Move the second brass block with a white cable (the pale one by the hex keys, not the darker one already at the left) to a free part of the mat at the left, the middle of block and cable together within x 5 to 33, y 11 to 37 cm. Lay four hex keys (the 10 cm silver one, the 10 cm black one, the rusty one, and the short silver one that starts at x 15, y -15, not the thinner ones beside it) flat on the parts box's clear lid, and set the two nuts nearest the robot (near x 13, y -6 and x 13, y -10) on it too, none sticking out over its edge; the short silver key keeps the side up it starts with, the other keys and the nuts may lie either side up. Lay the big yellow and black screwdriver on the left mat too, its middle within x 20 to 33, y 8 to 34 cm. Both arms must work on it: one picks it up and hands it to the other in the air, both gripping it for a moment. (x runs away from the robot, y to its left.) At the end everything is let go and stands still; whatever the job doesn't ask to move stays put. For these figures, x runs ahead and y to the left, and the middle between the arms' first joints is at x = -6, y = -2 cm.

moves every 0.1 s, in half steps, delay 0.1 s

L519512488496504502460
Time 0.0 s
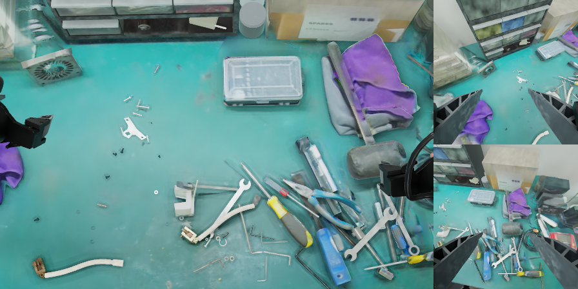C574 R576694303490583555599501517082e609637194 L431694321520582553592502461083e376637222

L540522477492510503460
L576540457485518506460
L596552445479522509471
L611558437479528509483
L612558439479528509494
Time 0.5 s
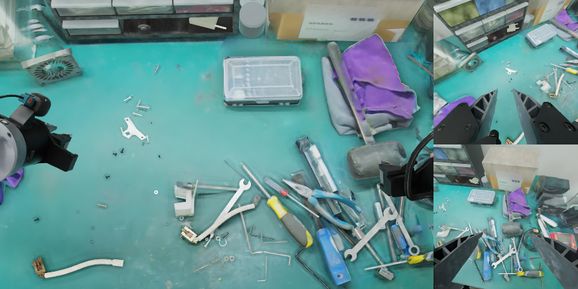C574 R576694303490583555599501517082e609637194 L445703311520589540587503451025e376644234

L615558436479528510500
L618556438481528510500
L619556434481528510500
L615556434479528512500
L611560437481526512500
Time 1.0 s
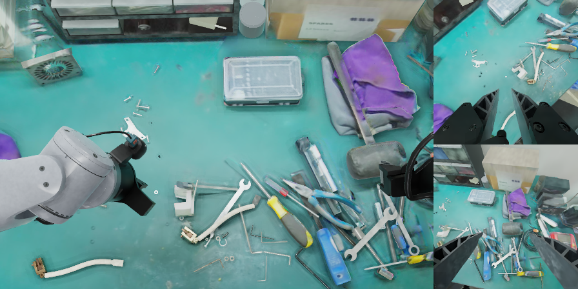C574 R576694303490583555599501517082e609637194 L469717297516596521576502435021e385666262

L602562444484526516500
L589582449487520514500e609514586
L574602457493514511500e597534553
L544592467495508507500
L523574475496504502500
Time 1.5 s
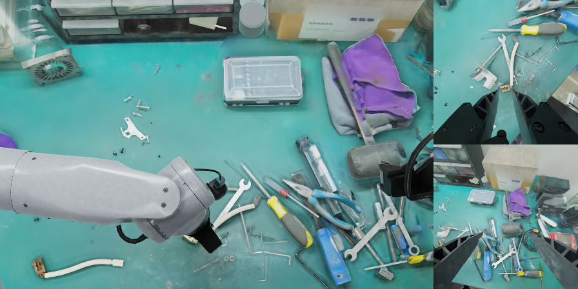C574 R576694303490583555599501517082e609637194 L495739283508599506562500422021e411671287

L509540489e513506505
L501514492e507488507
L499498506
hold
hold
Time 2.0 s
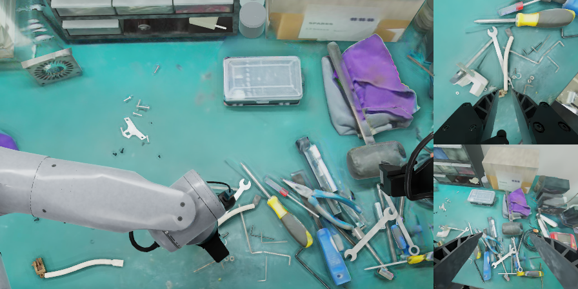C574 R576694303490583555599501517082e609637194 L497746280508600505561499421021e415674288

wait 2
L498518496
L495534493
L495544491e502494504
L495544495e507486509
L495532505
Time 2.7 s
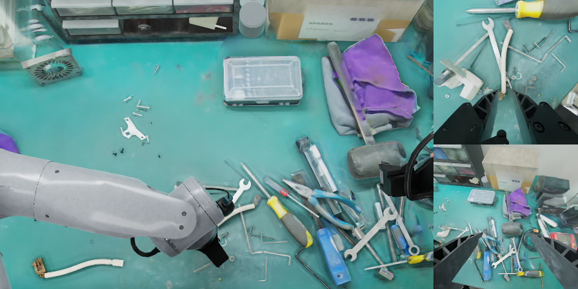C574 R576694303490583555599501517082e609637194 L497751279508600504561498421021e415675288

L496522500
L500512500500502500479
L500504498498502500479e505490505
L500502498500500500491e505488505
L498502500500500500493
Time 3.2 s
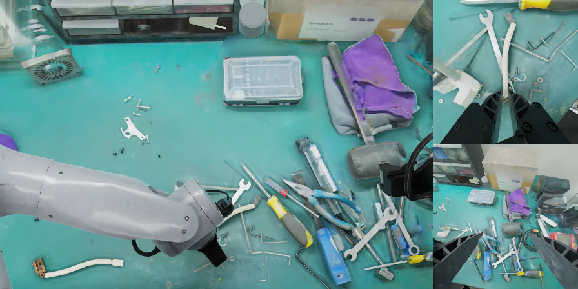C574 R576694303490583555599501517082e609637194 L496756280508600505561499421008e416674288

L498500500500500500493
L500500500500500500493
L496482496
L491464493
L496428498
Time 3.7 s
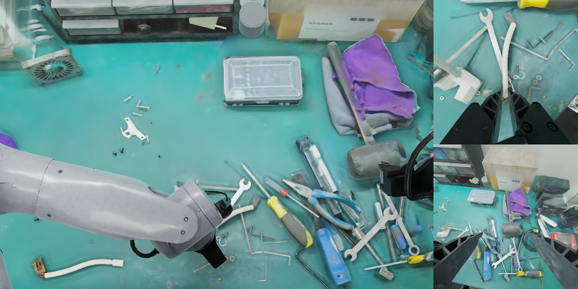C574 R576694303490583555599501517082e609637194 L496754278507600504561499421008e416671289

L500400504e501418522
L505412511e505414522
L502436514
L500468504
L503488506e502484504
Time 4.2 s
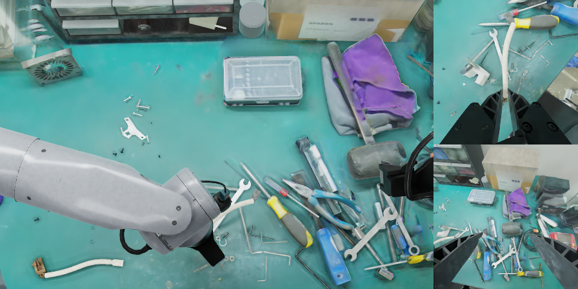C574 R576694303490583555599501517082e609637194 L495737278507600504561499421008e415658292

hold
hold
hold
hold
R487514493496498498462 L480500504500488500493
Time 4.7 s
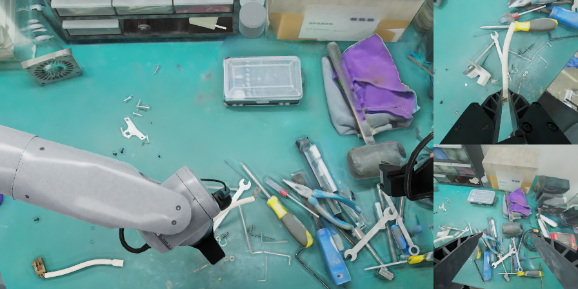C574 R576694303490583555599501517082e609638194 L495735279508600505561499421008e414656292

R477530489492498499462 L460500507500474500493
R449558476484494498476 L427500513500452502493
R432578468477492497495 L405500515498438502493e413472444
R417588463473490497500 L393500518498434500493e405470426
R417590461473490495500 L390498521500432500493
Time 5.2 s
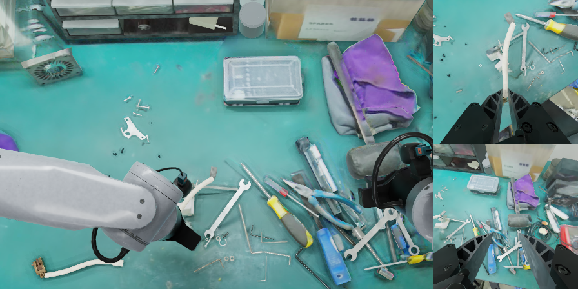C574 R568706298492589544598499518045e612642202 L480735282505600507586499449008e401654284

R413590462473486497500 L405522515500440500493
R411592462473484497500 L419544511500448502493
R417590465473474495500 L450568502498470502493
R420588467473464497500 L476582499498488500493
R434580473477454497500 L491574493
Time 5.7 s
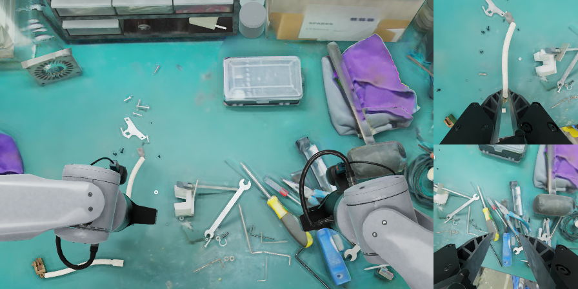C574 R552727290495597524595498530045e613659222 L462743287502599511599499487008e387654269

R445572476481446494500 L495562493
R469546490489456493500 L497538494
R484528502495464491500e485442576 L497520494
R497510510501480492500 L500508498498500500514
R499498512504494498500 L500504500498500500514
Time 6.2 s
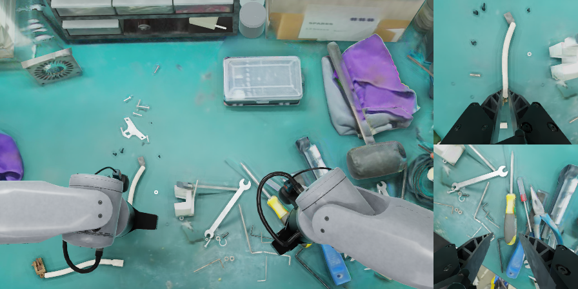C574 R540743284494600506577501564045e609658241 L461756286502600509599499489009e389658270

R498498504 L498502498500500500511
L500500498
hold
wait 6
R502516504500502500500 L498482500
R505532507500506500500 L498464500
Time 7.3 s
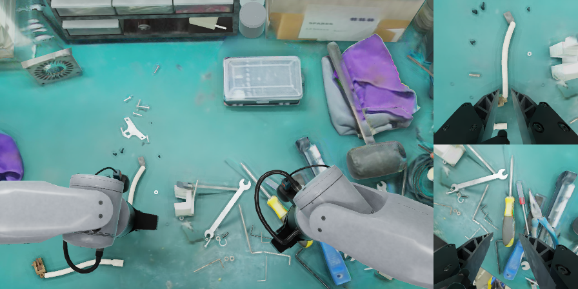C574 R540744285494600507576500565045e609657243 L461756285502600509599499489021e388658270

R504546502 L503428506
R502552498e490502521 L503402506
R501544494e491494523 L505410511
R502528500 L503430512
R500512502500500500460 L503464508
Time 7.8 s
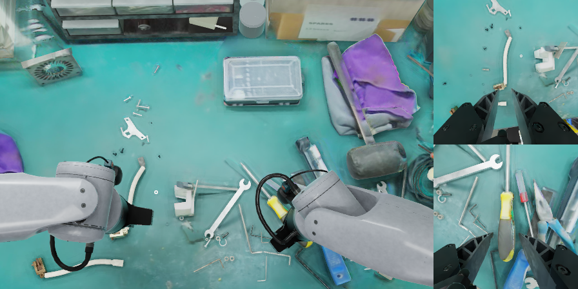C574 R541754286495600507578500563045e607658246 L461738285501600508599500489021e385653267

R500504498500500500460 L503488508
R500502498500500500470
R500502498500500500470
R500502498500500500470
R500488498
R500474498
R500446502e505462495
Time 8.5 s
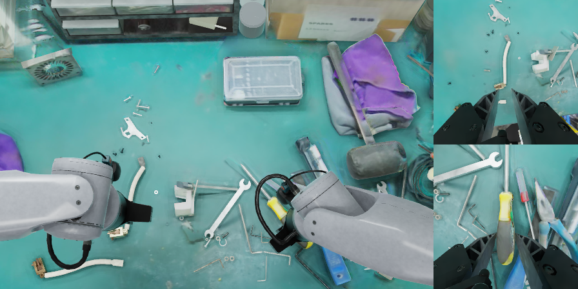C574 R541754286495600507578500562031e607658247 L461735285502600509599499489021e385651266

R500426504e507450493
R503432512 Le503486506
R503450510 Le505484505
R501476506
R500490504e498488502
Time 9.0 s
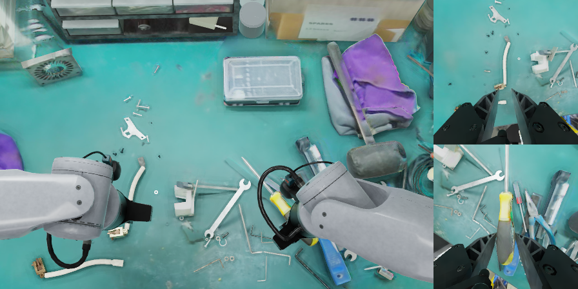C574 R541741285495600506578500562031e608650245 L461735286502600509599499488021e385649266

hold
R498496502
hold
hold
hold
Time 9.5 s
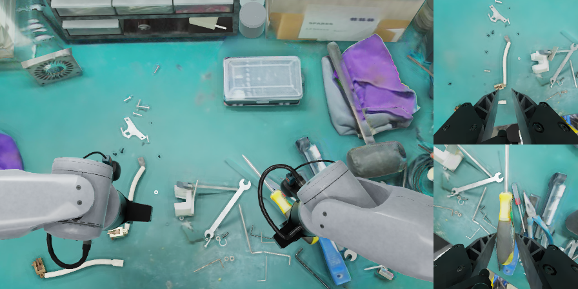C574 R541740286495600507578500562031e608648245 L461735286502600509599499489021e385649266

hold
R487492508493504509490 L511492511497498490527
R474486515488510516490 L525482521496496480527
R458474537481520528490 L542466549498492464515
R439466547475526541490 L560458564496492452500
R436464558475530547490e485488526 L561456573498488448500
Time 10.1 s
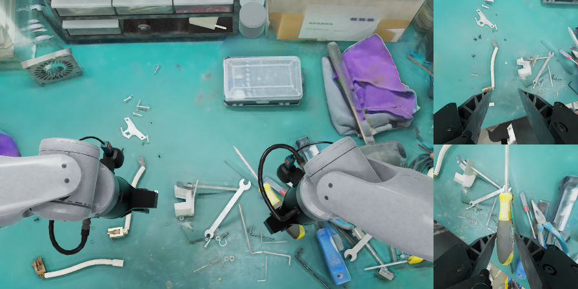C574 R534737288482598497581517556031e607648247 L468731289517598505598483490047e383649263

R434466552478530549490e487492526 L563458573498488446500
R438464556481530548490 L563464571498488444500
R436464554484530552490 L563468571499488444500
R435468550486530552490 L560470567502488447500
R437470546488528552490 L562472565502488447500
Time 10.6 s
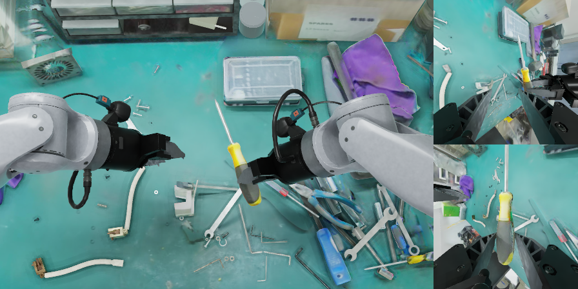C574 R516727301437577491573563526031e605649252 L486720307564576508576435500047e382650260

R452478534493520541490 L546480551501492460500
R466488522495514529490 L528492535501494476500
R483494510498508514490e495502507 L514496518501496488500
R496500500e496494504 L502500504
hold
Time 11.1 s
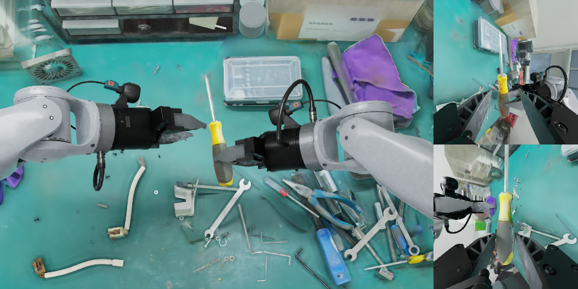C574 R505721309415553499553584511031e604654254 L497714318584552514552415504047e384654265

hold
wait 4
L512510497
L525520493
L539530487
L547536487
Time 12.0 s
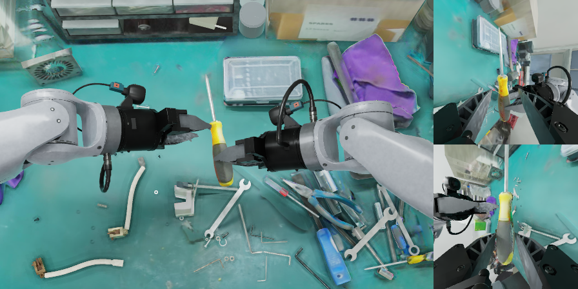C574 R505721309415553500552584511031e604654254 L500716318584552515552415503047e386655267

L539532491
L530524499
L514514502500502500460
L506506499502502500460
L500504498500500502467
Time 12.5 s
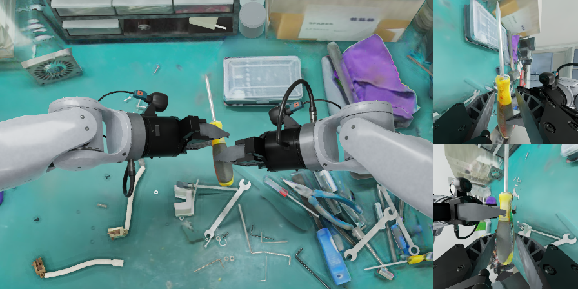C574 R505721309415553500552584511031e604654254 L508722317584552514552415503029e390658272

L502500498500500500476
L502500498500500500476
L502500498500500500476
R500500500500500500522
R500500500500500500522
R500500500500500500519
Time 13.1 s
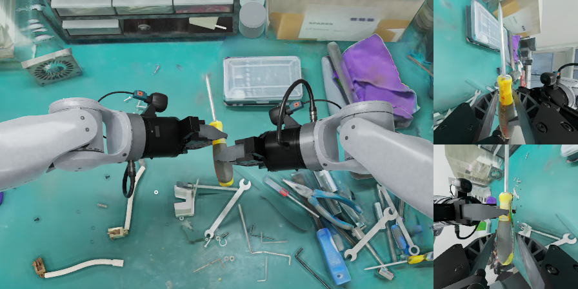C574 R505721309415553500552584511041e604653254 L508722317584552514552415503025e390658272

hold
R518490500
R534480500
R556482496504500483500 L480504498499502508490
R565490486506500469500 L459508495498504514490
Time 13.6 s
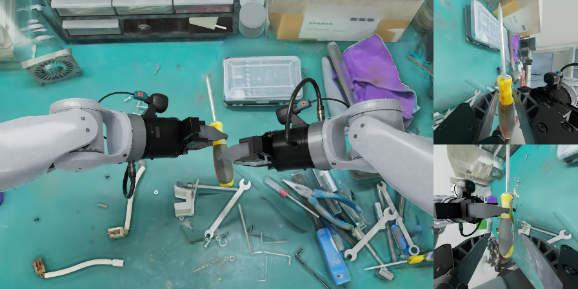C574 R509719308416555499554583511052e605652252 L507722316584553514553415503025e390657272

R543516471513498452500 L425512493495506527490
R519546459517496438500e498458500 L398518488492506539490
R504554447516494434466e485460526 L386516491495506541490
R502554447518494433466 L386516491497508541490
R499556444519496435479 L386518491497508543490
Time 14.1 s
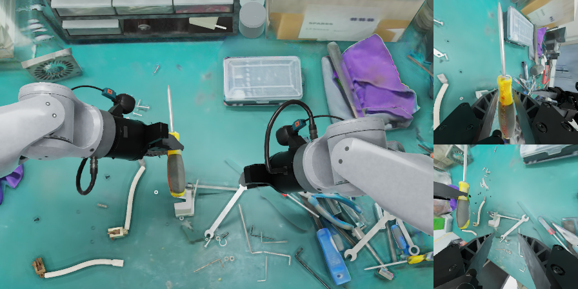C574 R518729300454588508588544519031e605644251 L484728313564577505577436502025e385652265

R497560438517496438500 L388516489497510543490
R497568420513494452500 L388518487499510540490
R495574402508492469500 L388518489499508540490
R500562413502496484500 L386520487499510542490
R498546430495496495500 L388518487501510542490
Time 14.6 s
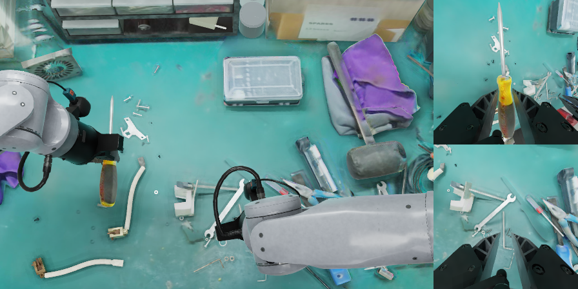C574 R519744284494597522597501522019e593644267 L454734309529596499596471495025e381649259

R502522468e500528500 L400536487502508538490
R503508488e505516495 L414552488502508532490
L444570486498506520490
L469580490497502510490
L487570491496500504490
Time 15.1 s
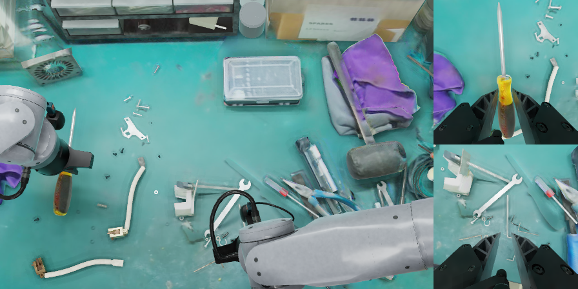C574 R519748277495598520597500524019e592649269 L434746307502600500599498488025e381650258

L493556493
L496532498
L496516496
L498508500
L498508500
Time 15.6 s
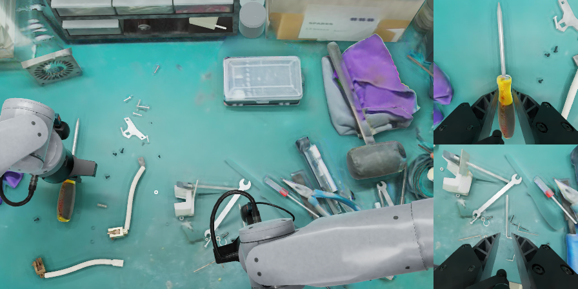C574 R519748278495598520597500524019e592649269 L433756307501600498599499488025e382652261

L498504500500500502522
L498502500500500502522
L498500500500500500518
hold
hold
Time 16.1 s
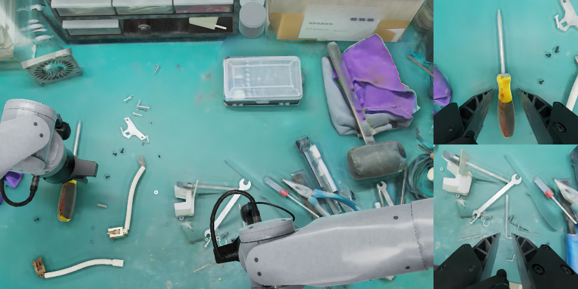C574 R519748278495598520597500523019e592649269 L433756307501600499599499488045e382652261

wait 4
R500516502 L498478500
R502532504500498500500 L498456500
R500538498 L495416505506500499500
R500536496500498500500 L485386508512500499500
R498524496 L485398510514500496500
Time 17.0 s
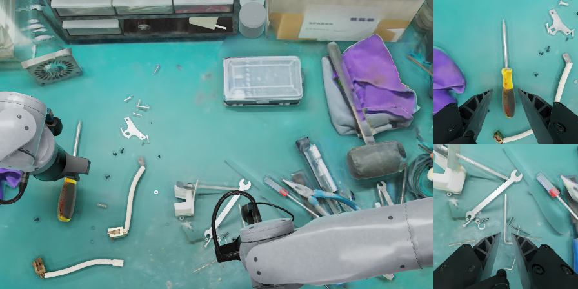C574 R520754279495598521597500524019e591652270 L431745306500600499599500488045e380651256

R499512494 L489420509512500497500
R498506498 L496458504
R498506498 L500484504
R498506498
R498506496
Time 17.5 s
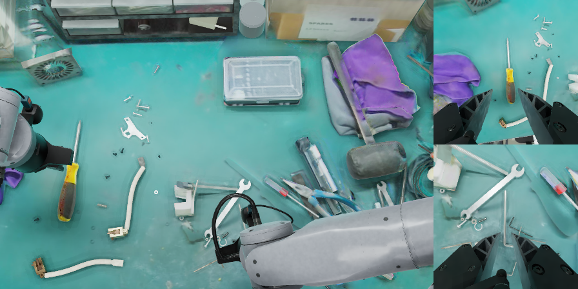C574 R520757279495598521597499524019e590653270 L428732307501600506599500488045e377649247

R498504498498498500482
R498504496498498500482
R500500500500500500493 L500500500
R500500500
hold
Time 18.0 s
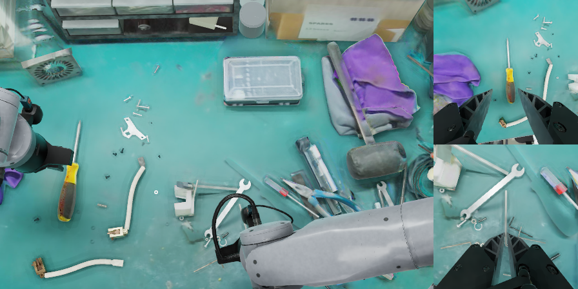C574 R520757279495598521597499525003e590654270 L428732307501600506599499488045e377649247

hold
hold
hold
R498502498
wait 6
R500480498
R500458498
R508430531500486502498
R515414561500474502498
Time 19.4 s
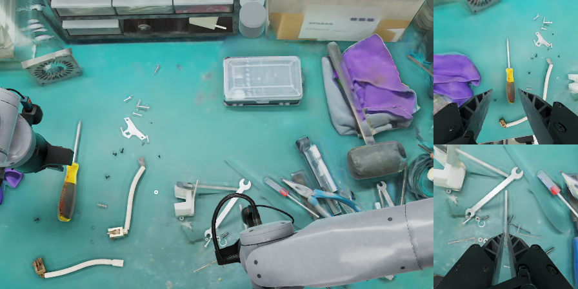C574 R520752278495598519596500527003e592650269 L428732307501600506599499488045e377649247

R527420597506464501498
R533436613506456501498
R542452620504456500498e522478467
R540462622504456500498e510492485
R540478616502454502498
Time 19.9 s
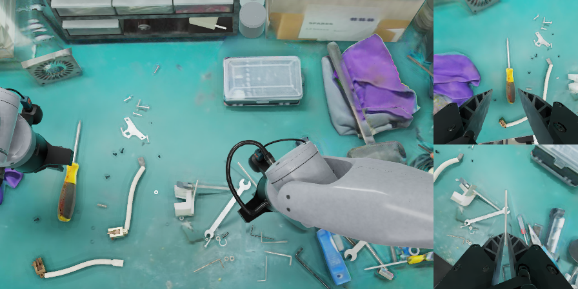C574 R526737300487598515577500564003e597638261 L428732307501600506599499488045e377649247

R539490614502452502498
R539498614500450500498e451468546
R544500620500446496498e429460563
R549496631501440494498e416470570
R549496631501440494498e410496571
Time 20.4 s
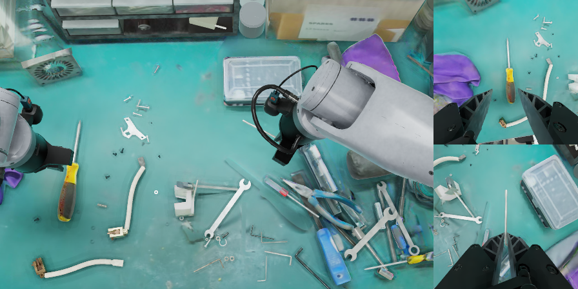C574 R533735324479597509547502588003e592635267 L428732307501600506599499488045e377649247

R542498622501446494498
R535504613502450496498
R524506586502462498498
R515508563502476498498
R506504532500488500498
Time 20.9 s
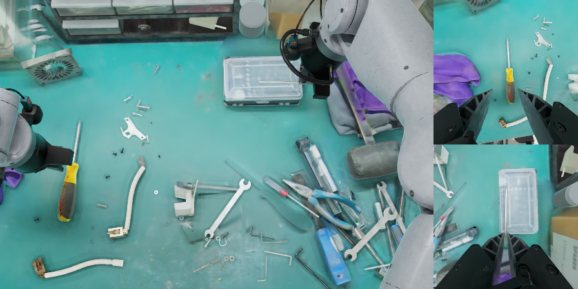C574 R543735353479598499498501600003e570642283 L428732307501600506599499488045e377649247

R499502512
hold
hold
hold
R473508497
R449516496
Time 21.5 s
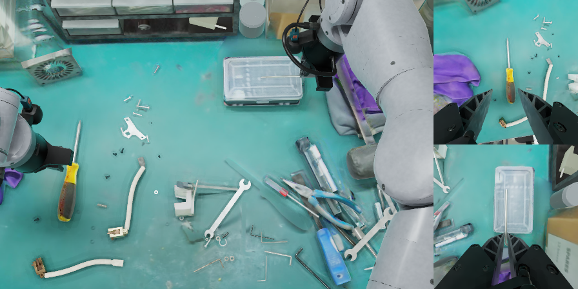C574 R544735356479598498495501600003e565647285 L428732307501600506599499488045e377649247

R455530493
R477542495
R494534497
R498520498
R500508502502500498514
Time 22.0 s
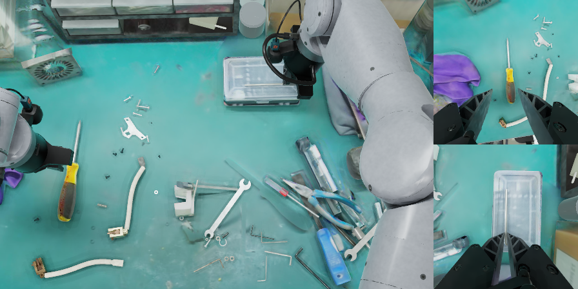C574 R536743355479598498495501600003e562650286 L428732307501600506599499488045e377649247

R500502502500500498509
R500500500500498500505
hold
hold
R504500502
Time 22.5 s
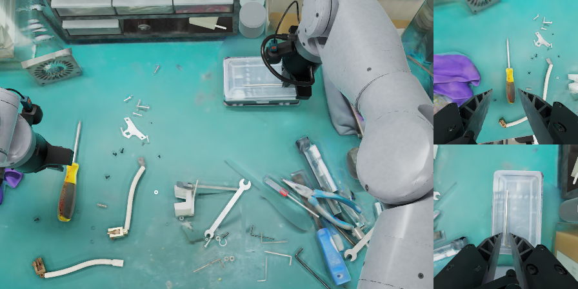C574 R536743355479598498494501600012e562650286 L428732307501600506599499488045e377649247

R504500502
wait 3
R504478500
R502456498
R499454456500506500500
R498466410500510500500
R500482377500510500506
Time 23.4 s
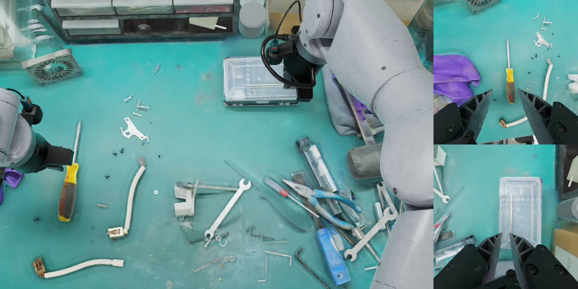C574 R536738349480598499497500600012e568642283 L428732307501600506599499488045e377649247

R499492371500510502506
R496500364498510502500
R496502366498510502500
R496502366498510502500
R494502366498512502500e574510425
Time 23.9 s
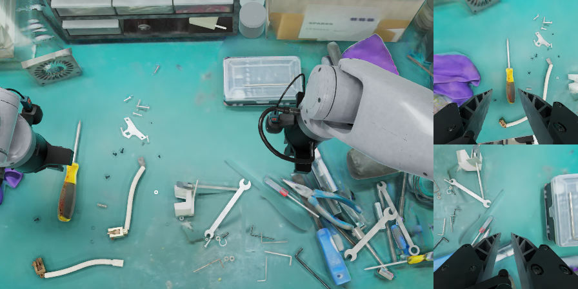C574 R535738317480598502507500600017e590631267 L428732307501600506599499488045e377649247

R494506366498512502500e570522423
R490510366500510504500
R493526372498508502500
R492540376496506502500
R495540404
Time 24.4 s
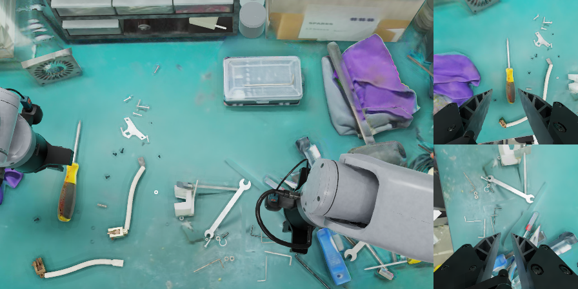C574 R535742285480598504516499599017e604636251 L428732307501600506599499488045e377649247

R496534430
R498518468
R498506484
hold
hold
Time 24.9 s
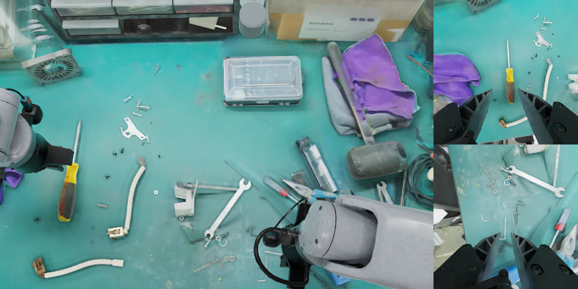C574 R534748274479598503517501599017e607641247 L428732307501600506599499488045e377649247

R502518498
R504534496
R505542493
R504540496
R502526498
R500512498
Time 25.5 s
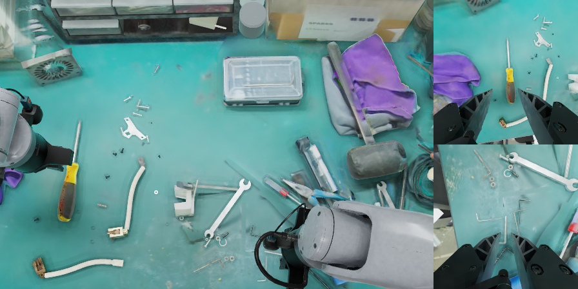C574 R535755273479598503517501599017e606644250 L428732307501600506599499488045e377649247

R500506500
R500506500
R500504502502498500483
R500502500502498500483
R500502496498500500494
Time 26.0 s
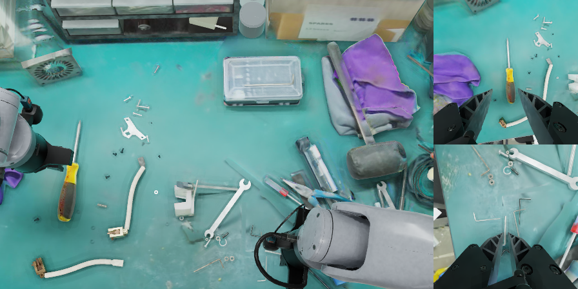C574 R535757274479598504516500599006e605645251 L428732307501600506599499488045e377649247

R500502496e495494509
R500502496
R502502496
R502484496
R502464496
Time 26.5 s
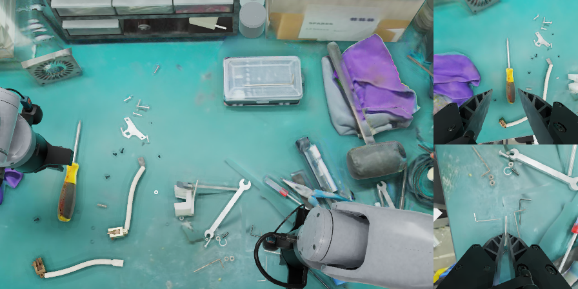C574 R534757273479598503516500599002e605644252 L428732307501600506599499488045e377649247

R498450502
R499446506
R501466506
R501488506
hold
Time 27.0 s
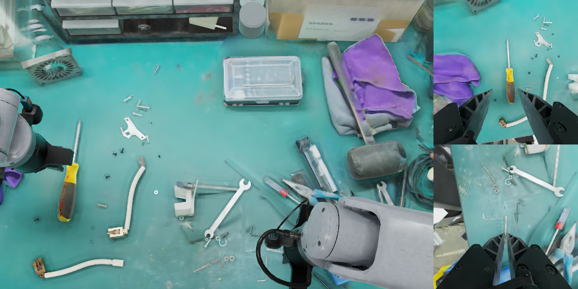C574 R535747273479598503516501599002e607639247 L428732307501600506599499488045e377649247

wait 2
R499488522502498500499
R499476546
R499458593506494499499
R498448623506492499499
R499452643508492497499
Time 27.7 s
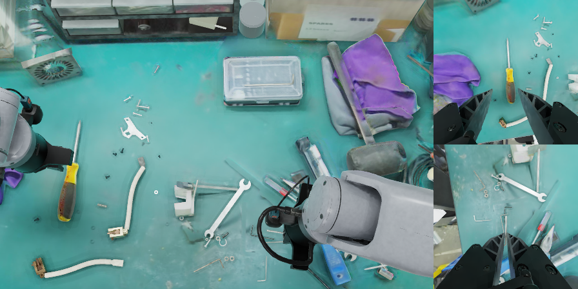C574 R534741284479598503514500599002e604635251 L428732307501600506599499488045e377649247

R499460647508490497499
R497476647508490497499
R497490647508492497499
R497500643506492497499
R497502643506490497499
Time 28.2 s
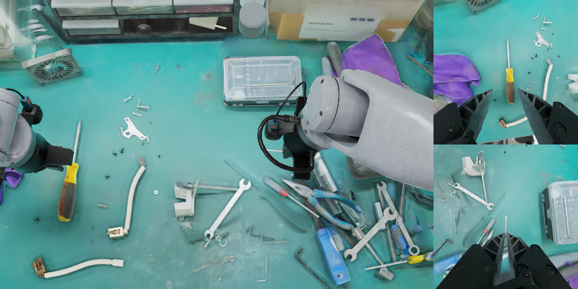C574 R534734317479598506507495600002e592630265 L428732307501600506599499488045e377649247

R493504644506490497499
R493506644506492497499
R492512638504492500499
R491518628504492500499
R491518576
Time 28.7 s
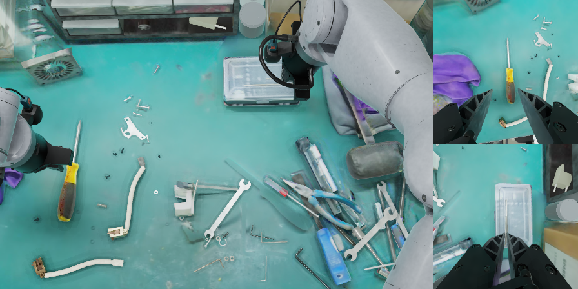C574 R535734353479597508499491600002e571639282 L428732307501600506599499488045e377649247

R485534526
R491548505
R494540501
R496524498
R496506500502500500514
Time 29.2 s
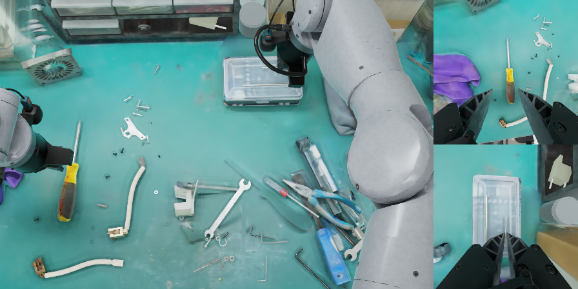C574 R533742363479597509497490599002e559652286 L428732307501600506599499488045e377649247

R498502500502500500509
R500500500500498500505
hold
hold
hold
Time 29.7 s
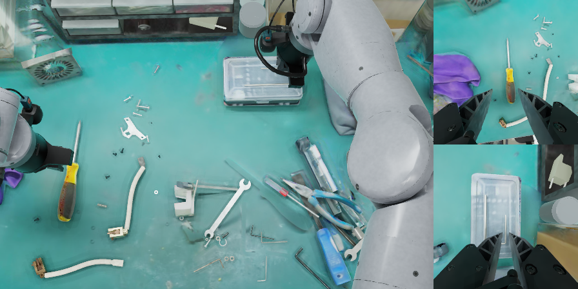C574 R533743364479597510497489599011e560652286 L428732307501600506599499488045e377649247

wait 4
R500474498
R502450496500502500500
R511452458500514498500
R511474454500514500500
R515482422496518500500
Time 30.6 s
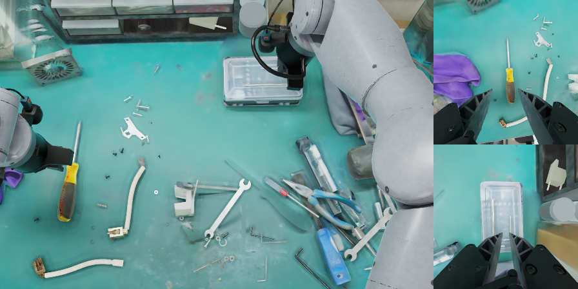C574 R533737359481598510501490600011e566644284 L428732307501600506599499488045e377649247

R522490395496530496508
R523496368494532499508
R525500366496532498505
R523502366496532498500
R519500367494534501500
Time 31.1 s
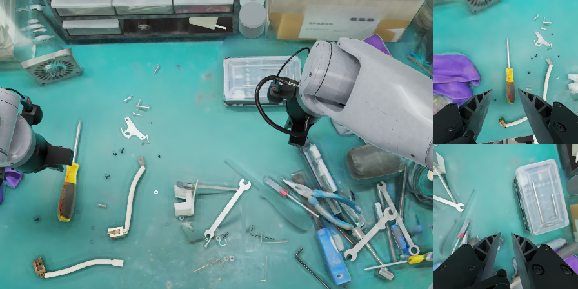C574 R539737330487599511528493596019e587634270 L428732307501600506599499488045e377649247

R519500369494534501500
R519502369494534501500
R517504367494534503500
R519508365492532503500
R518510363492532503500e547520404
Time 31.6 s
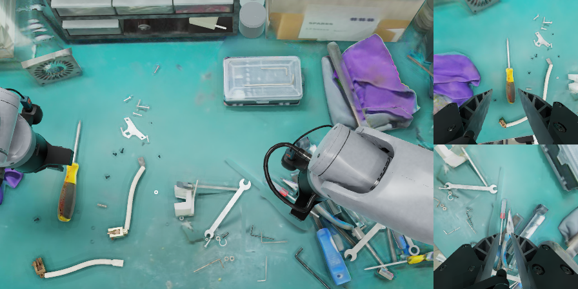C574 R543738301492599510553496585019e604639252 L428732307501600506599499488045e377649247

R517526367494526503500e536518407
R518538375498518500500
R511540402498512502500
R504538427496506504500
R502520466
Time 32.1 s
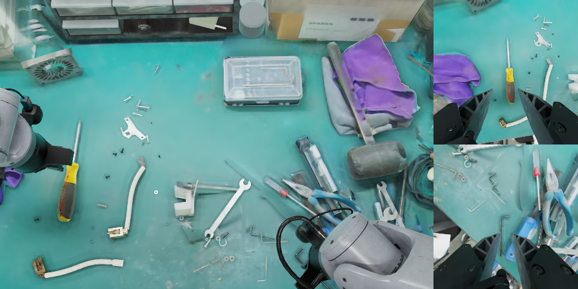C574 R548747269493599508568499573019e613646229 L428732307501600506599499488045e377649247

R498506484e500498498
hold
hold
hold
hold
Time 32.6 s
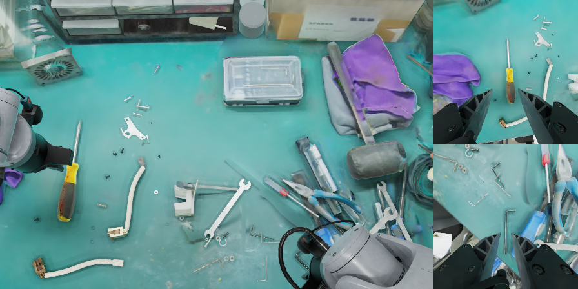C574 R549749266492599507569500572019e613647227 L428732307501600506599499488045e377649247

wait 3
R500516498
R502530498
R505538493
R503538494e490490550
R504526496e489488542
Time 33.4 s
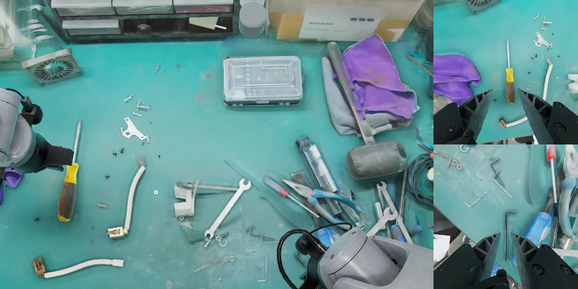C574 R548754265491599508569500572019e613647231 L428732307501600506599499488045e377649247

R506512499
R502506502
R502506500
R502504500500498498482
R502502500500498498482e497494508
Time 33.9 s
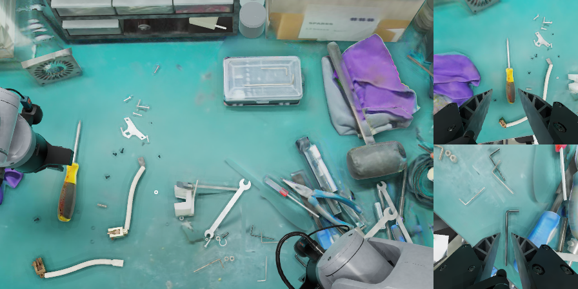C574 R548756265492599507569500573013e611645236 L428732307501600506599499488045e377649247

R502500500500500500493
hold
hold
hold
R500482500
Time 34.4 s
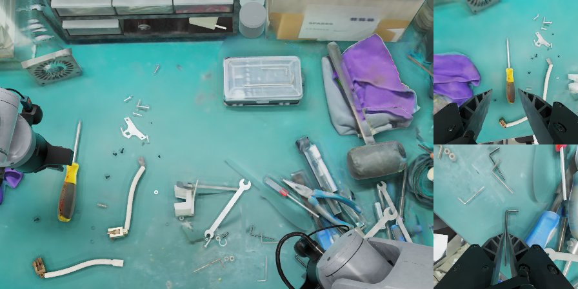C574 R549757265493599507568500573004e611645236 L428732307501600506599499488045e377649247

R500464500
R498450502
R498448504e506482463
R497468506e500482486
R499486510
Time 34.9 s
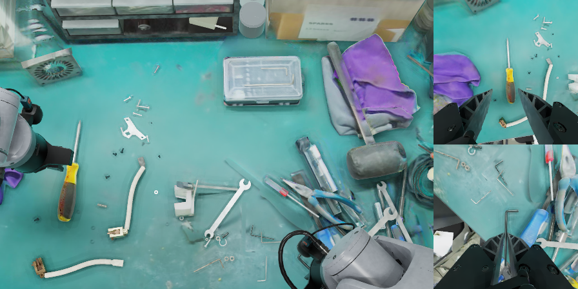C574 R549748264492600506569501573004e613643229 L428732307501600506599499488045e377649247

R500496502
hold
hold
hold
hold
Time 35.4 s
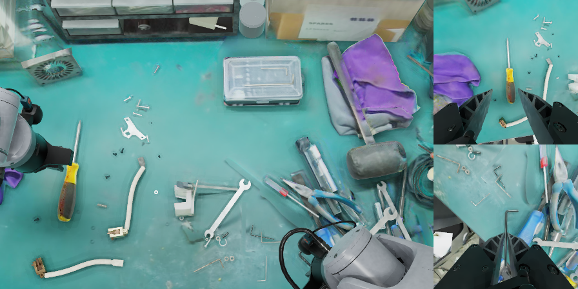C574 R549747265493599507569500573004e613642229 L428732307501600506599499488045e377649247

R494492519500494500497
R488484538500490500497
R484468574500480498497e462434589
R479458597500474498497e446418603
R480456621505468495497
R476462622504468496497
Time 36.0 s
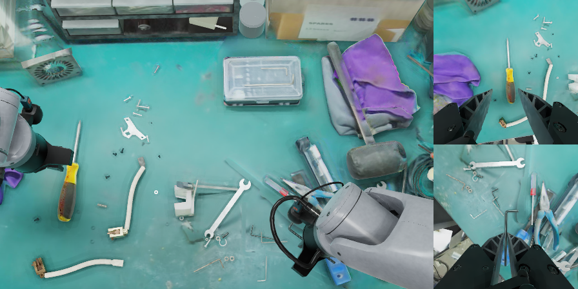C574 R544740280490599504557502582004e605630245 L428732307501600506599499488045e377649247

R472476624504468496497
R470486624504468498497
R470496620502468498497e411478585
R468502621500470498497e409492581
R468504623502468496497
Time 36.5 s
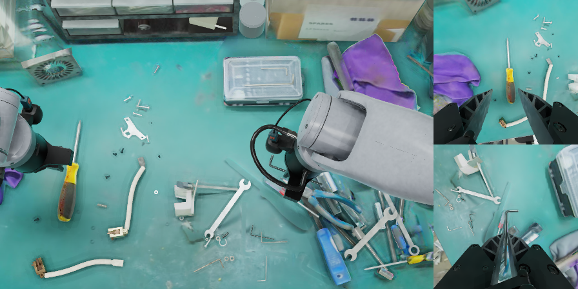C574 R536735310489599503532501595004e587622265 L428732307501600506599499488045e377649247

R466504623502468498497
R464504621502468498497
R464506621502470498497
R465516611502472498497
R466526603502474500497
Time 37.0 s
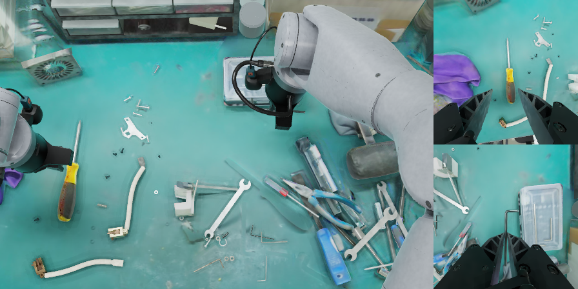C574 R529735341490599500504500600004e566629281 L428732307501600506599499488045e377649247

R476540557500484500497
R488550518
R496538496
R496522500
R496508502500500500514
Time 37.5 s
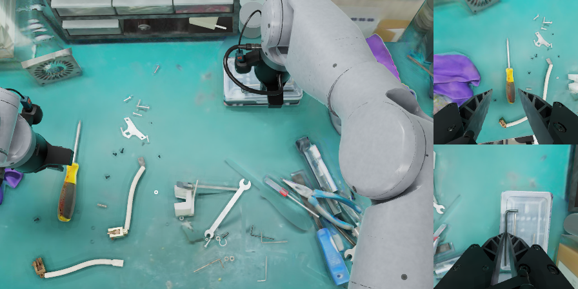C574 R526742350490599499495500600004e555641287 L428732307501600506599499488045e377649247

R496504500500500500508
hold
hold
hold
hold
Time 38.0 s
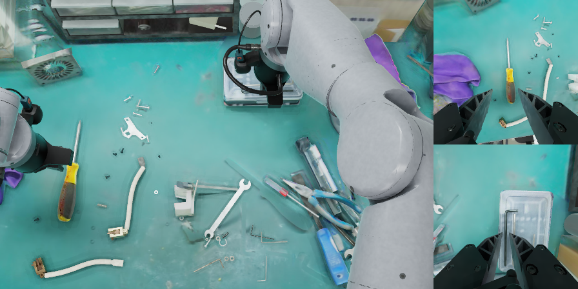C574 R526743351490599499495500600012e555641287 L428732307501600506599499488045e377649247

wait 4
R498476500
R498452498
R487454453500490502500
R475470408500484504500
R468486377499480506506
R467494373499478506506
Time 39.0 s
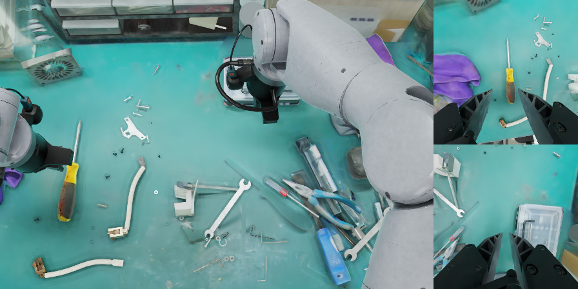C574 R521737338488599499487500599013e560631283 L428732307501600506599499488045e377649247

R467500371499478506500
R465502371499478506500e543478475
R463502369497478506500e538488479
R461502370497478506500
R463506371498478504500
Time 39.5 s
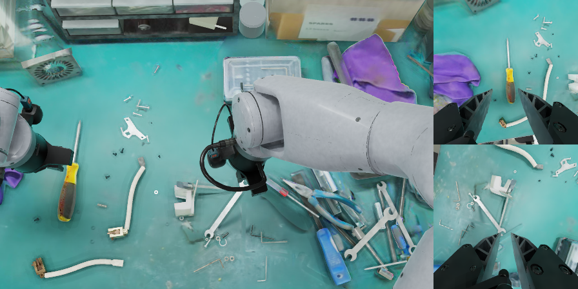C574 R511738305484599495468500595017e569623278 L428732307501600506599499488045e377649247

R463508369497478506500
R463526373496484504500
R466542379498488502500
R472544401496492502500e493554523
R480536428496496500500e496552519
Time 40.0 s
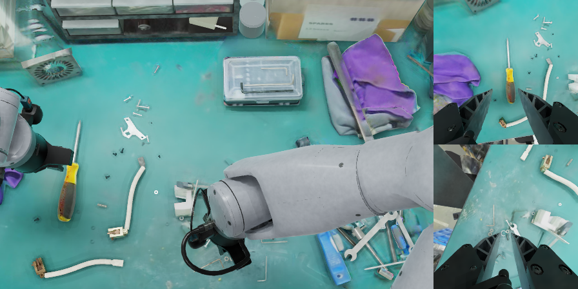C574 R503745276482598493456499590017e569626279 L428732307501600506599499488046e377649247

R490520465
R496506482
hold
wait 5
R500516498500498500500
R500532498500494500500
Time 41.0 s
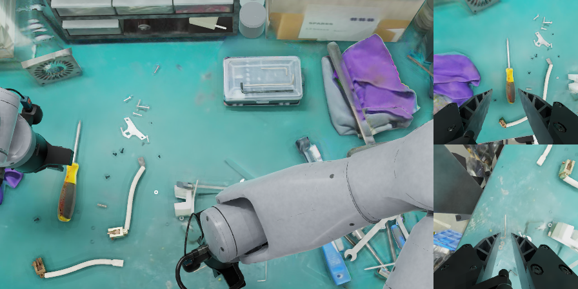C574 R501748269482598491455500589017e569632281 L428732307501600506599499488046e377649247

R502538496
R502536496
R502524498
R500514498
R500508502
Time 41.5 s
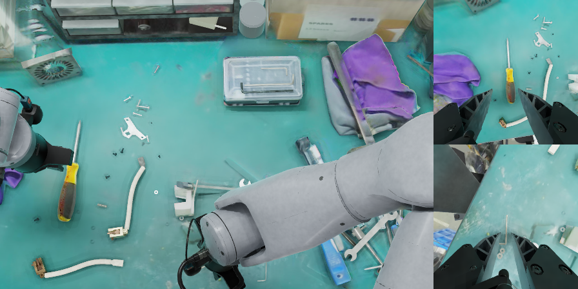C574 R501756268482598490452500588017e566637283 L428732307501600506599499488046e377649247

R500506500
R500504502500500500483
R502502502500498500483
R502502502500500500495
hold
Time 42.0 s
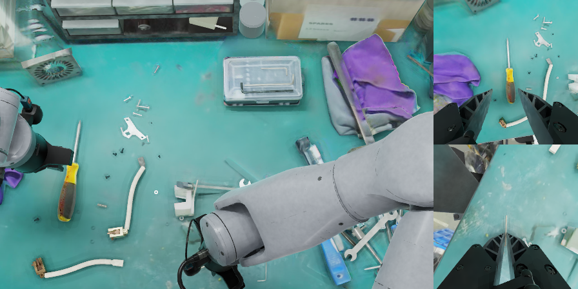C574 R500757268482598490452500588001e566637283 L428732307501600506599499488046e377649247

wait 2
R502484500
R502464500
R500448502
R499446506
R499466506
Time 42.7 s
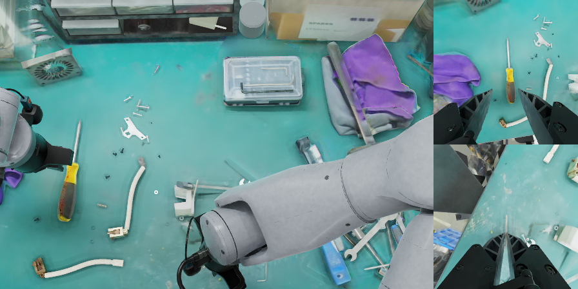C574 R501750268482598490452500588001e568633282 L428732307501600506599499488046e377649247

R498486504
hold
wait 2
R504488520500502500500
R509480541500504502500
R514464585504512502500
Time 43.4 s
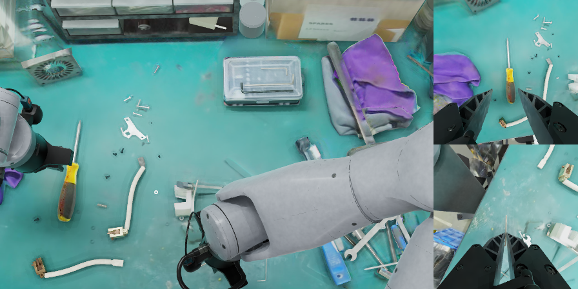C574 R501746270482598490453501588001e569629280 L428732307501600506599499488046e377649247

R521454612504516502500
R521452630506518501500
R522458634508520501500
R522472634506520501500e508504497
R524482636506518501500e501518508
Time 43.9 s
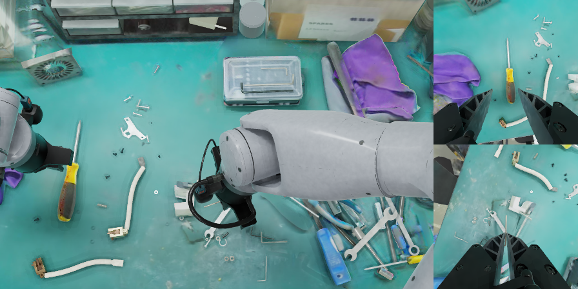C574 R506737294480598494464498593001e573623276 L428732307501600506599499488046e377649247

R524494634506520503500
R523502632506520501500
R521504630504518500500
R519504631504518502500
R519504631504518502500
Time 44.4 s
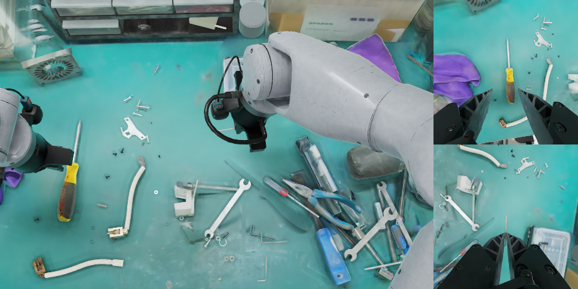C574 R512734328479598502480494598001e570629280 L428732307501600506599499488046e377649247

R521506628504518500500
R516514621504516500500
R513524613504514500500
R505540562502508500500
R496552519
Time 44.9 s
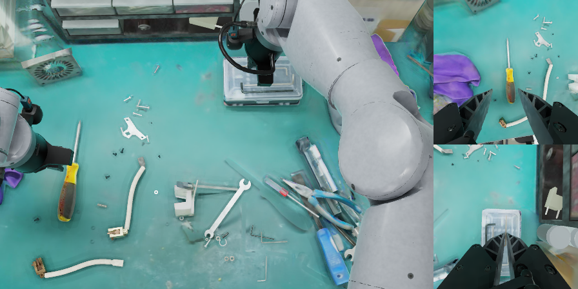C574 R519736362479597509496490599001e555645287 L428732307501600506599499488046e377649247

R494540497
R498522498
R498508500502500500514
R498504500502500500509
R500500500500500500505
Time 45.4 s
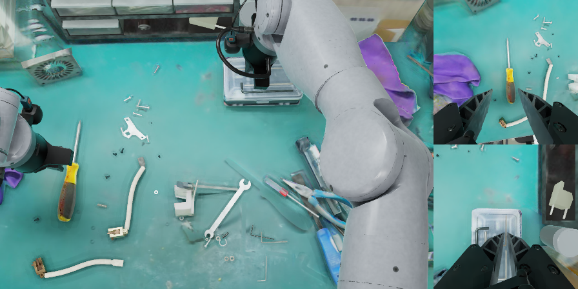C574 R518743363479597509497490599008e551652288 L428732307501600506599499488046e377649247

hold
hold
hold
hold
R500476496
R497450494
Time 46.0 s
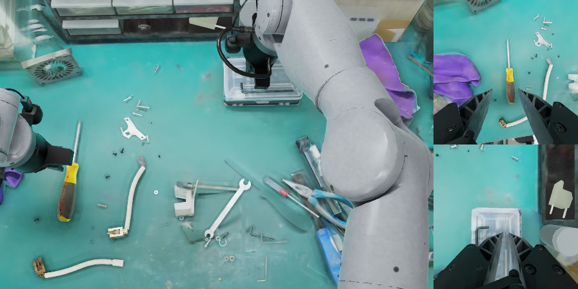C574 R518742362479597509497490599010e552650288 L428732307501600506599499488046e377649247

R496452450500502500500
R498476450
R496484416496500500500
R493492386496504500512
R487498357494504501512
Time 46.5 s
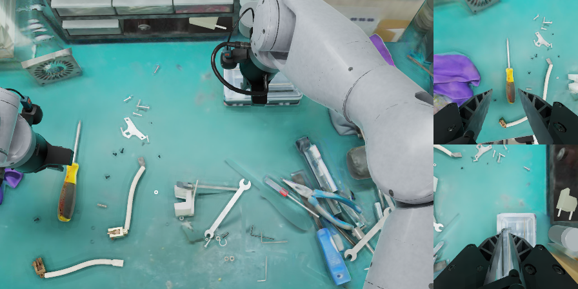C574 R516736348480598508499491600012e563638284 L428732307501600506599499488046e377649247

R489502356494504501507
R487502357494504501500
R487504357494504501500e566500462
R487504355494504503500e564512464
R485508355493504505500
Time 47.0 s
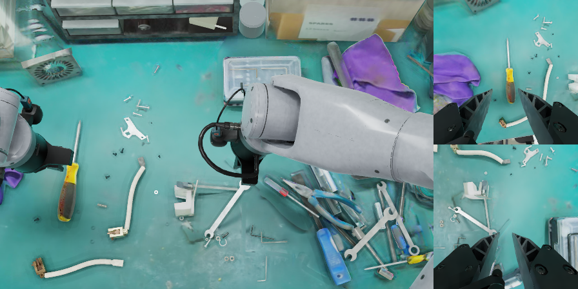C574 R513738316481598505503495600022e578631276 L428732307501600506599499488046e377649247

R485510353492504503500
R486528359494502501500
R484544361
R489546391494500501500
R493540418494500501500e487522514
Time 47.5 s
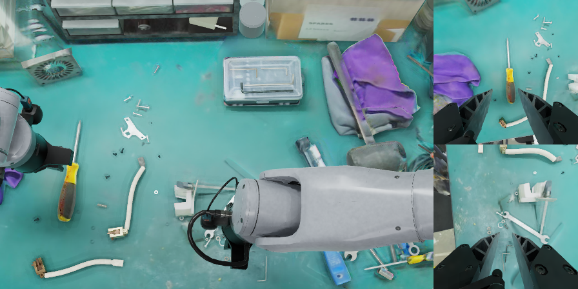C574 R509743282480598504506497600022e588639271 L428732307501600506599499488046e377649247

R498522462e485500512
R500506484
hold
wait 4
R502516498
R502532496
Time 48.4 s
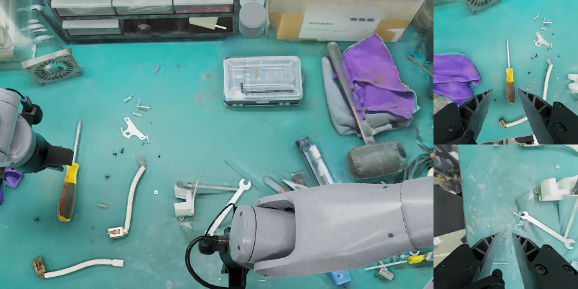C574 R508749272479598501506500600022e586642273 L428732307501600506599499488046e377649247

R503540494
R502540496
R502526498e483504512
R502512498e485494510
R502504502
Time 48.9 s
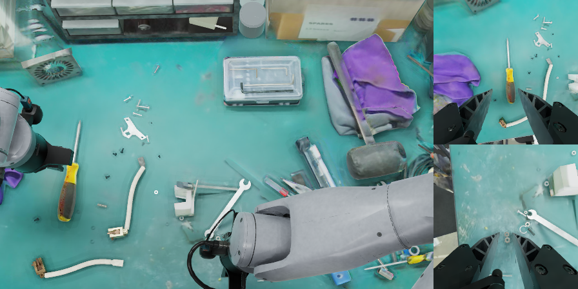C574 R508756270479598501506500600022e584646275 L428732307501600506599499488046e377649247

R500506504
R500504502500502500479
R500502500500500500479
R500502500500500500491
R502502500500500500494
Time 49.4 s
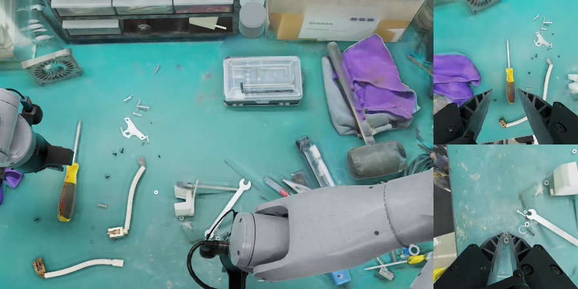C574 R508757271479598501506500600007e583645276 L428732307501600506599499488046e377649247

R500502500500500500494
R500502500500500500494
R500482500
R500464500
R500450502
R500446504
R500466504e501466492
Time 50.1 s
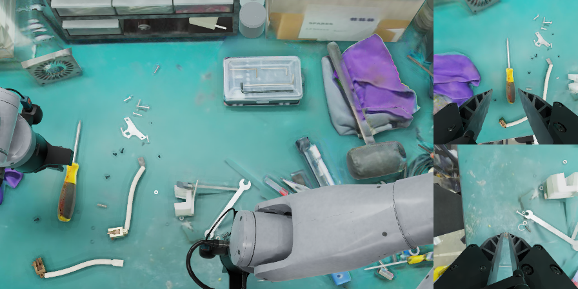C574 R508750270480598501506500600007e584641274 L428732307501600506599499488046e377649247

R501488506e496480498
hold
hold
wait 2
R505490524500502500494
R510480547
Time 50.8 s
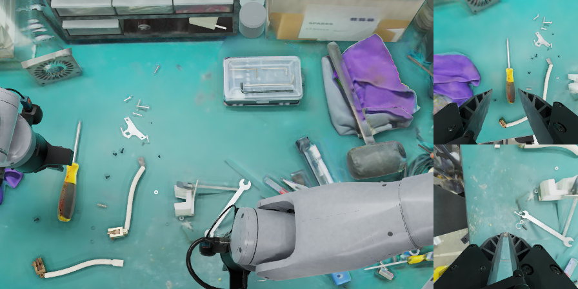C574 R509746271480598501506501600007e585636273 L428732307501600506599499488046e377649247

R519462594502508500494
R526448622502512500494
R531450645506512501494
R531460647506512501494
R533478647504512500494
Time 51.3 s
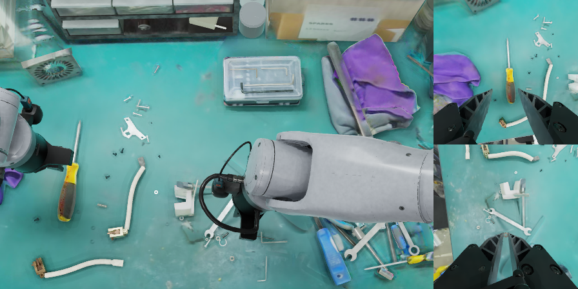C574 R514737296479598501512501599007e585628271 L428732307501600506599499488046e377649247

R533490645504510498494
R535498643502512498494
R532504639500512498494
R533506641502510498494
R531506641502510500494
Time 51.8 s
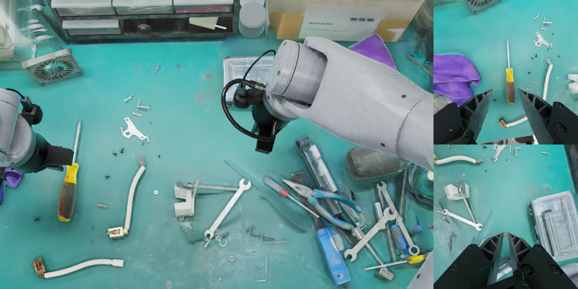C574 R521734328479598504521501598007e577629276 L428732307501600506599499488046e377649247

R530512633502510500494e435570544
R529520629502510498494
R511540573500506500494
R499556524
R498546496
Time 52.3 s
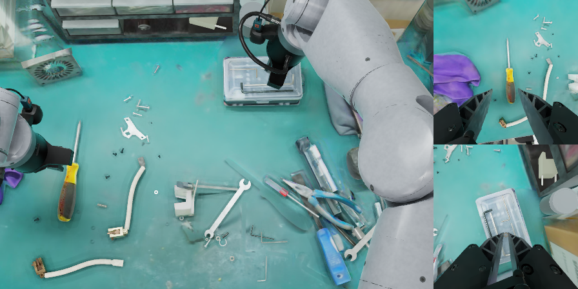C574 R529737359480598507528499596007e560644286 L428732307501600506599499488046e377649247

R502524500
R502508502500502500514
R502504500500500498510
R500502500500500500506
hold
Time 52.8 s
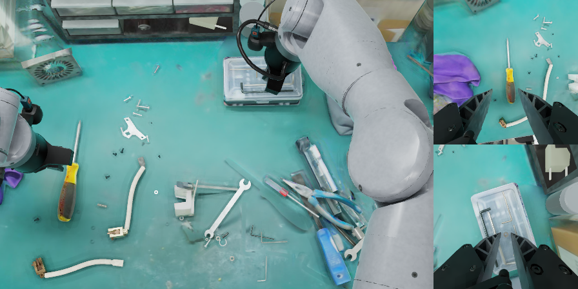C574 R528743359480598506528500596017e559648286 L428732307501600506599499488046e377649247

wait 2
R502478498
R502456498
R493454460500518498500
R484468417500534496500
R480484383496536498506
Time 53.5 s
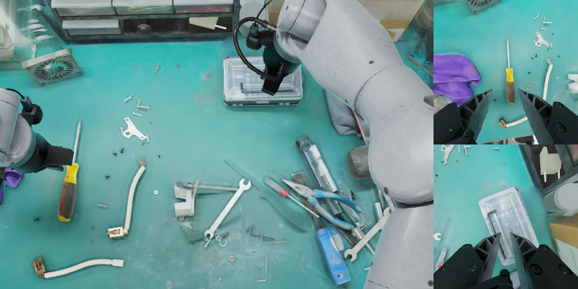C574 R527737354482598508537499593016e565642284 L428732307501600506599499488046e377649247

R482494381498538498506
R480502378496538498500
R477504376496538498500
R477508374494540499500e537488472
R479508370494542499500e518472482
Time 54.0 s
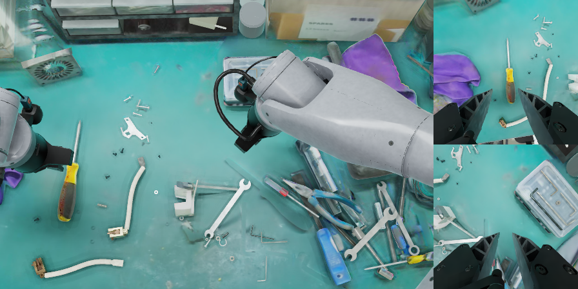C574 R521737325488599511568500573022e583638275 L428732307501600506599499488046e377649247

R483504369495542495500
R481504375495538495500
R480508380496536496500
R480512378496534496500
R477530376496524498500e492540515
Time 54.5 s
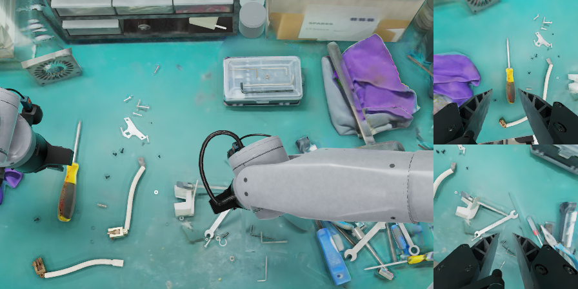C574 R516739295495599512592500540022e585635273 L428732307501600506599499488046e377649247

R475546374496516500500e485562524
R478546398494506501500
R485540425494498499500
R494522464
R498508484
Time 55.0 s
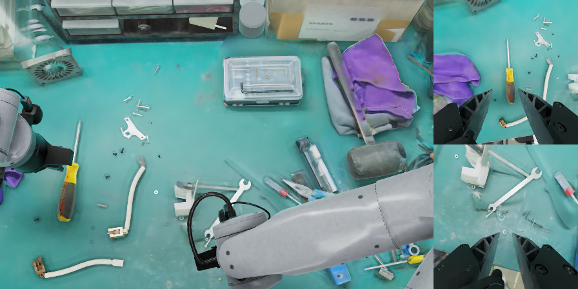C574 R511748272497599510595500530022e581645277 L428732307501600506599499488046e377649247

hold
hold
R502516498
R502532498
R500540496
R500538496
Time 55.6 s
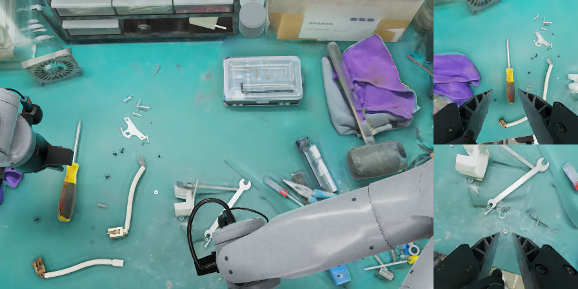C574 R511752272497599510595500530022e579647278 L428732307501600506599499488046e377649247

R500524496
R500512498
R500506500
R500506500
R500504498500500500478
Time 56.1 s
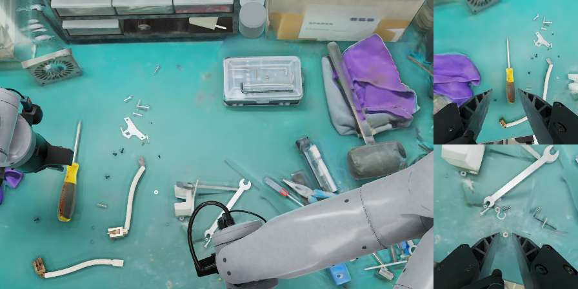C574 R511757271497599510595500530022e578650279 L428732307501600506599499488046e377649247

R500502498500500500478
R500500498500500502491
R500500498500500502494
R500500498498500500494
R500500498498500500494
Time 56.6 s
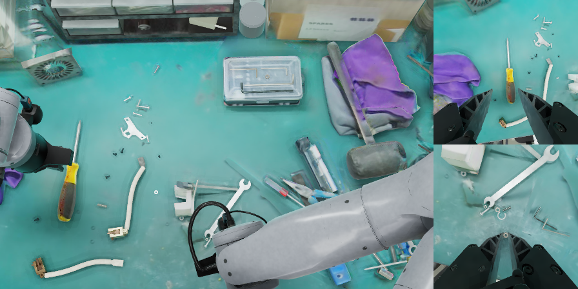C574 R511757271497599510595500530008e578650279 L428732307501600506599499488046e377649247

R500482500
R500464500
R500450504
R500446504
R500466504
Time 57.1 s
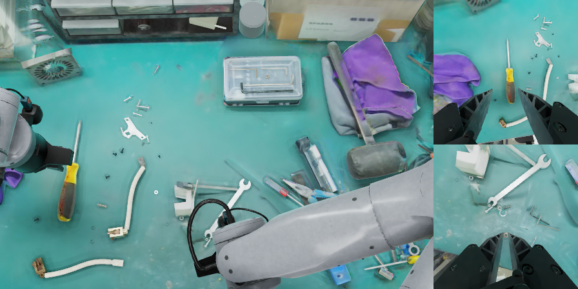C574 R511750271497600509595500530008e580647278 L428732307501600506599499488046e377649247

R500488504e507502495
Re506508497
hold
hold
hold
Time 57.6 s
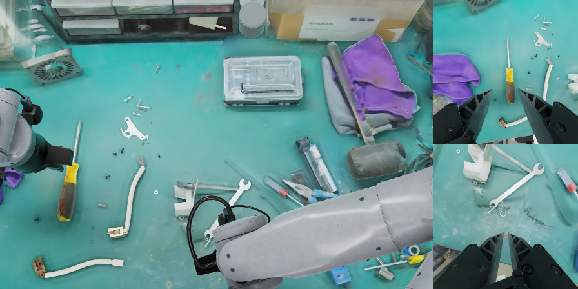C574 R511747271497599509595500530008e582645276 L428732307501600506599499488046e377649247

R507490523
R512478547
R521460594
R528448622
R535452643506504499494
R535460645506504499494
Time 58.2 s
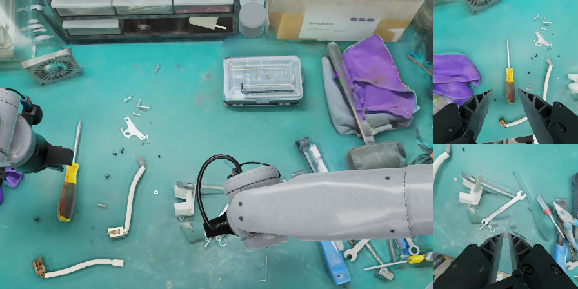C574 R516739289497600508595500532008e586639273 L428732307501600506599499488046e377649247

R535476645e502506500
R535486647e493520511
R535498641
R534502639
R532502639
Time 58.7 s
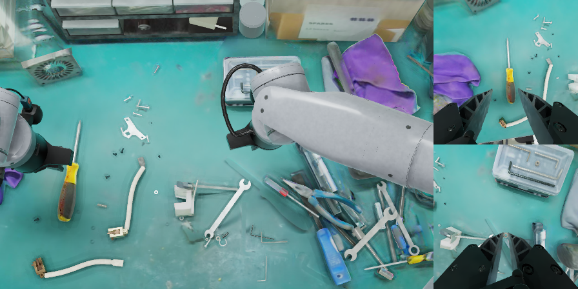C574 R524735321497599510595500531008e585639273 L428732307501600506599499488046e377649247

R532502639
R528510634
R525518626
R510536571e404496537
R511538539503498494494e436504522
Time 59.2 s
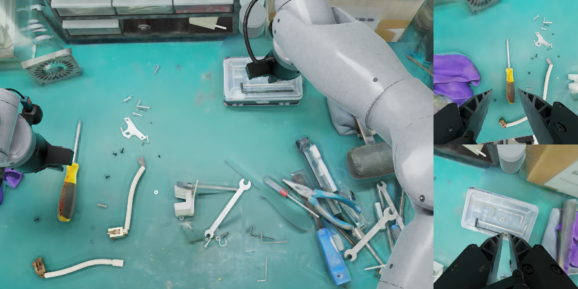C574 R533738356495599509595502530008e569646283 L428732307501600506599499488046e377649247

R502528514
R498518502
R498506502500500500514
R496502500500500500510
R496500500500500500506e484486504
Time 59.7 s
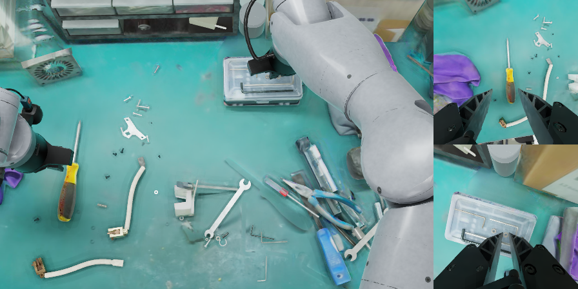C574 R534743359497599510595500530014e561647286 L428732307501600506599499488046e377649247

Re484486504
hold
hold
hold
R498476500
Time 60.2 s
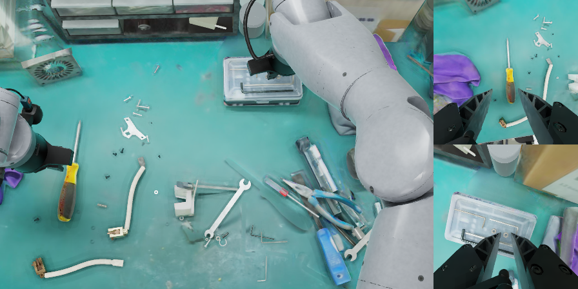C574 R534743359498599510595499530017e561644286 L428732307501600506599499488046e377649247

R498454498
R522434467508510503500
R543426435517518504500
R558430409519522504513e607392419
R559438403519524504513e602412406
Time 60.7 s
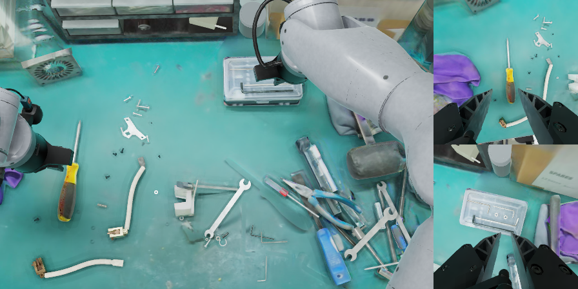C574 R537732350496598517597500522020e572631279 L428732307501600506599499488046e377649247

R549454420514518502508
R532464444511514505500
R517480472506508501500
R507492491
hold
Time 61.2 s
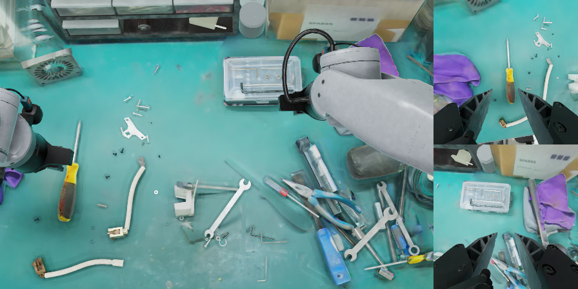C574 R546723335498596527599500510030e587620264 L428732307501600506599499488046e377649247

hold
hold
hold
hold
hold
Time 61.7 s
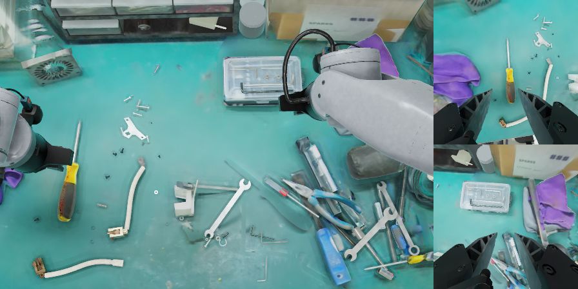C574 R546723335498596528600500510030e587620264 L428732307501600506599499488046e377649247

hold
hold
hold
hold
hold
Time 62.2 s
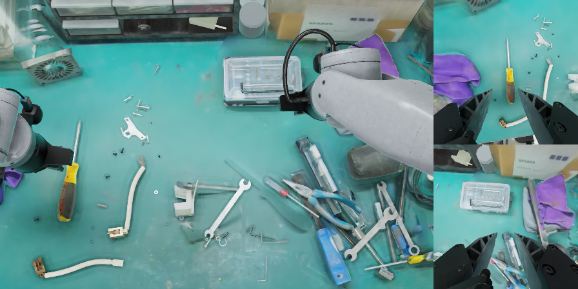C574 R546723335498596528600499510030e587620264 L428732307501600506599499488046e377649247

hold
hold
hold
hold
hold
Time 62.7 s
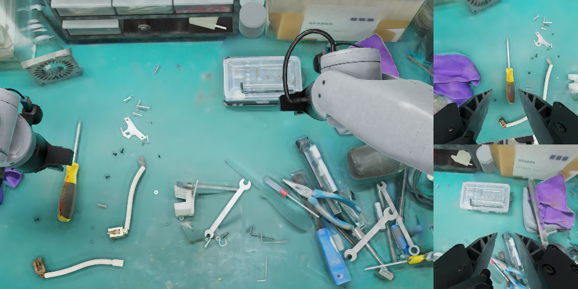C574 R546723335498596528600499510030e587620264 L428732307501600506599499488046e377649247

done
